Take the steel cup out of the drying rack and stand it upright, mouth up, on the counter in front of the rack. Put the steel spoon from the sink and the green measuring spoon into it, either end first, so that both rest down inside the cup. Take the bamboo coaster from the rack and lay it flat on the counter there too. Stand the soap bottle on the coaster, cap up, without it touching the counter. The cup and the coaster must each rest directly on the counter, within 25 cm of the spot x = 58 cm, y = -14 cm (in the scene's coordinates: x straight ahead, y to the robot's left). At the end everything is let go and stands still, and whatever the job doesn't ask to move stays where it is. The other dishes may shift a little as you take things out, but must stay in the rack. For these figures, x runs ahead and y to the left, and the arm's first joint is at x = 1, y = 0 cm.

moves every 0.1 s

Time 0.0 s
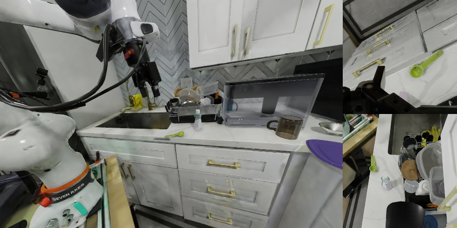C520 R479518340515599502434508575088e358463295

R507502512497494496494
R514504524495488491494
R520507534492483487490
R523509539491480485495
R524509539491479485490
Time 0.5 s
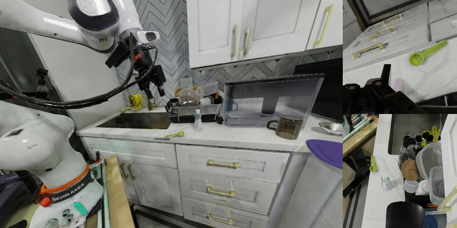C520 R484520350526597499425521563076e361462296

R525508539491479484494
R525507538491479484488
R524507538490479484494
R524507538490479485489
R524507539490479485495
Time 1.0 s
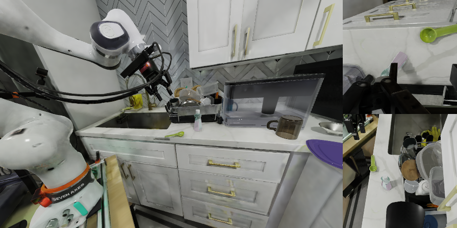C520 R493522364545589497418542539060e365459298

R525507540491478485490
R525507540491478485495
R524507540491478485488
R524507541490479485494
R524507541490479485489
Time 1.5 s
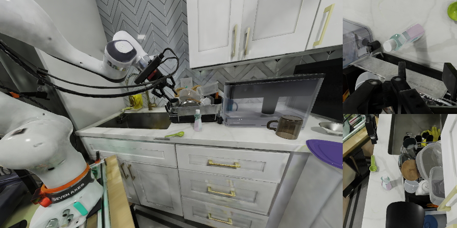C520 R501525379561579502421560512046e372456304

R525507541490479484494
R526507540491479484489
R526507539491480485494
R525506538492482486489
R523504535493484488494
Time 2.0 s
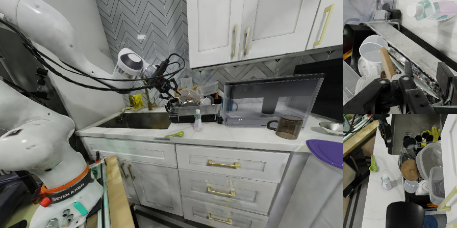C520 R509528393573567511435574484031e379453313

R522502532495487489500
R517500523497491493500
R515499519498493494494
R514497517499494494494
R513496517499494494500
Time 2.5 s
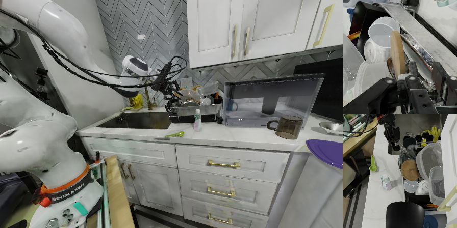C520 R513530400578561516444578472023e385452319

R512497516499494495500
R511498515500495496500
R510498514500495496500
R510498514500495496500
R509498513500495496500
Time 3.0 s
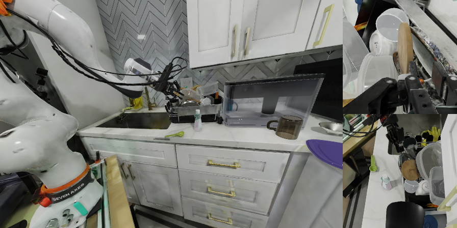C520 R515530404579558519450580467023e388452322

R508497510501497498500
R506497508
R505496506
R504496505
R504496505
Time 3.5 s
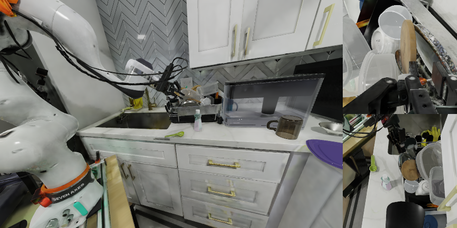C520 R516530405580557520451580466023e389452323

R503496504
R503497504
R502498502
R501499501
hold
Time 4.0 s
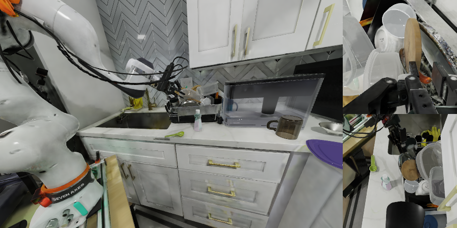C520 R517530406580557521451581467023e390452324

hold
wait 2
R509506504
R517511507
R518512508
R520514509
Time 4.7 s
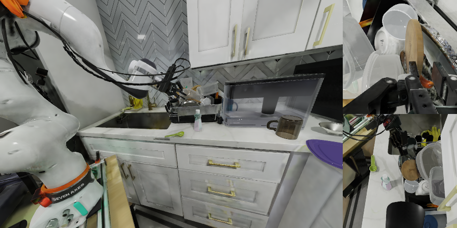C520 R520532407580556521452581467023e394452325

R519513509
R516510508
R514508506
R512507505
R509504504
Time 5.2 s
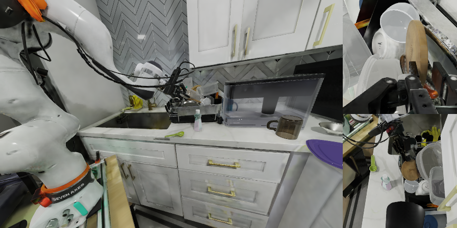C520 R526536409580557521451581467023e400453328

R507503504
R506503504
R505502503
R504502502
R503501502
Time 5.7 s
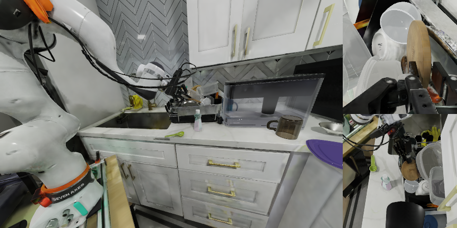C520 R527537410580557521451581467023e403453329

R502501501
R501499501499500499488
R502499501499500499488
R502497502499500499481
R503497502499500500490
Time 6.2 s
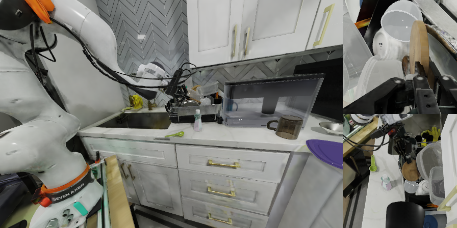C520 R528537410580556521452581466009e403453329

R503497501499500500491
R503496501499500500492
R502496501499500500492
R502497501
R502497500
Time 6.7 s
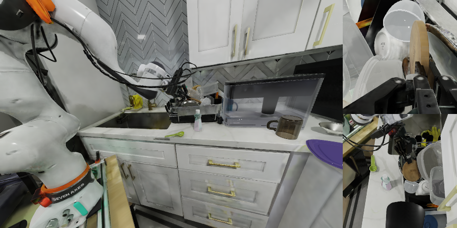C520 R528536410580556522452581467009e404453329

R501498500
hold
hold
hold
hold
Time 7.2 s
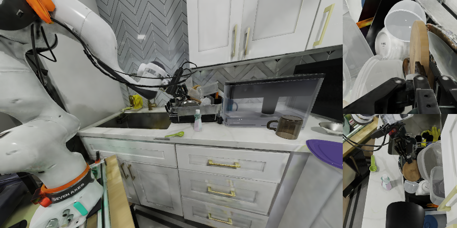C520 R529536411580557521452581466009e404453329

hold
R499494492
R497489485
R492478480
R485468476
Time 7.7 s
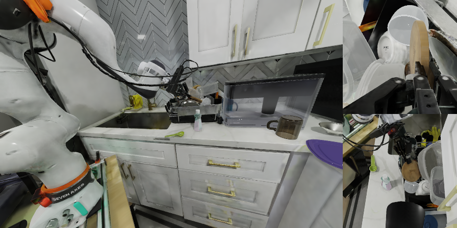C520 R529533409579557520451580466009e402453328

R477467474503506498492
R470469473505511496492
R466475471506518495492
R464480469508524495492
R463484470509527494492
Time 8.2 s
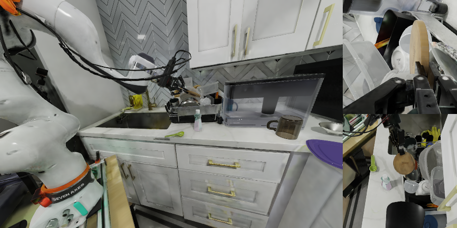C520 R523522402584552511450584478009e389452324

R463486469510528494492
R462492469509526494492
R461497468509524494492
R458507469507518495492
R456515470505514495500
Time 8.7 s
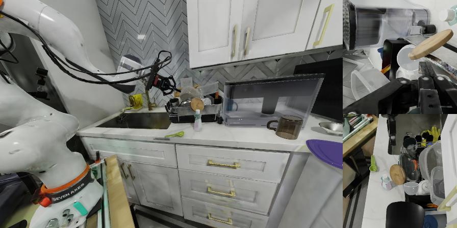C520 R511521395588548492452588500001e377453322

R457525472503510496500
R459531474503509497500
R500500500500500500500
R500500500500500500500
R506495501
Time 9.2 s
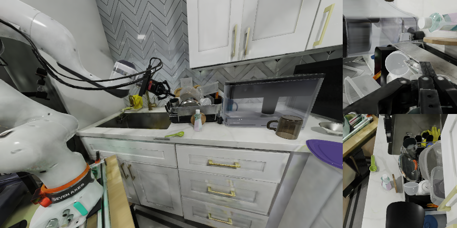C520 R504525393588546489454589503001e371454320

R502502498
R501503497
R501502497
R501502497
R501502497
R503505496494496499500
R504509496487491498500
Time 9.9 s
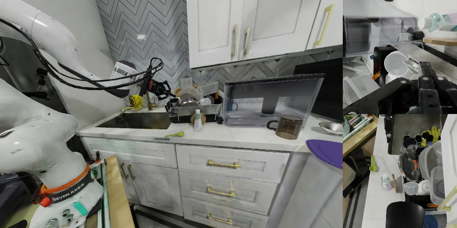C520 R504526393588546489453588500001e372454321

R505512496481486496514
R505515496479484496500
R505516496478483496500
R505516496478482497494
R504515497478482497495
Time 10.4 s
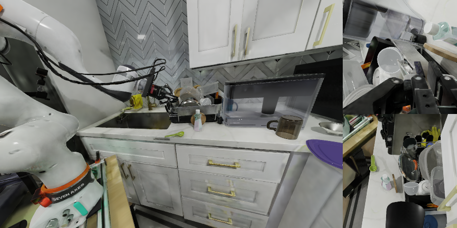C520 R507530392592539493461586468010e374454322

R504515497478482497500
R503515497478482497505
R503516497477481497500
R503517497477481497500
R503517497477482497500
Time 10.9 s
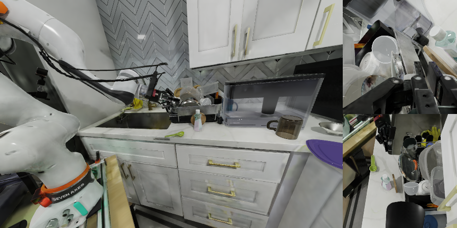C520 R509535391594533502475574437013e376453323

R502517497478482498500
R502517498478482498500
R502517497478482498507
R502517497477482498507
R501517497477483498507
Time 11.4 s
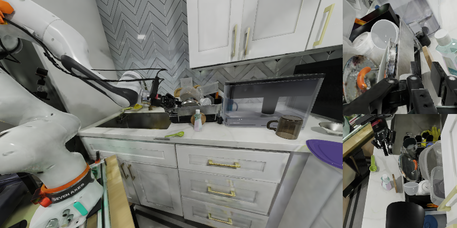C520 R511539390594531512492555417020e379453324

R501517497477483498500
R500517498477483498505
R500517497477482499500
R501517497478483499500
R502517497478483499500
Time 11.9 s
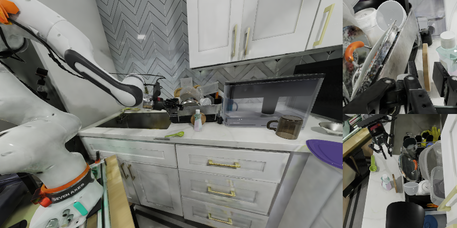C520 R512544389592531523515526404025e384452325

R505524498485488500500
R508529498491492502500
R509531499496496502500
R509523500498498502500
R509520501
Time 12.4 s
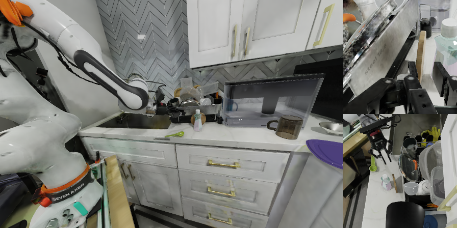C520 R514552388590534526522515404025e390452326

R508517502
R507515501
R506514501
R506512501
R505511502
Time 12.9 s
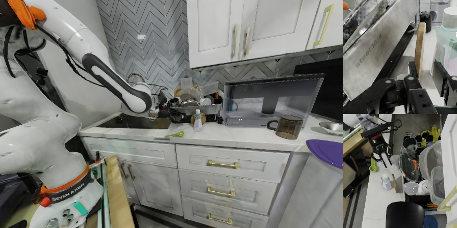C520 R516557388590535525522513403025e395452328

R505510502
R505511502
R503508502
R502506501
R501503501
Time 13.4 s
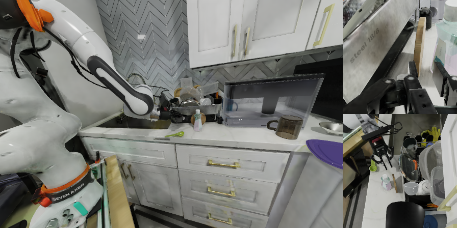C520 R518560388590535525522513403025e399453329

hold
hold
hold
hold
hold
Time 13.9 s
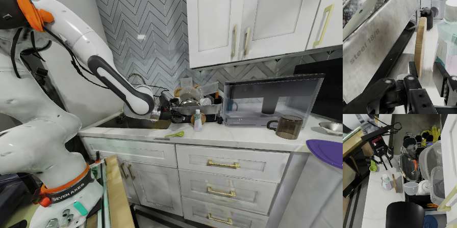C520 R518560388590535527523515404025e399453329

hold
hold
hold
hold
R509503504500499499506
R516505507500499499506
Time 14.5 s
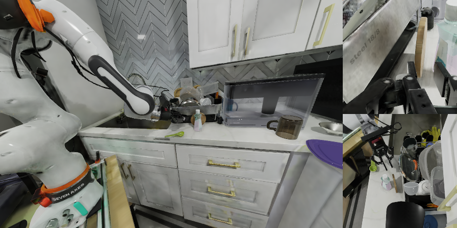C520 R519561389590534527523515404029e400453329

R519506508
R520508508
R519509507
R517508505
R515506504
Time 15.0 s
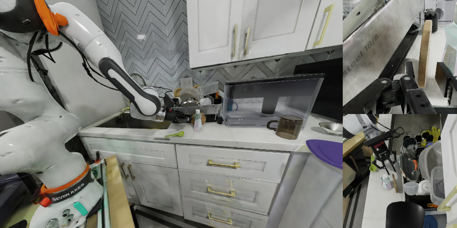C520 R524563391590534528524516404031e407454330

R513505503
R510503503
R508503502
R507502502
R507502501
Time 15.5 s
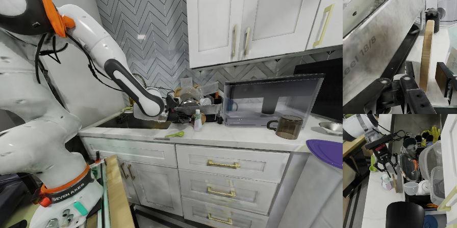C520 R527564392590534528524516404031e410455331

R506501501
R505501500
R503500500
R502500500499500500470
R502499499499500500470
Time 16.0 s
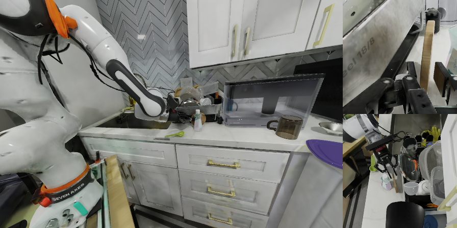C520 R529565392590534528524516404022e412455332

R502499498499500500473
R501500498499500500483
R501500498499499500491
R500500499499499500492
R500500499499500500492
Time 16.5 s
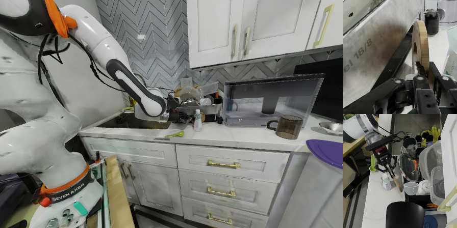C520 R529564391590534528524515404009e412455332

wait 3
R492495498498500500492
R485491496496499500492
R474487492490497499492
R463484488484495499492
R457482487480494498491
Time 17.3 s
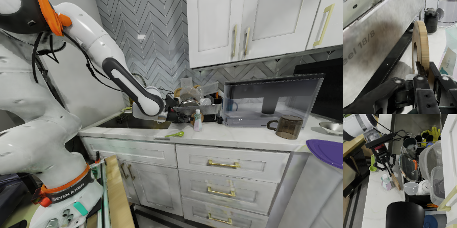C520 R525564390589537527527505404009e408454331

R454482487478494497491
R459484489476493497492
R465488490475493497492
R471491491474493497492
R474493491474493497492
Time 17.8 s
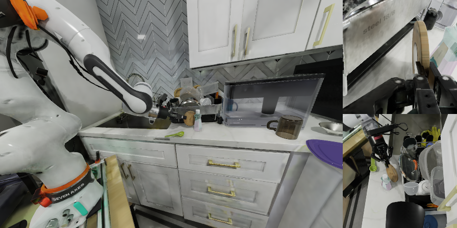C520 R515560388588541524535476410009e396452328

R476495491474493497492
R477496491474492497492
R478497491474492497492
R480497491473493497492
R481498492473493498492
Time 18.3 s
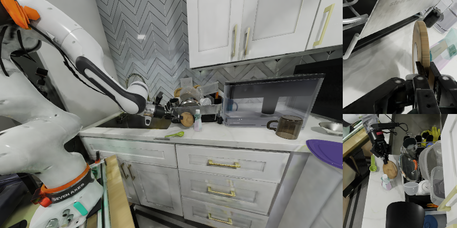C520 R510560386588545518542447426009e391452328

R483498493473493498492
R484499494474492498492
R486500494474492497492
R488502495474493497492
R490502496473493497492
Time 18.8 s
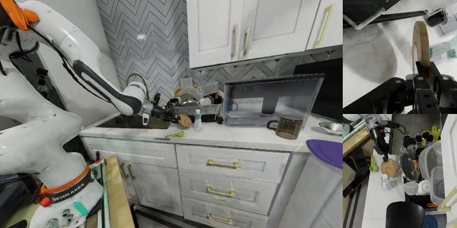C520 R506561387587548512547426452009e388453329

R494503497473493496492
R497503497473493496492
R499505497473494496492
R500507498473494496492
R500509499474494496492
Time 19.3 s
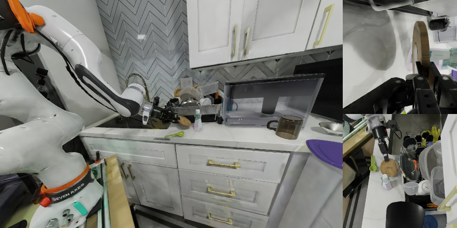C520 R506562387588547506547413482009e388453331

R501511500475494497492
R502512501483497498492
R502512501489499499492
R503511502494500500492
R503508502496500500492
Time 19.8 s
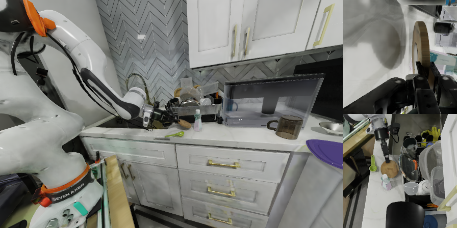C520 R506566388589546502546411499009e393453333

R503507502
R503506502
R503506502
R502505502
R502503502
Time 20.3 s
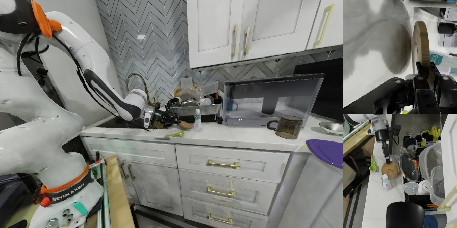C520 R506568388589546501546411499009e396453333

R501502502
R501502501
hold
hold
hold
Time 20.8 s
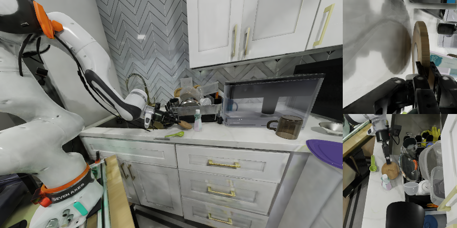C520 R507568389589546501546411500009e396453333

hold
hold
hold
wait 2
R499504499
R499506499
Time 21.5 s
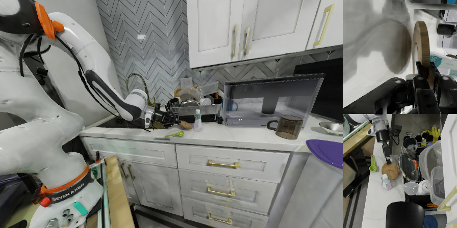C520 R507569389589545501545411501009e397453333

R499508500501500500514
R499510500501501501505
R499511500501501501517
R500508500502501500508
R491502501502501499510
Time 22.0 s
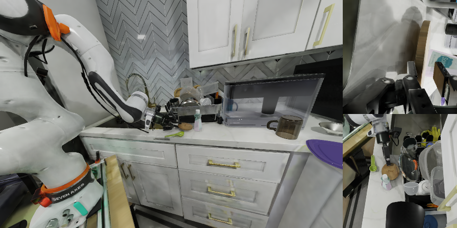C520 R506573388588547500547412502026e400454334

R482498501
R473494501502501498500
R467491498502501498500
R470478494505506498500
R475465490508511498500
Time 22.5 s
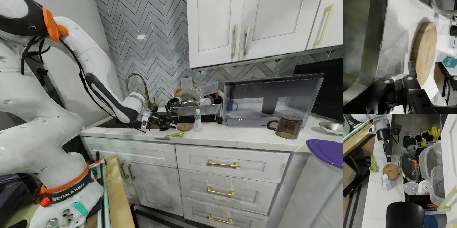C520 R500573390588548499548412500027e396453334

R485452488510515499500
R491444489511516499500
R495441489512516500505
R497440491513516500505
R501441492514517501506
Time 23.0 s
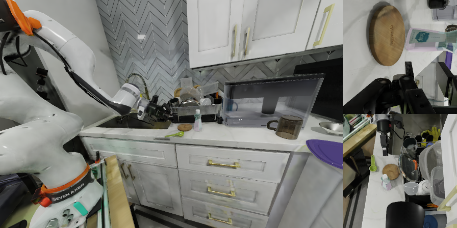C520 R499559387586548487546413482032e381453331

R503443493514518501500
R510448493515519502500
R516452492515521502500
R514464493515522502500
R511476495515523502500
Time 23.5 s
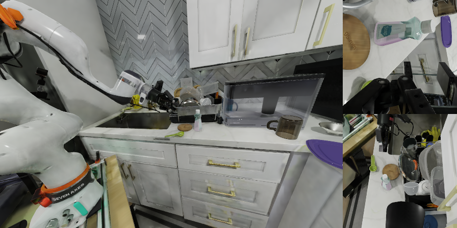C520 R504540383580554473538420454035e376454329

R507486498516523503500
R506492500517524503500
R507494501517525503505
R508494502517526503505
R509495502517526503500
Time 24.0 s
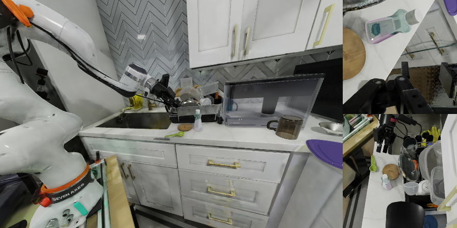C520 R507538382569562462525431432040e383453330

R509495502518526503500
R510495502518526503500
R510495502517526503500
R510495502517526503500
R510495503517526503500
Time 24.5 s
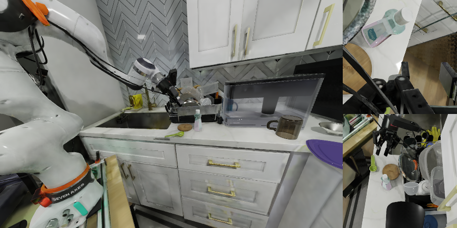C520 R511537381554572456504446416040e393453332

R511496503517527503500
R511496503517527503500
R511496503517527503500
R511497503517527503500
R511497504517526503504
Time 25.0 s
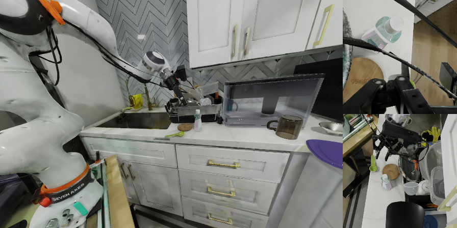C520 R516537380540581456481460410040e403454333

R511496504517526503500
R510496505516526503500
R510495505516527503500
R510495506516527503500
R510495506516527503500
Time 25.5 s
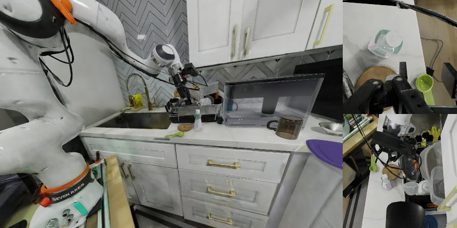C520 R521538379523590463453478415044e412456333

R510495506516527503500
R510495506516526503500
R510494506516526503500
R510494506516526503500
R509493506516526503500
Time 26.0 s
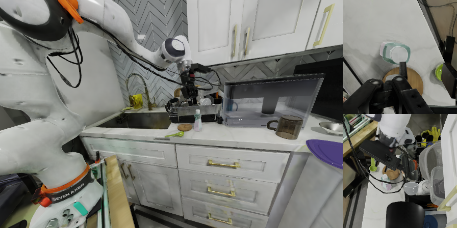C520 R527539379511596476430491429044e419458332

R509493507516526504500
R508492507515525504505
R508492507513523503505
R506492507511520503500
R505492508510518503500
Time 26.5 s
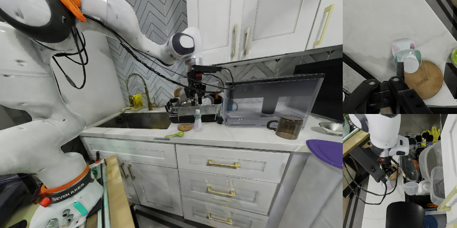C520 R531539379504599490414498449049e424460331

R504492508511518503500
R505492507511518502500
R503491506508514502500
R502491507505509501500
R500491509503505500500
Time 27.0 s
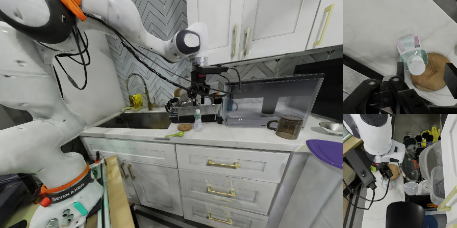C520 R534539378500600498407499462049e426460330

R498492509503504500500
R497491509502503500500
R497491508502503500500
R497492507
R497494504
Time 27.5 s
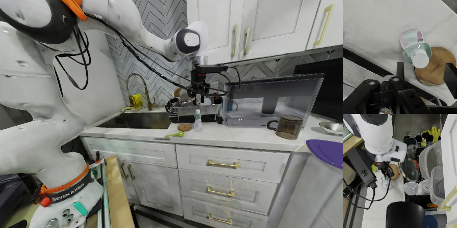C520 R534538381500600500406501465049e426461330

R496497501
R496498498
R497499497
R498499497
R498499498
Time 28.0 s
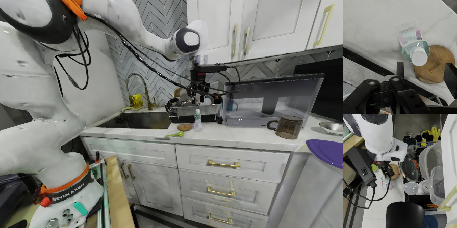C520 R533537381500600500406500465049e426460330

R498499499
hold
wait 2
R499502500
R499502500
hold
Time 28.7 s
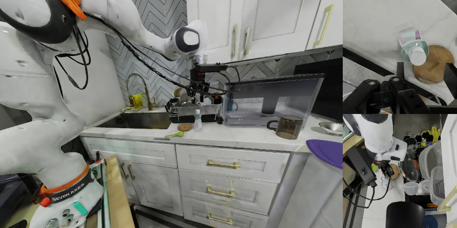C520 R533537381500600500406500465049e426460330

hold
hold
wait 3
R501510501
R501519501
R502523502
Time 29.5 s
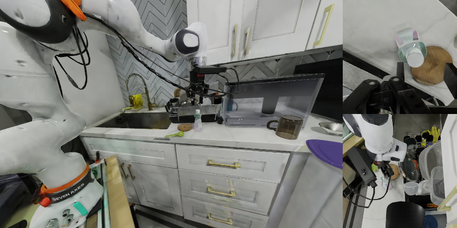C520 R532539380499600499406499465049e426460330

R504524502
R505522502
R506519502
R507515502
R508513502
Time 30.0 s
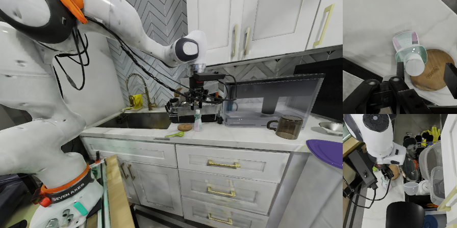C520 R531546380498600499406498465049e426460330

R508512503
R509511503
R509511503
R509511503
R509510503
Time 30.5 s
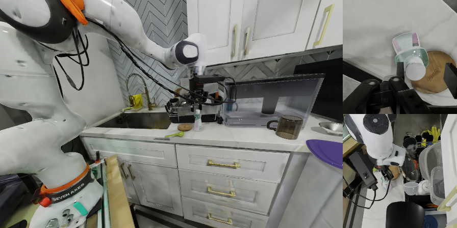C520 R531548380499600499406498465049e426460330

R509510503
R509508503
R509506504
R509505504
R509505504
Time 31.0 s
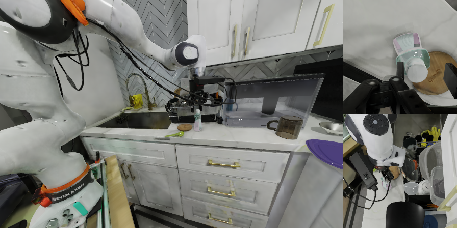C520 R531549380499600500406499465049e426460330

R508505503500500498460
R506504501500500499460
R504502500500500499460
R503500499499500499465
R502498499499500499475
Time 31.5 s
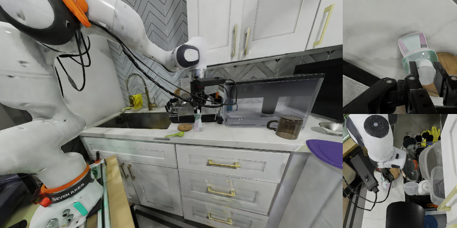C520 R533551381500600500406500465023e427461330

R501498499499500499477
R501498500500501500477
R501498500500501500478
hold
hold
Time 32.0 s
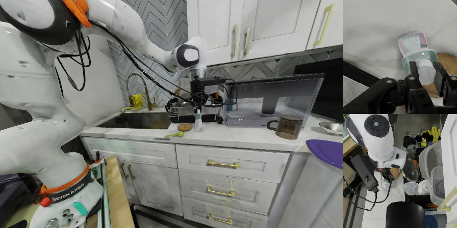C520 R533551381501600500406501465023e427461330

hold
hold
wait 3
R498487500
R498473500
R488467505
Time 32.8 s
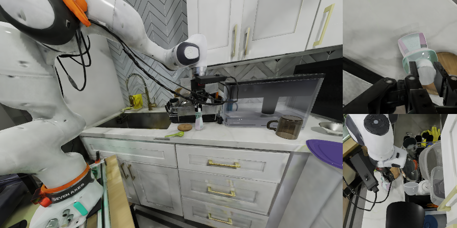C520 R534549381501600500406501466023e427461330

R477466509
R463475514
R454483517
R449493517
R449499514
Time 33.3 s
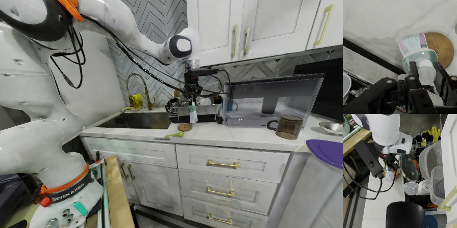C520 R525540388502600500406502465023e421458331

R456502509
R465508504
R474512502
R480515501
R484513501
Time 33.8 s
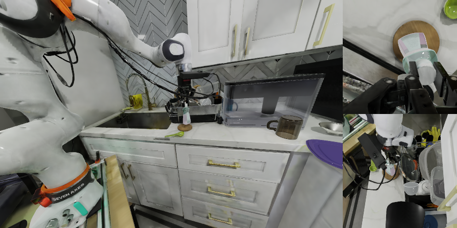C520 R517543390500600498406499465023e416457332

R487512501
R489510501
R491510501
R491507501
R491507501
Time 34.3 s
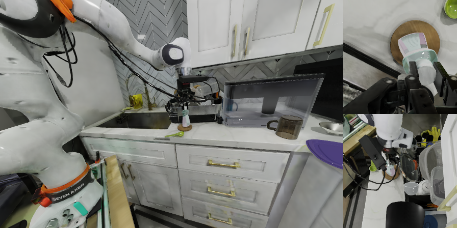C520 R516546390500600498406499465023e416457332

R492506501
R492506501
R492505501
R493504501
R493503501
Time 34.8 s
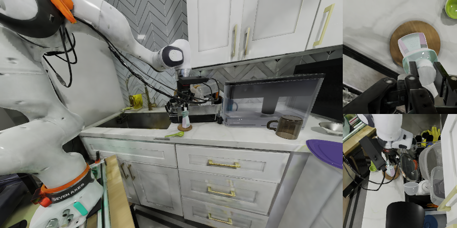C520 R516548390500600498406499465023e416457332

R493502501
R493501501
R493501501
R493501501
R494500500
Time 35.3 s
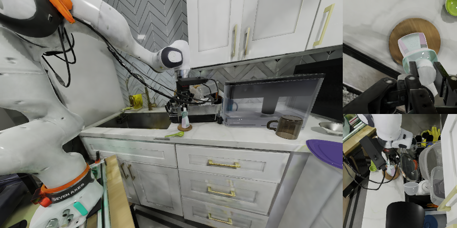C520 R514549391500600500406500465023e415456332

R496499499
R499499498
R501499498
hold
hold
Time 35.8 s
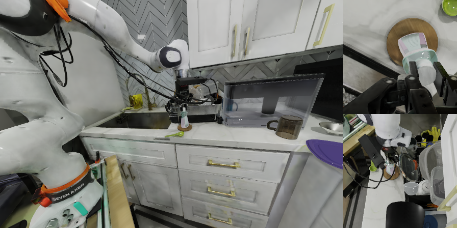C520 R514548390501600500406501466023e413456331

hold
hold
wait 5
R501500501500499500514
R501500501500499500514
R501485502505505499515
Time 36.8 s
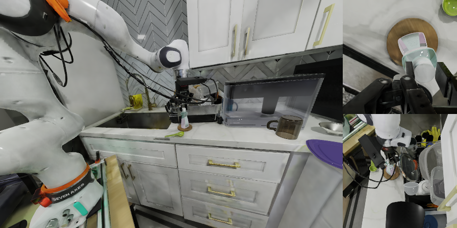C520 R514548391501600500406501466034e412456331

R501471502509512498507
R500458502513517497500
R497451500514521496500
R490455508512520496513
R483462515510517497513
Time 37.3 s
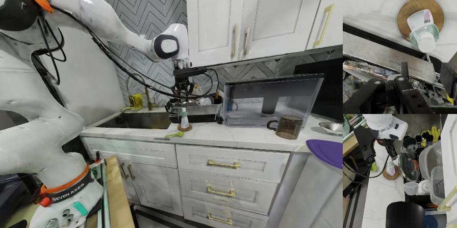C520 R515534395505598517402508485046e406454330

R476476525507514498522
R473486531505511498513
R478495523502508499512
R479499522501506499515
R482499520501506500512
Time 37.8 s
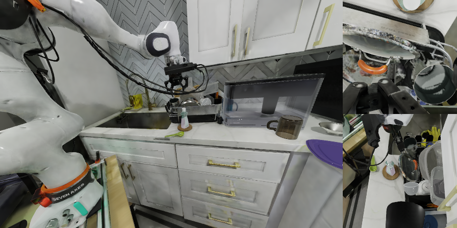C520 R508528405509597522401511494071e400453330

R483499520502506500509
R486499514501505500500
R487499511501505499512
R488499509501504499512
R488498509501504499509
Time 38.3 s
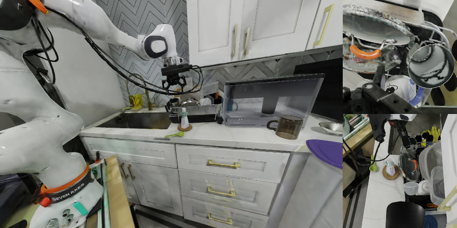C520 R505527412510597524401511498088e399453331

R488499508501504499500
R489499507500504500500
R489499506500504500500
R489499506500504500500
R490499506500504499500
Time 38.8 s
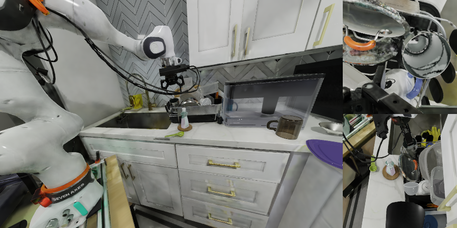C520 R503527416511596525401511500088e399453331

R492499503500503499500
R493500501
R494500498
R494501497
R494501497
R494501497
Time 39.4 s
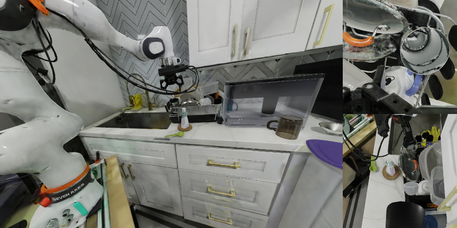C520 R502526417511596525401511500088e398453331

R495501497
R496500497
R499500498
hold
R502500499
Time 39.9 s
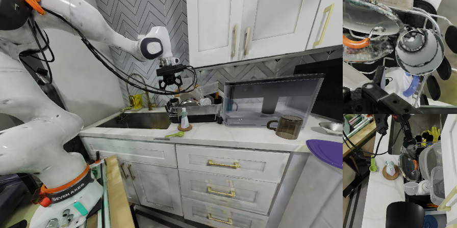C520 R500526416512596525401512502088e396453331

R502500499
hold
hold
hold
hold
R500509501501507502500
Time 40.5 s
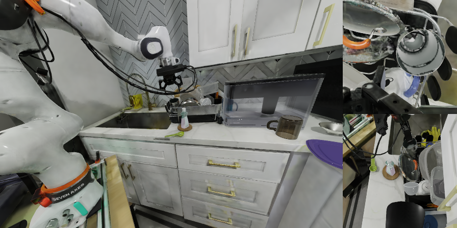C520 R501526416512596525401512503088e396453330

R500517501503514503500
R501527503503515503500
R500532506503512503500
R500529507503508502500
R501525508502505502500
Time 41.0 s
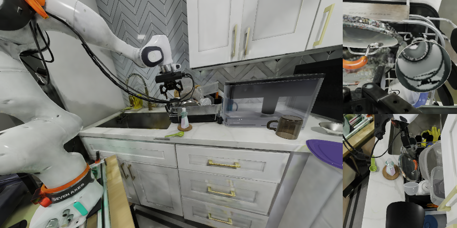C520 R501535416514596525402510517088e397453331

R501521509502503502500
R501517509
R501513509
R501511508
R501510508
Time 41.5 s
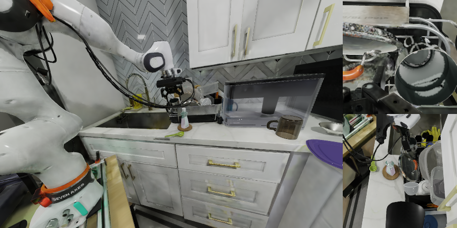C520 R502540417513596525402509519088e400453331

R500510508
R500509507
R500509507
R501508506
R501507506
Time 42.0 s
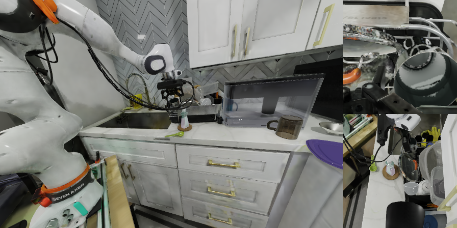C520 R502543418513596526402508519088e401453332

R500505505
R500503505
R500503504500500500460
R500502504500500500460
R500503504500500500460
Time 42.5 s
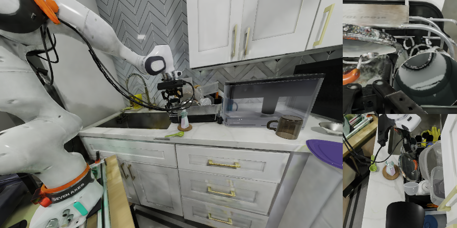C520 R502544419513596526402508519072e402453332

R500502503500500500460
R501502502500500500460
R501503501500500500460
R501503501500500500460
R501503500
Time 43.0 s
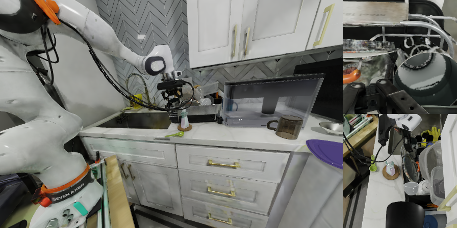C520 R502544420513596526402508519069e402453332

R501503500
R501503500
R501502500
R500502500
R500502500
R500502500
R500502500
R500502500
R500502500
R499488497
R497474494
R496460491
R494447488
R492438486496500502490
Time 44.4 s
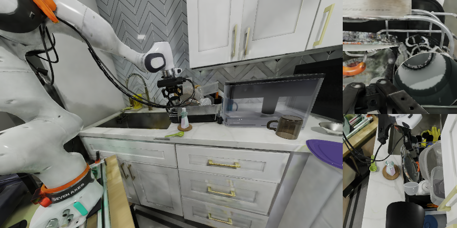C520 R503538419514595526402509519069e401453332

R490433485494500503490
R490434483492500504490
R491436481490500505490
R491446470488500506490
R491456461487500507490
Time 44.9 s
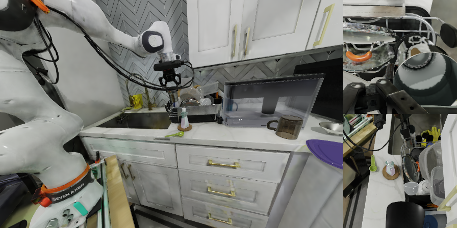C520 R500521414509598516402506518069e399453331

R489473455488500507490
R487486452488500507490
R483498453491499505490
R479504455493498504490
R474510456495498502490
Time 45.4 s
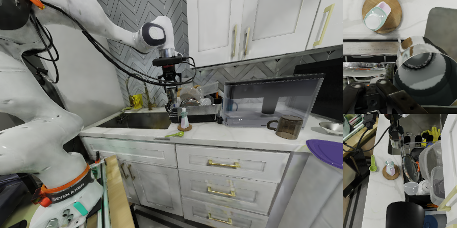C520 R498522401502600504402501518069e398453330

R470514455496498501490
R469517458497498500490
R470519461498498499490
R474523467
R476526471500499499490
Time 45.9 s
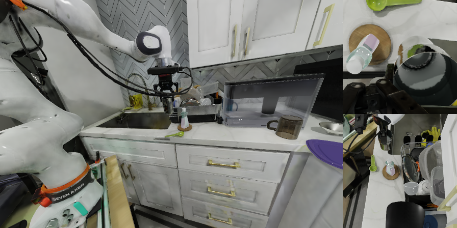C520 R491535389499600498402499518069e391452328

R480529478
R483531483
R487532488503499498490
R490529492503499498490
R491519495503498499490
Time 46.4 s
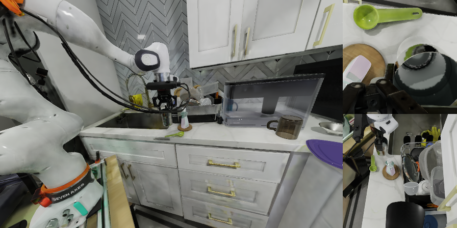C520 R487551384500600497402500518069e388452328

R493513498503498499490
R495510500504498499490
R496509501504499499490
R497506501503499500490
R497503501503499500490
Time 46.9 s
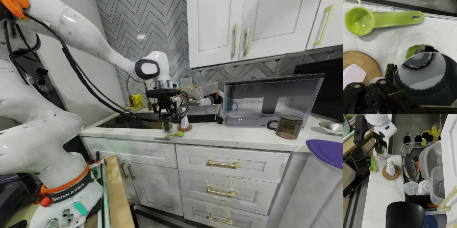C520 R486558383500600497402501518069e389452328

R497500502503499500490
R498499502503499500490
R497498502503499499490
R497497502503499499490
R497497502
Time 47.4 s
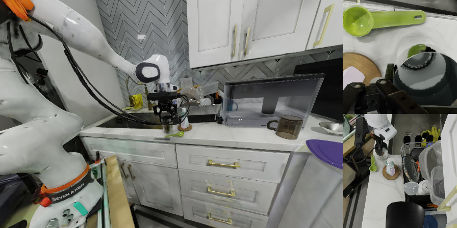C520 R487562383500600498402501518069e391452328

R497497501
R496499501
R495499500
R495499500
R495498500
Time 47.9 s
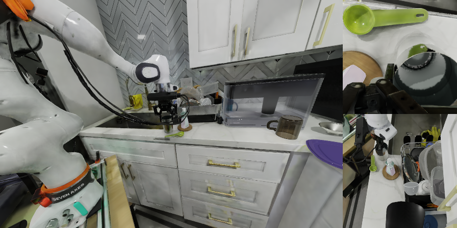C520 R487562383501600498402501517069e391452328

R495498500
R495498500
R495498500
R495498500
R495498499
R495498498
R496498498
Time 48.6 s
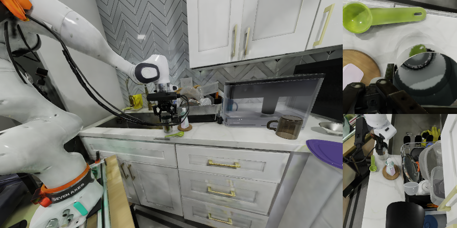C520 R486562384501600500401501517069e390452328

R497499498
R499499499
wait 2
R501499500
R501499500
R501498500
R501498500
R501498500
R501499500
R501498500
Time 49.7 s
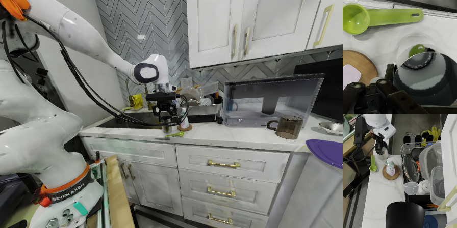C520 R485562384501600500401501517069e389452327

R501498500500500500519
R501498500500500500519
R501483500500500500519
R501469500500500500511
R501455500
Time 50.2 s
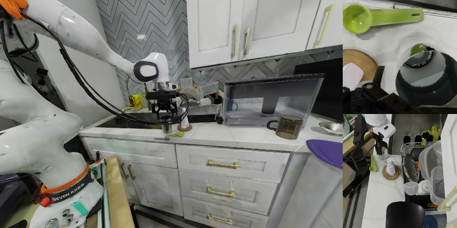C520 R486558383501600500401501517088e388452327

R500447500
R498445501
R497446503
R493450510500502501500
R491454517500504501500
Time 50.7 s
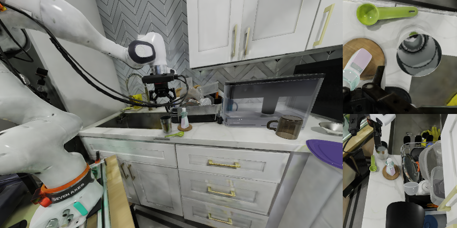C520 R486541383502600500401502517088e383453325

R485471528501509501500
R480486536502513501500
R473501538502513501500
R468509536501512501500
R464512532501510500500
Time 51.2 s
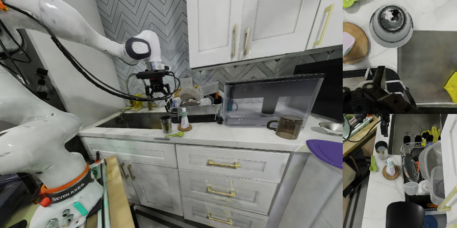C520 R477535396500600503404499529088e380453325

R463515528501509499500
R462516525501507498500
R461516523501506497500
R461516522501506497500
R460516521501506496500
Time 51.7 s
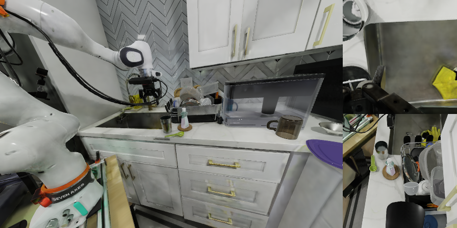C520 R462541406499600503406498534088e375454324

R460516520501505496500
R460516519501505497500
R460516519501505497500
R461516519501505497500
R461516520501505497500
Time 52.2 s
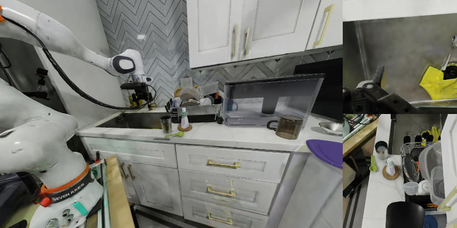C520 R448546413500600503407498537088e370455323

R461516520501505497500
R461516520501505497500
R461516520501505497500
R461516520501505497500
R461516520501505497500
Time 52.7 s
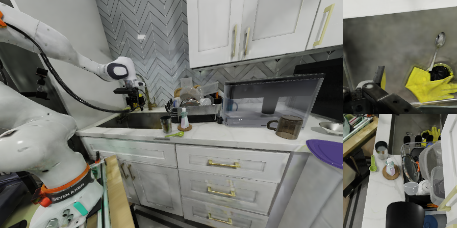C520 R432551420500600503408499540088e367456322

R461516521502505497500
R461516521502505497500
R461516521502505497500
R460517521501504498500
R460517522501504498500
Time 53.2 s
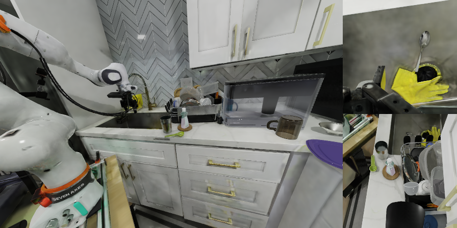C520 R415557428502600504410500543088e365456322

R459518524502504499500
R459518525502505499500
R458518525502505500500
R460516525502504500500
R464513524502503501500
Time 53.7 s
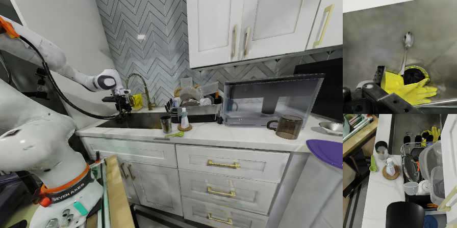C520 R400563434504600504411502546088e364456323

R469510523502503501500
R479506518501503501500
R483505517
R487504516
R488504516
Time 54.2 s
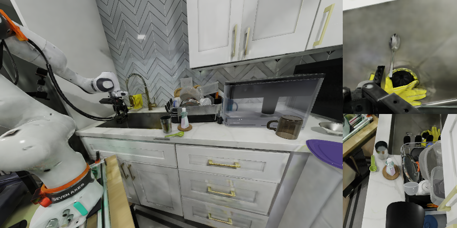C520 R392566438503600505412500548088e366456326

R490504515
R491503514
R491503513501502499500
R491503513
R491502513
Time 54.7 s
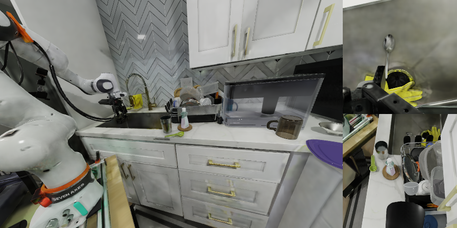C520 R389568440502600505412500548088e367456328

R494501512
R497500510
R499500509
R500500509
R500499509
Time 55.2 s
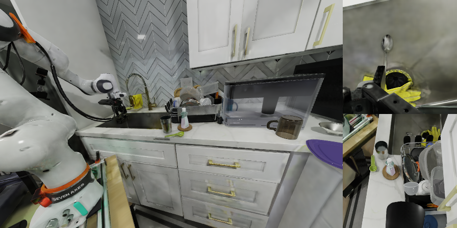C520 R388568441503600505413500549088e368456328

R499499509
R499499507
R499500505
R500500502
hold
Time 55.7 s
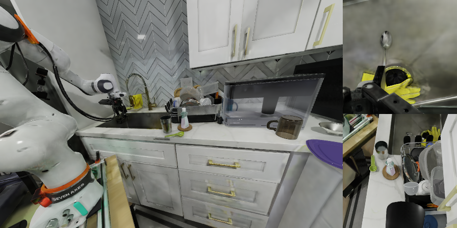C520 R388568443503600505413500549088e369456330

hold
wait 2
R511508501499501500492
R522517502497501501492
R530525503496502503487
R533529505495502505492
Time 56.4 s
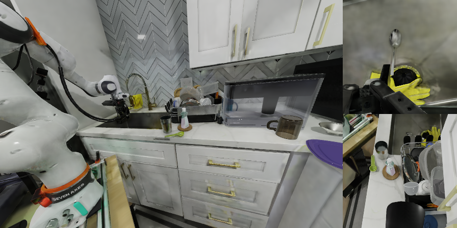C520 R395572442506600503414504550074e375455334

R532530506495502507487
R529530508496502508492
R527529509496502509487
R524530510496503509492
R522532510496503510486
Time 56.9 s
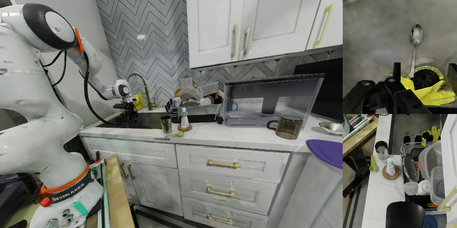C520 R410581444504600497415505553055e401456342

R522534509495503510492
R520539508493502509485
R517541508492502508491
R512544509491501507486
R509545510491501505492
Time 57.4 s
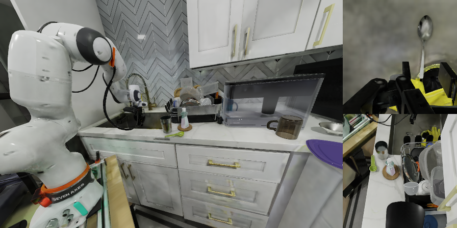C520 R420594449495600494417499556035e424466350

R504547511492501504494
R500549512493500503500
R495549513493500502500
R492549515493500502500
R490546515494500501495
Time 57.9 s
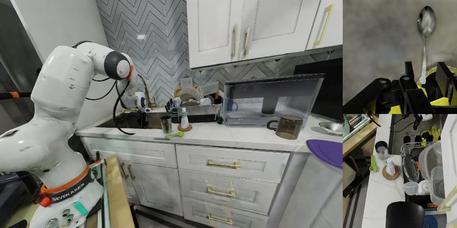C520 R421609455491599491418498557031e434477360

R490542513494499501495
R491537510495499500500
R494527505495499500500
R496523502495499499500
R497520501495499499500
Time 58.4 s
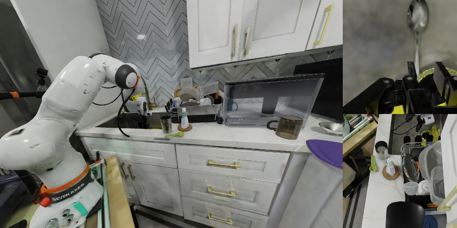C520 R419618460489599490419497558027e437486368

R497519499495499498500
R496519498495498498500
R496518497495498498500
R496517496495498498500
R497517496495499498500
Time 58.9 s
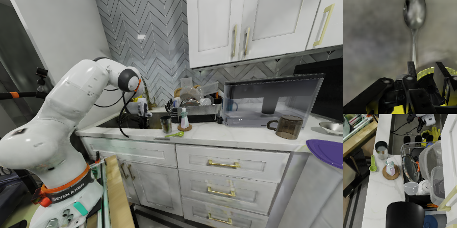C520 R418622462489599489419497558027e437489371

R497516496495499498500
R498514495495498498500
R498512493496498498500
R499510492496498498500
R499509491496498498500
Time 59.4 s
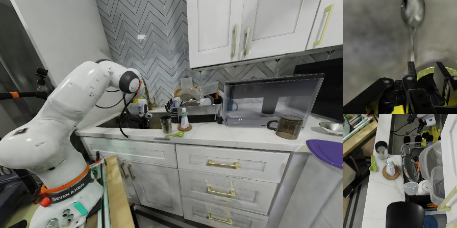C520 R418624463488599489419497558027e437491372

R499508491496498498500
R498508491496498498500
R498507492496498498500
R498504494497499499500
R500501497
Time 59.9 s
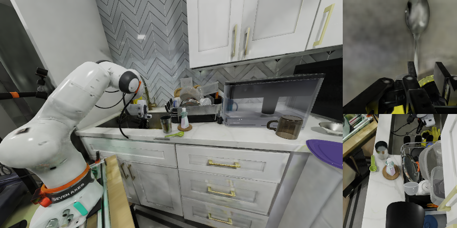C520 R417626461490599486418500557027e436491374

hold
hold
hold
hold
hold
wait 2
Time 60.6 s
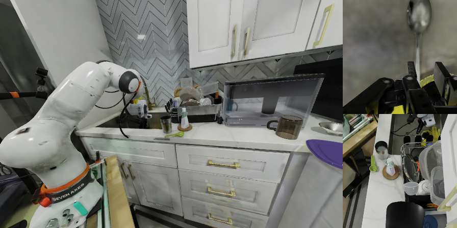C520 R418626461491598485418501557027e435492374

hold
hold
hold
R503511505
R506520509500498500500
R506522510
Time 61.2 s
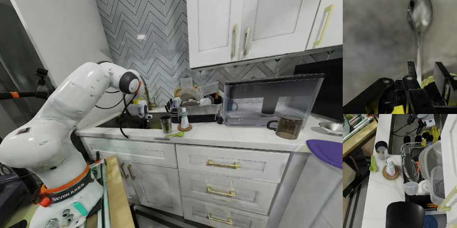C520 R418627461490598485418501558027e436493374

R504526511
R503526511
R503524511
R502522509501497499500
R502519508502497499500
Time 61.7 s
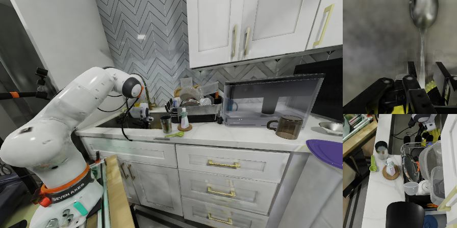C520 R419634462489598483418501558027e436498377

R502518507502497499500
R502514507502498499500
R502513507503498499500
R501512507503498498500
R501512507503498498500
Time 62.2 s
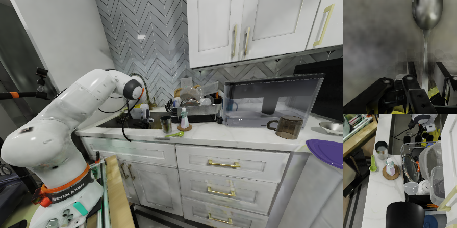C520 R419637462489598482418501558027e437500379

R500512507503498498500
R500512508503498499500
R501511508504498499500
R501510508504498499500
R501509508504498498500
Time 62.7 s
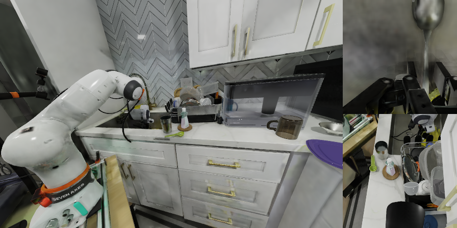C520 R419639462489598482418501557027e436501379

R501508508504498498500
R501508508504498498500
R501508507503498499500
R501508506503499499500
R501508504
R501508504
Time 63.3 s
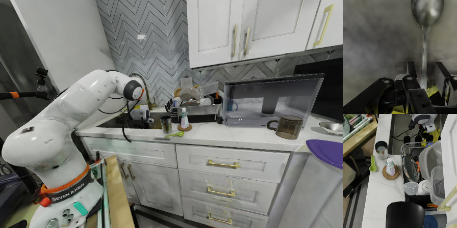C520 R419639463490598484417501556027e436501379

R501508503
R500508502
R500508501
R500508501
R500508501
R500508501
R500508501
R500508501
R500508501
R500504501
R500501501
R500501501501500500473
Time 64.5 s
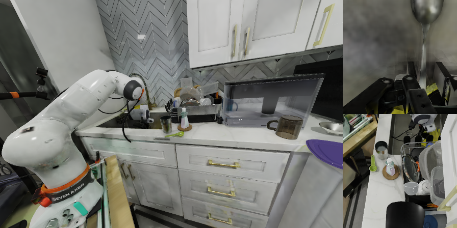C520 R419639464490598485417501556027e436501379

R500501500500500500473
R500498499500500500477
R498496498500500500487
R497495497500500501494
R497495497500500501495
R498495497500500501495
R498495497
R498495497
R498495496
R498495496
R498495496
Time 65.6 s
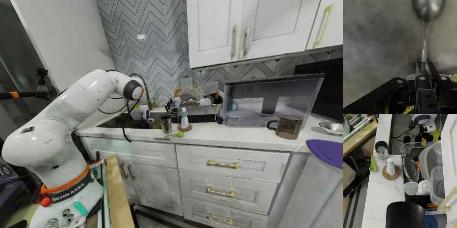C520 R420639464491598486417500556006e436501379

R498495496
R498496497
R499496498
R500496500
R500497501
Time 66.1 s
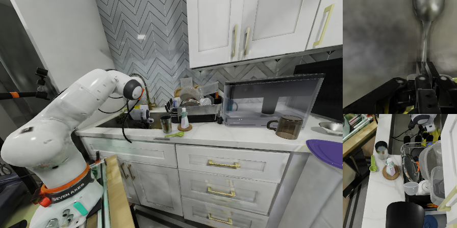C520 R419638463490598485417500556006e437500379

R500498501
hold
hold
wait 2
R501486500
R502472501
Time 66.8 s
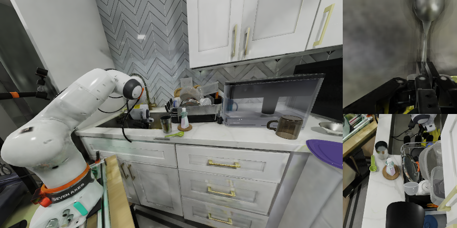C520 R419637463490598486417499556006e436500378

R503460494502495498495
R505453485505491496495
R507452475506488495495
R510453471507488495495
R515455471507489495495
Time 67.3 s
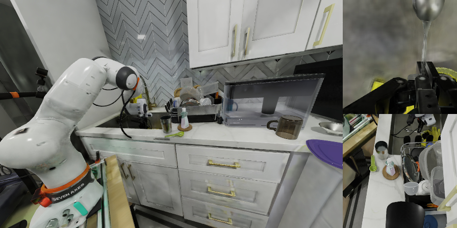C520 R420623462492599491412498548006e435488371

R517455473507490496495
R519455476506492497495
R519455479505493497495
R520454482505494497495
R520454484505495497495
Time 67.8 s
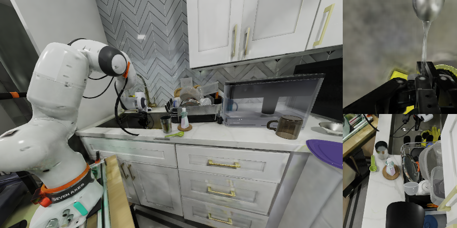C520 R427606453496600497408497538006e431473357

R520453485505495497495
R521453486505495497495
R521453486504495496495
R522453486504495496495
R522453486504495496495
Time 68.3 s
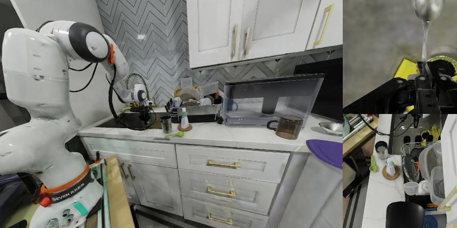C520 R433590448496600503406495533006e421463346

R522452485503495496495
R523452484503495495495
R523451483502494495495
R523451483501494494495
R523450483501494494495
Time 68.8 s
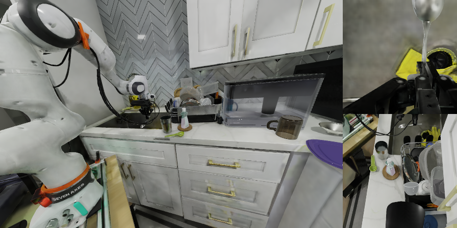C520 R441575444496600509404494527006e404456340

R522449484501495494495
R522448484502495494495
R523447484502495494495
R521447485502494495495
R519446487502494496495
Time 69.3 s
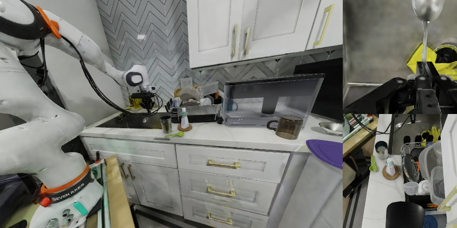C520 R448561438500599511402498522006e387454338

R517446489503494498495
R516446490503494499495
R516446490503494499495
R516447489503494499495
R515448488504493499495
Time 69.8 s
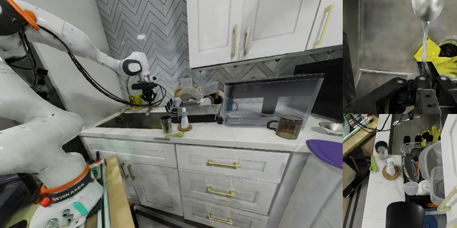C520 R457543432503599515401501515006e377454334

R514449487504493499495
R513450485504493500495
R512450483509494499495
R512451482515496499495
R511453479520497499495
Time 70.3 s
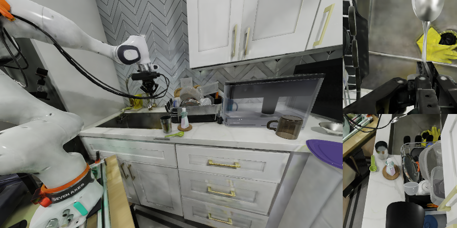C520 R462529426503597525400501510006e372455330

R509456474523498499495
R506461470525499498495
R504465469526499497495
R504470469526500496495
R504474470526500495495
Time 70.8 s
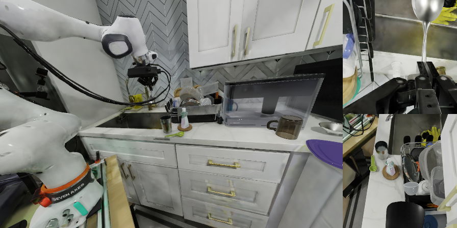C520 R466514416503583555400498508006e361458319

R507480472526500496495
R510485474527500496495
R517494474522500497495
R524501473517500497495
R530511476511500498495
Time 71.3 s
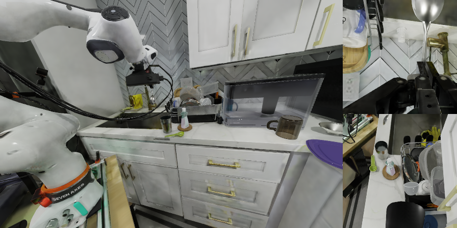C520 R470509403506560580400500508006e356461309

R535517480508500498495
R538523485507500499495
R540527487506500499495
R537533490504500500495
R534538492503500500495
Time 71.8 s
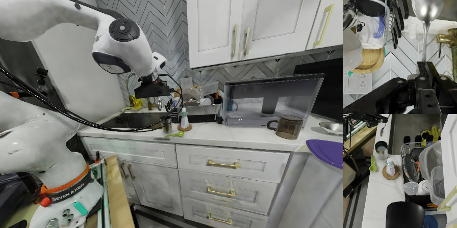C520 R480516395508552585400501509006e363458308

R525543496
R518547498
R512549500
R509546500
R508534501
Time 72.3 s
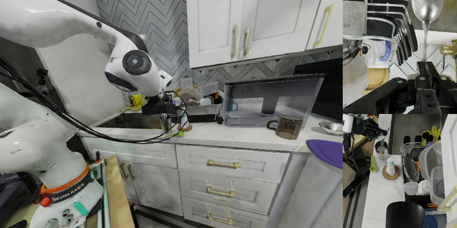C520 R484534393508550586400500509006e374454310

R508529501
R509524501
R509523501
R509519501
R508517501
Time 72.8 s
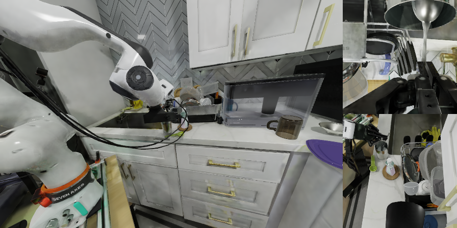C520 R484543392508550586400500509006e378453312

R508515501
R508514502
R508512502
R508511502
R508511502
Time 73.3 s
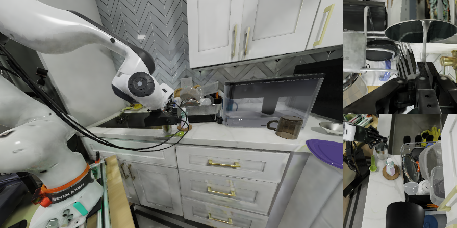C520 R484546392508550586400500509006e381453312

R508510501
R508509501
R508507502
R508505502
R508504502
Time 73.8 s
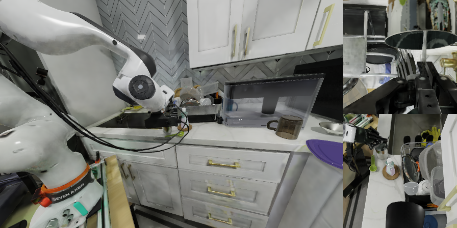C520 R484548392508550586400500509006e382453313

R508504502
R508503502
R507503502
R506501502
R505500502
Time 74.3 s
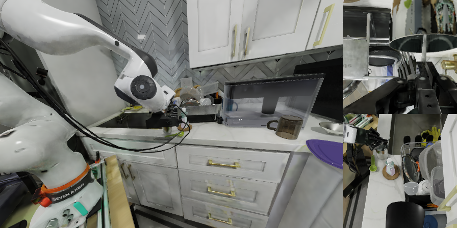C520 R485549392508551586400500509006e383452313

R503500501
hold
hold
hold
hold
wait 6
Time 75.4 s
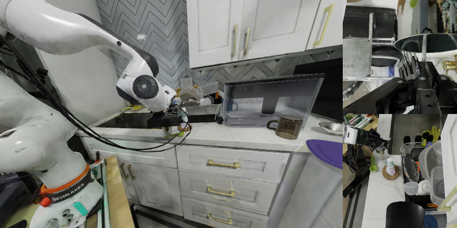C520 R486549393508551586400500509006e385452313

R499499499500499500516
R499499499500499500516
R498489488500500500522
R497479477500500500513
R500473470501498500512
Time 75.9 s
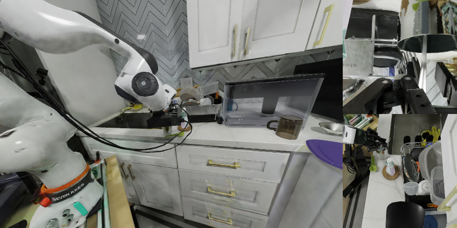C520 R487548389508553585400502508031e384453312

R501471466502496501507
R503477471501488502508
R506486478500481502500
R511494484499476503505
R518502488498473502500
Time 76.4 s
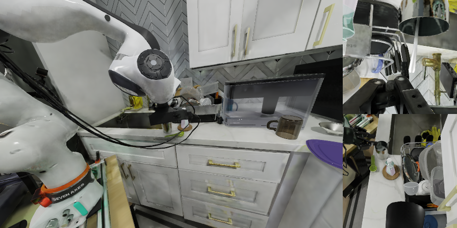C520 R486539379496552585400504493041e383453310

R523508489497471502506
R526511489497470502500
R526512489497469502506
R525511490498469502500
R524511490498469502505
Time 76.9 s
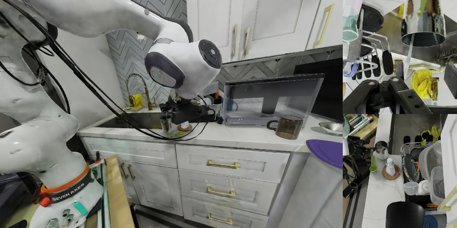C520 R493541373466556575410504456050e408454319

R523511490498469502500
R522512491498469502506
R521512491498469502500
R523520490498472502505
R526527490498474502500
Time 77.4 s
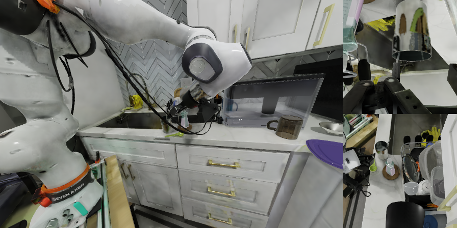C520 R499545369443560557430502428058e428461327

R524533493499478502500
R520534495500482503500
R516532497501485503500
R511521498501490504500
R508515498502492503500
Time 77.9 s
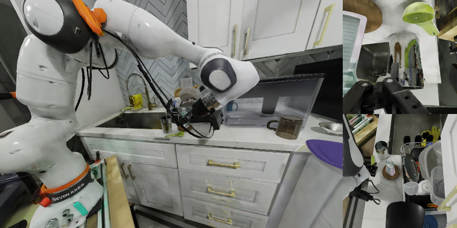C520 R505557367434561544445500417059e442471332

R506511499502493503500
R505510499502493503500
R504509500502493503500e518515494
R503509500502494503500e517514493
R503509500503495503500
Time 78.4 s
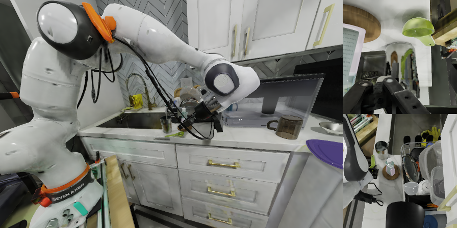C520 R506561366432562539450499413059e446474333

R504509500503496503500
R504510501502496503500
R503508502502496503500
R502505503502497503500
R501502503503497503500
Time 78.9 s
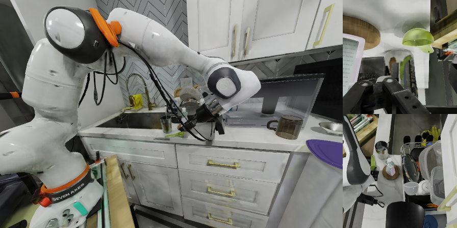C520 R507564365431562537452499412059e448476333

R500500502503498503500
R499499502503498503500
R499499502503498503500
R499500501502499503500
hold
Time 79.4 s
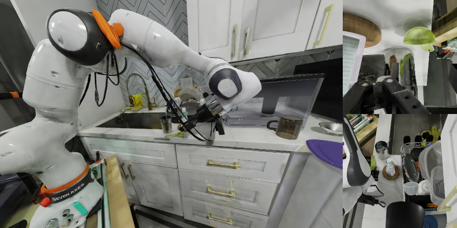C520 R507564366429560537454500411059e449477332

hold
hold
hold
R500499502
hold
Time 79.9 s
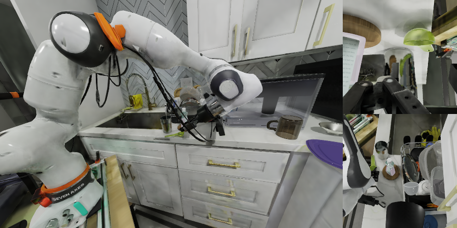C520 R507564366428559537454500411059e450478332

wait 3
R496508503
R493516504
R491520505
R491523506
R493523506
R494521506e497496495
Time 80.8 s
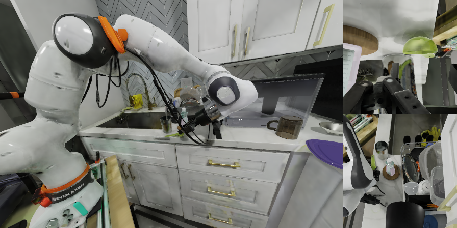C520 R505569367427557537454499411059e450479332

R496516505501501497500e497495493
R496514502500501497500
R497513499499501497500
R497512498499501497500
R497511499499501497500
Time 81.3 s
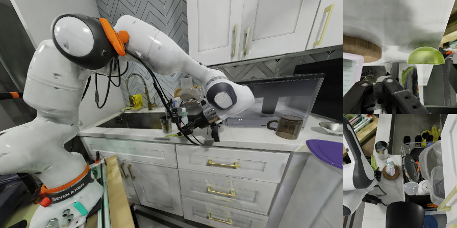C520 R504572369427557538454500411059e451479331

R496511499
R497510499e497495492
R497510499e497495490
R498508498
R498506498498501498500
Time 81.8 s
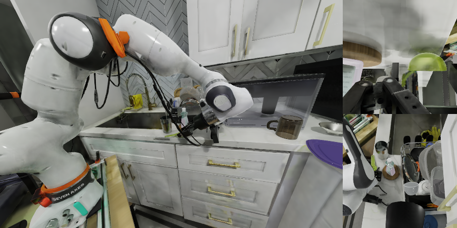C520 R503574369427557538455502411059e451479330

R498505498497501498460
R498506499497501498460
R498506499497501498460
R498504499498502498460
R498503499498501498460
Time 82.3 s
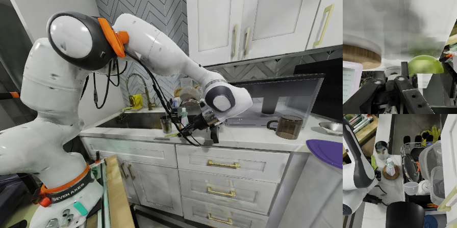C520 R503575369428558538454501411041e451479329

R498503498499501498460
R498503499499501499460
R498503499
R499503499
R500503499
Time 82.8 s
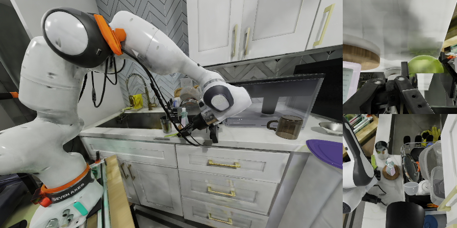C520 R503575369429559538453500412041e450477329

R500503499
R500503499
R500503499
R500503499
R500503499
R500503499
R500503499
R500488498
R500473498
R499459497
R499445497
R497435497
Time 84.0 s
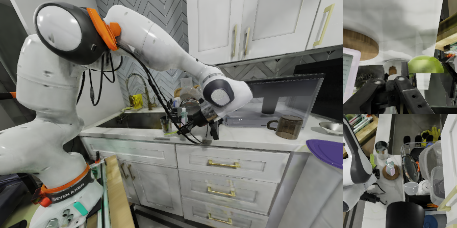C520 R503569368430560538453500412041e447475328

R497432497
R498432497
R498433497
R498434498
R498435500501499502490
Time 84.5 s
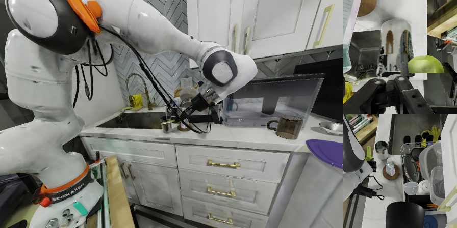C520 R502551366430561537453500412041e442470327

R499444502498505499490e485488492
R500452504496510497490e475482492
R499460505493516494490
R499466505491519491490
R497470508491522490490
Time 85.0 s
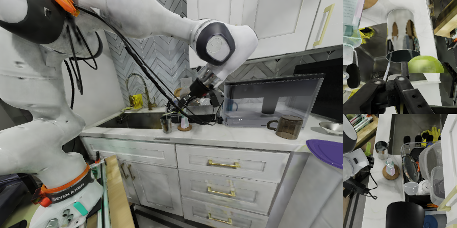C520 R505538366441570540440495420041e433464325

R495471509491522489490
R493472511490523489490
R493472512490523489490
R492473511490523489490
R493474509490522489490
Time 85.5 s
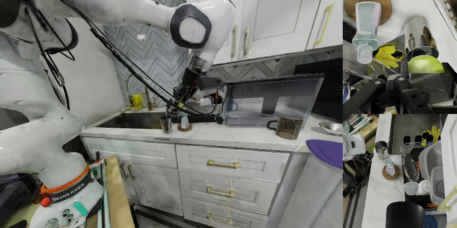C520 R506532369464584542419495441041e415456324

R493475507489522489490
R493476507489522489490
R493477507489523488490
R493478507490523488490
R492479507490523489490
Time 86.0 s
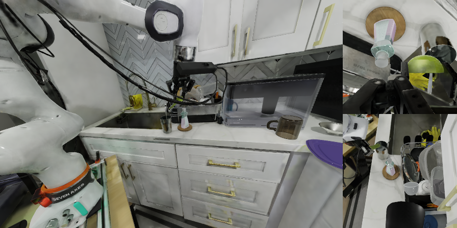C520 R506527371489594534406501467041e399452323

R491480506490522489490
R491481506489522489490
R491481506489523489490
R489481507487520489490
R487480507485517490490
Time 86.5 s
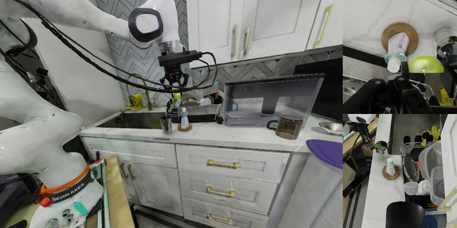C520 R504523374510598516401512491041e386452324

R483481508482513491490
R481482508479510492490
R477486509477508493490
R472489508476508494490
R471492506476508495490
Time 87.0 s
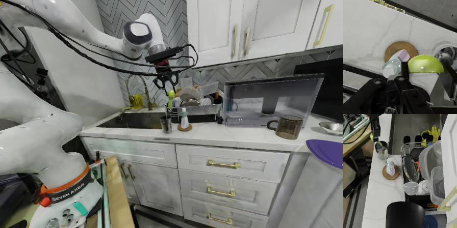C520 R497521379523596485403523495041e379453327

R472492505476509495490
R478498502481508497490
R483504501487507498490
R491511499493506500490
R496517496495506502490
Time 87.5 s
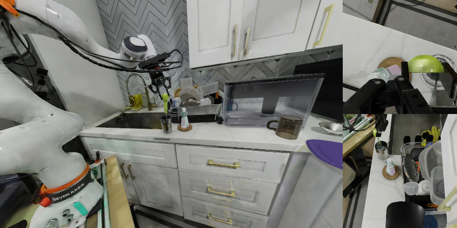C520 R489526381528589464404528494041e378454331

R498521495497505502490
R500522497498504502490
R501523499499504501490
R502522501499504500490
R502522501499503500490
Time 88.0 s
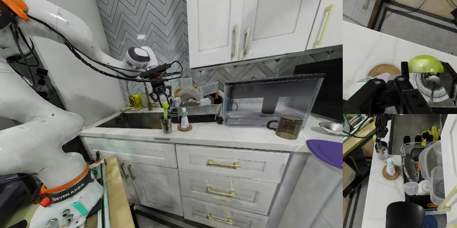C520 R488537380526588460404526495041e381453332

R502523501499503500490
R502521501499503500490
R502518500500503500490
R502513501500503500490
R503505501501503500490
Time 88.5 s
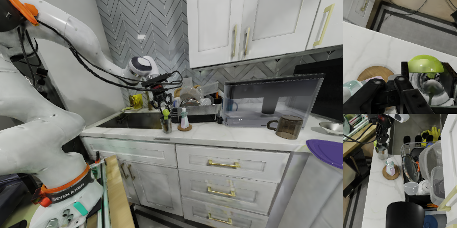C520 R488547379526587458404526494041e384453333

R503502501501503500490
R503501501501503500490
R503502501501503500490
R503501502501503500490
R503501502501503500490
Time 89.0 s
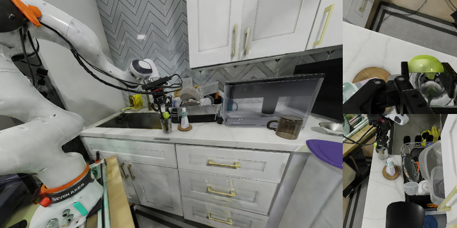C520 R487551379526586457404526494041e385453333

R503501502501503500490
R503500501501503500490
R503498501501504500490
R504496501501504500490e508499497
R504494502501503500490
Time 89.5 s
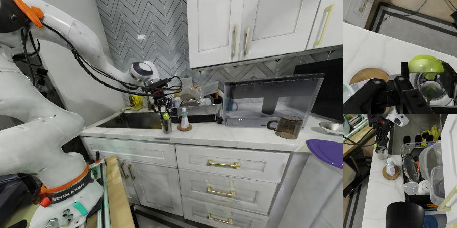C520 R487553379526586457404527495041e386453333

R504494503501503500490
R503493503501503500490
R503493502502503500490
R503493502
R502494502
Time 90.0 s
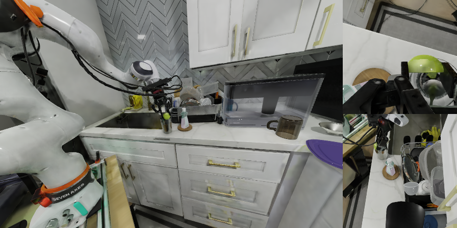C520 R488552379527586457404528496041e387453333

R501496502
R499498502
R497499500
R497500499
R497500499
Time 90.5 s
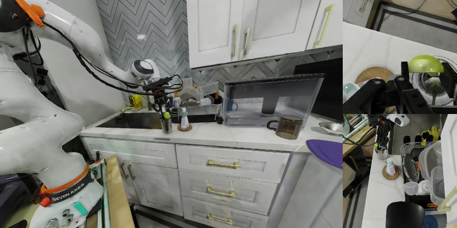C520 R489551379526587457404527497041e388453333

R498500499
hold
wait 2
R497499502
R496499504
R496499504
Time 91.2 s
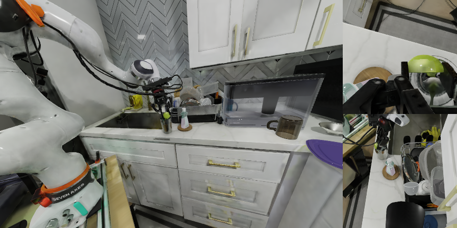C520 R488551380525587457404527497041e388453333

R497500503
R498500502500500500514
R499500501500500500512
R499500501500500500512
R499500501500500500505
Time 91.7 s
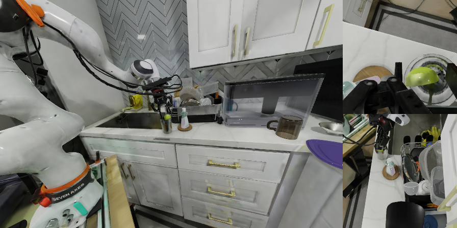C520 R488551380525587457404527497053e388453333

hold
hold
hold
hold
hold
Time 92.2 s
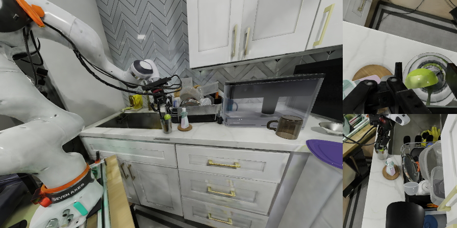C520 R487551381525587457404527497053e388453333

hold
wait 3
R501487499
R500474499
R500463496500500500519
R499457492500499500519
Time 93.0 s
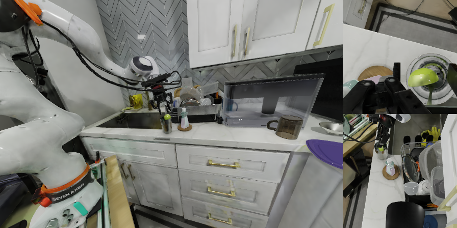C520 R487545381525587457404527499061e386453332

R499455487500498500532
R499455484500498500522
R500468487500498500513
R500481491
R500493494
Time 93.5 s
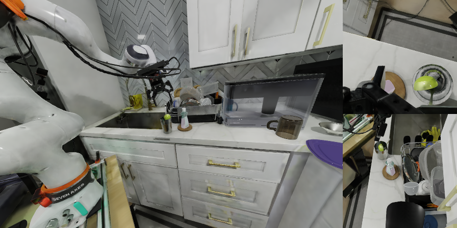C520 R487533378526586456404528499088e380453331

R500498495
R501499496
R500499496
R500500498
hold
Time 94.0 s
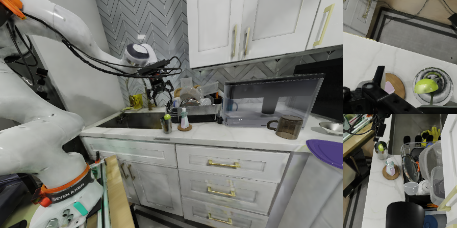C520 R488532377525587457404527498088e380453331

hold
hold
hold
hold
hold
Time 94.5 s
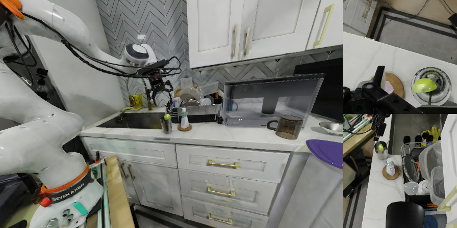C520 R487532377525587457404527497088e380453331

hold
hold
hold
hold
hold
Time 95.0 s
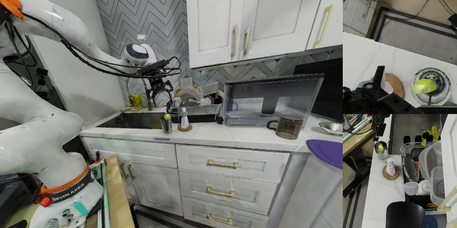C520 R487532376525586457404527497088e380453331

hold
hold
hold
hold
hold
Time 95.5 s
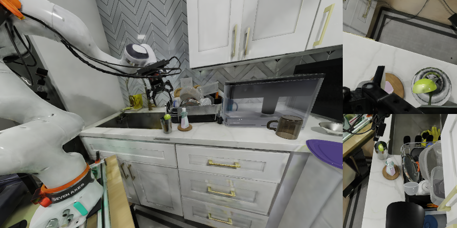C520 R487532377525587457404527497088e380453331

hold
hold
hold
hold
hold
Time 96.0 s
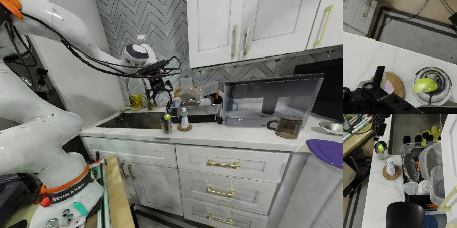C520 R487532377526587457404527497088e380453331

done
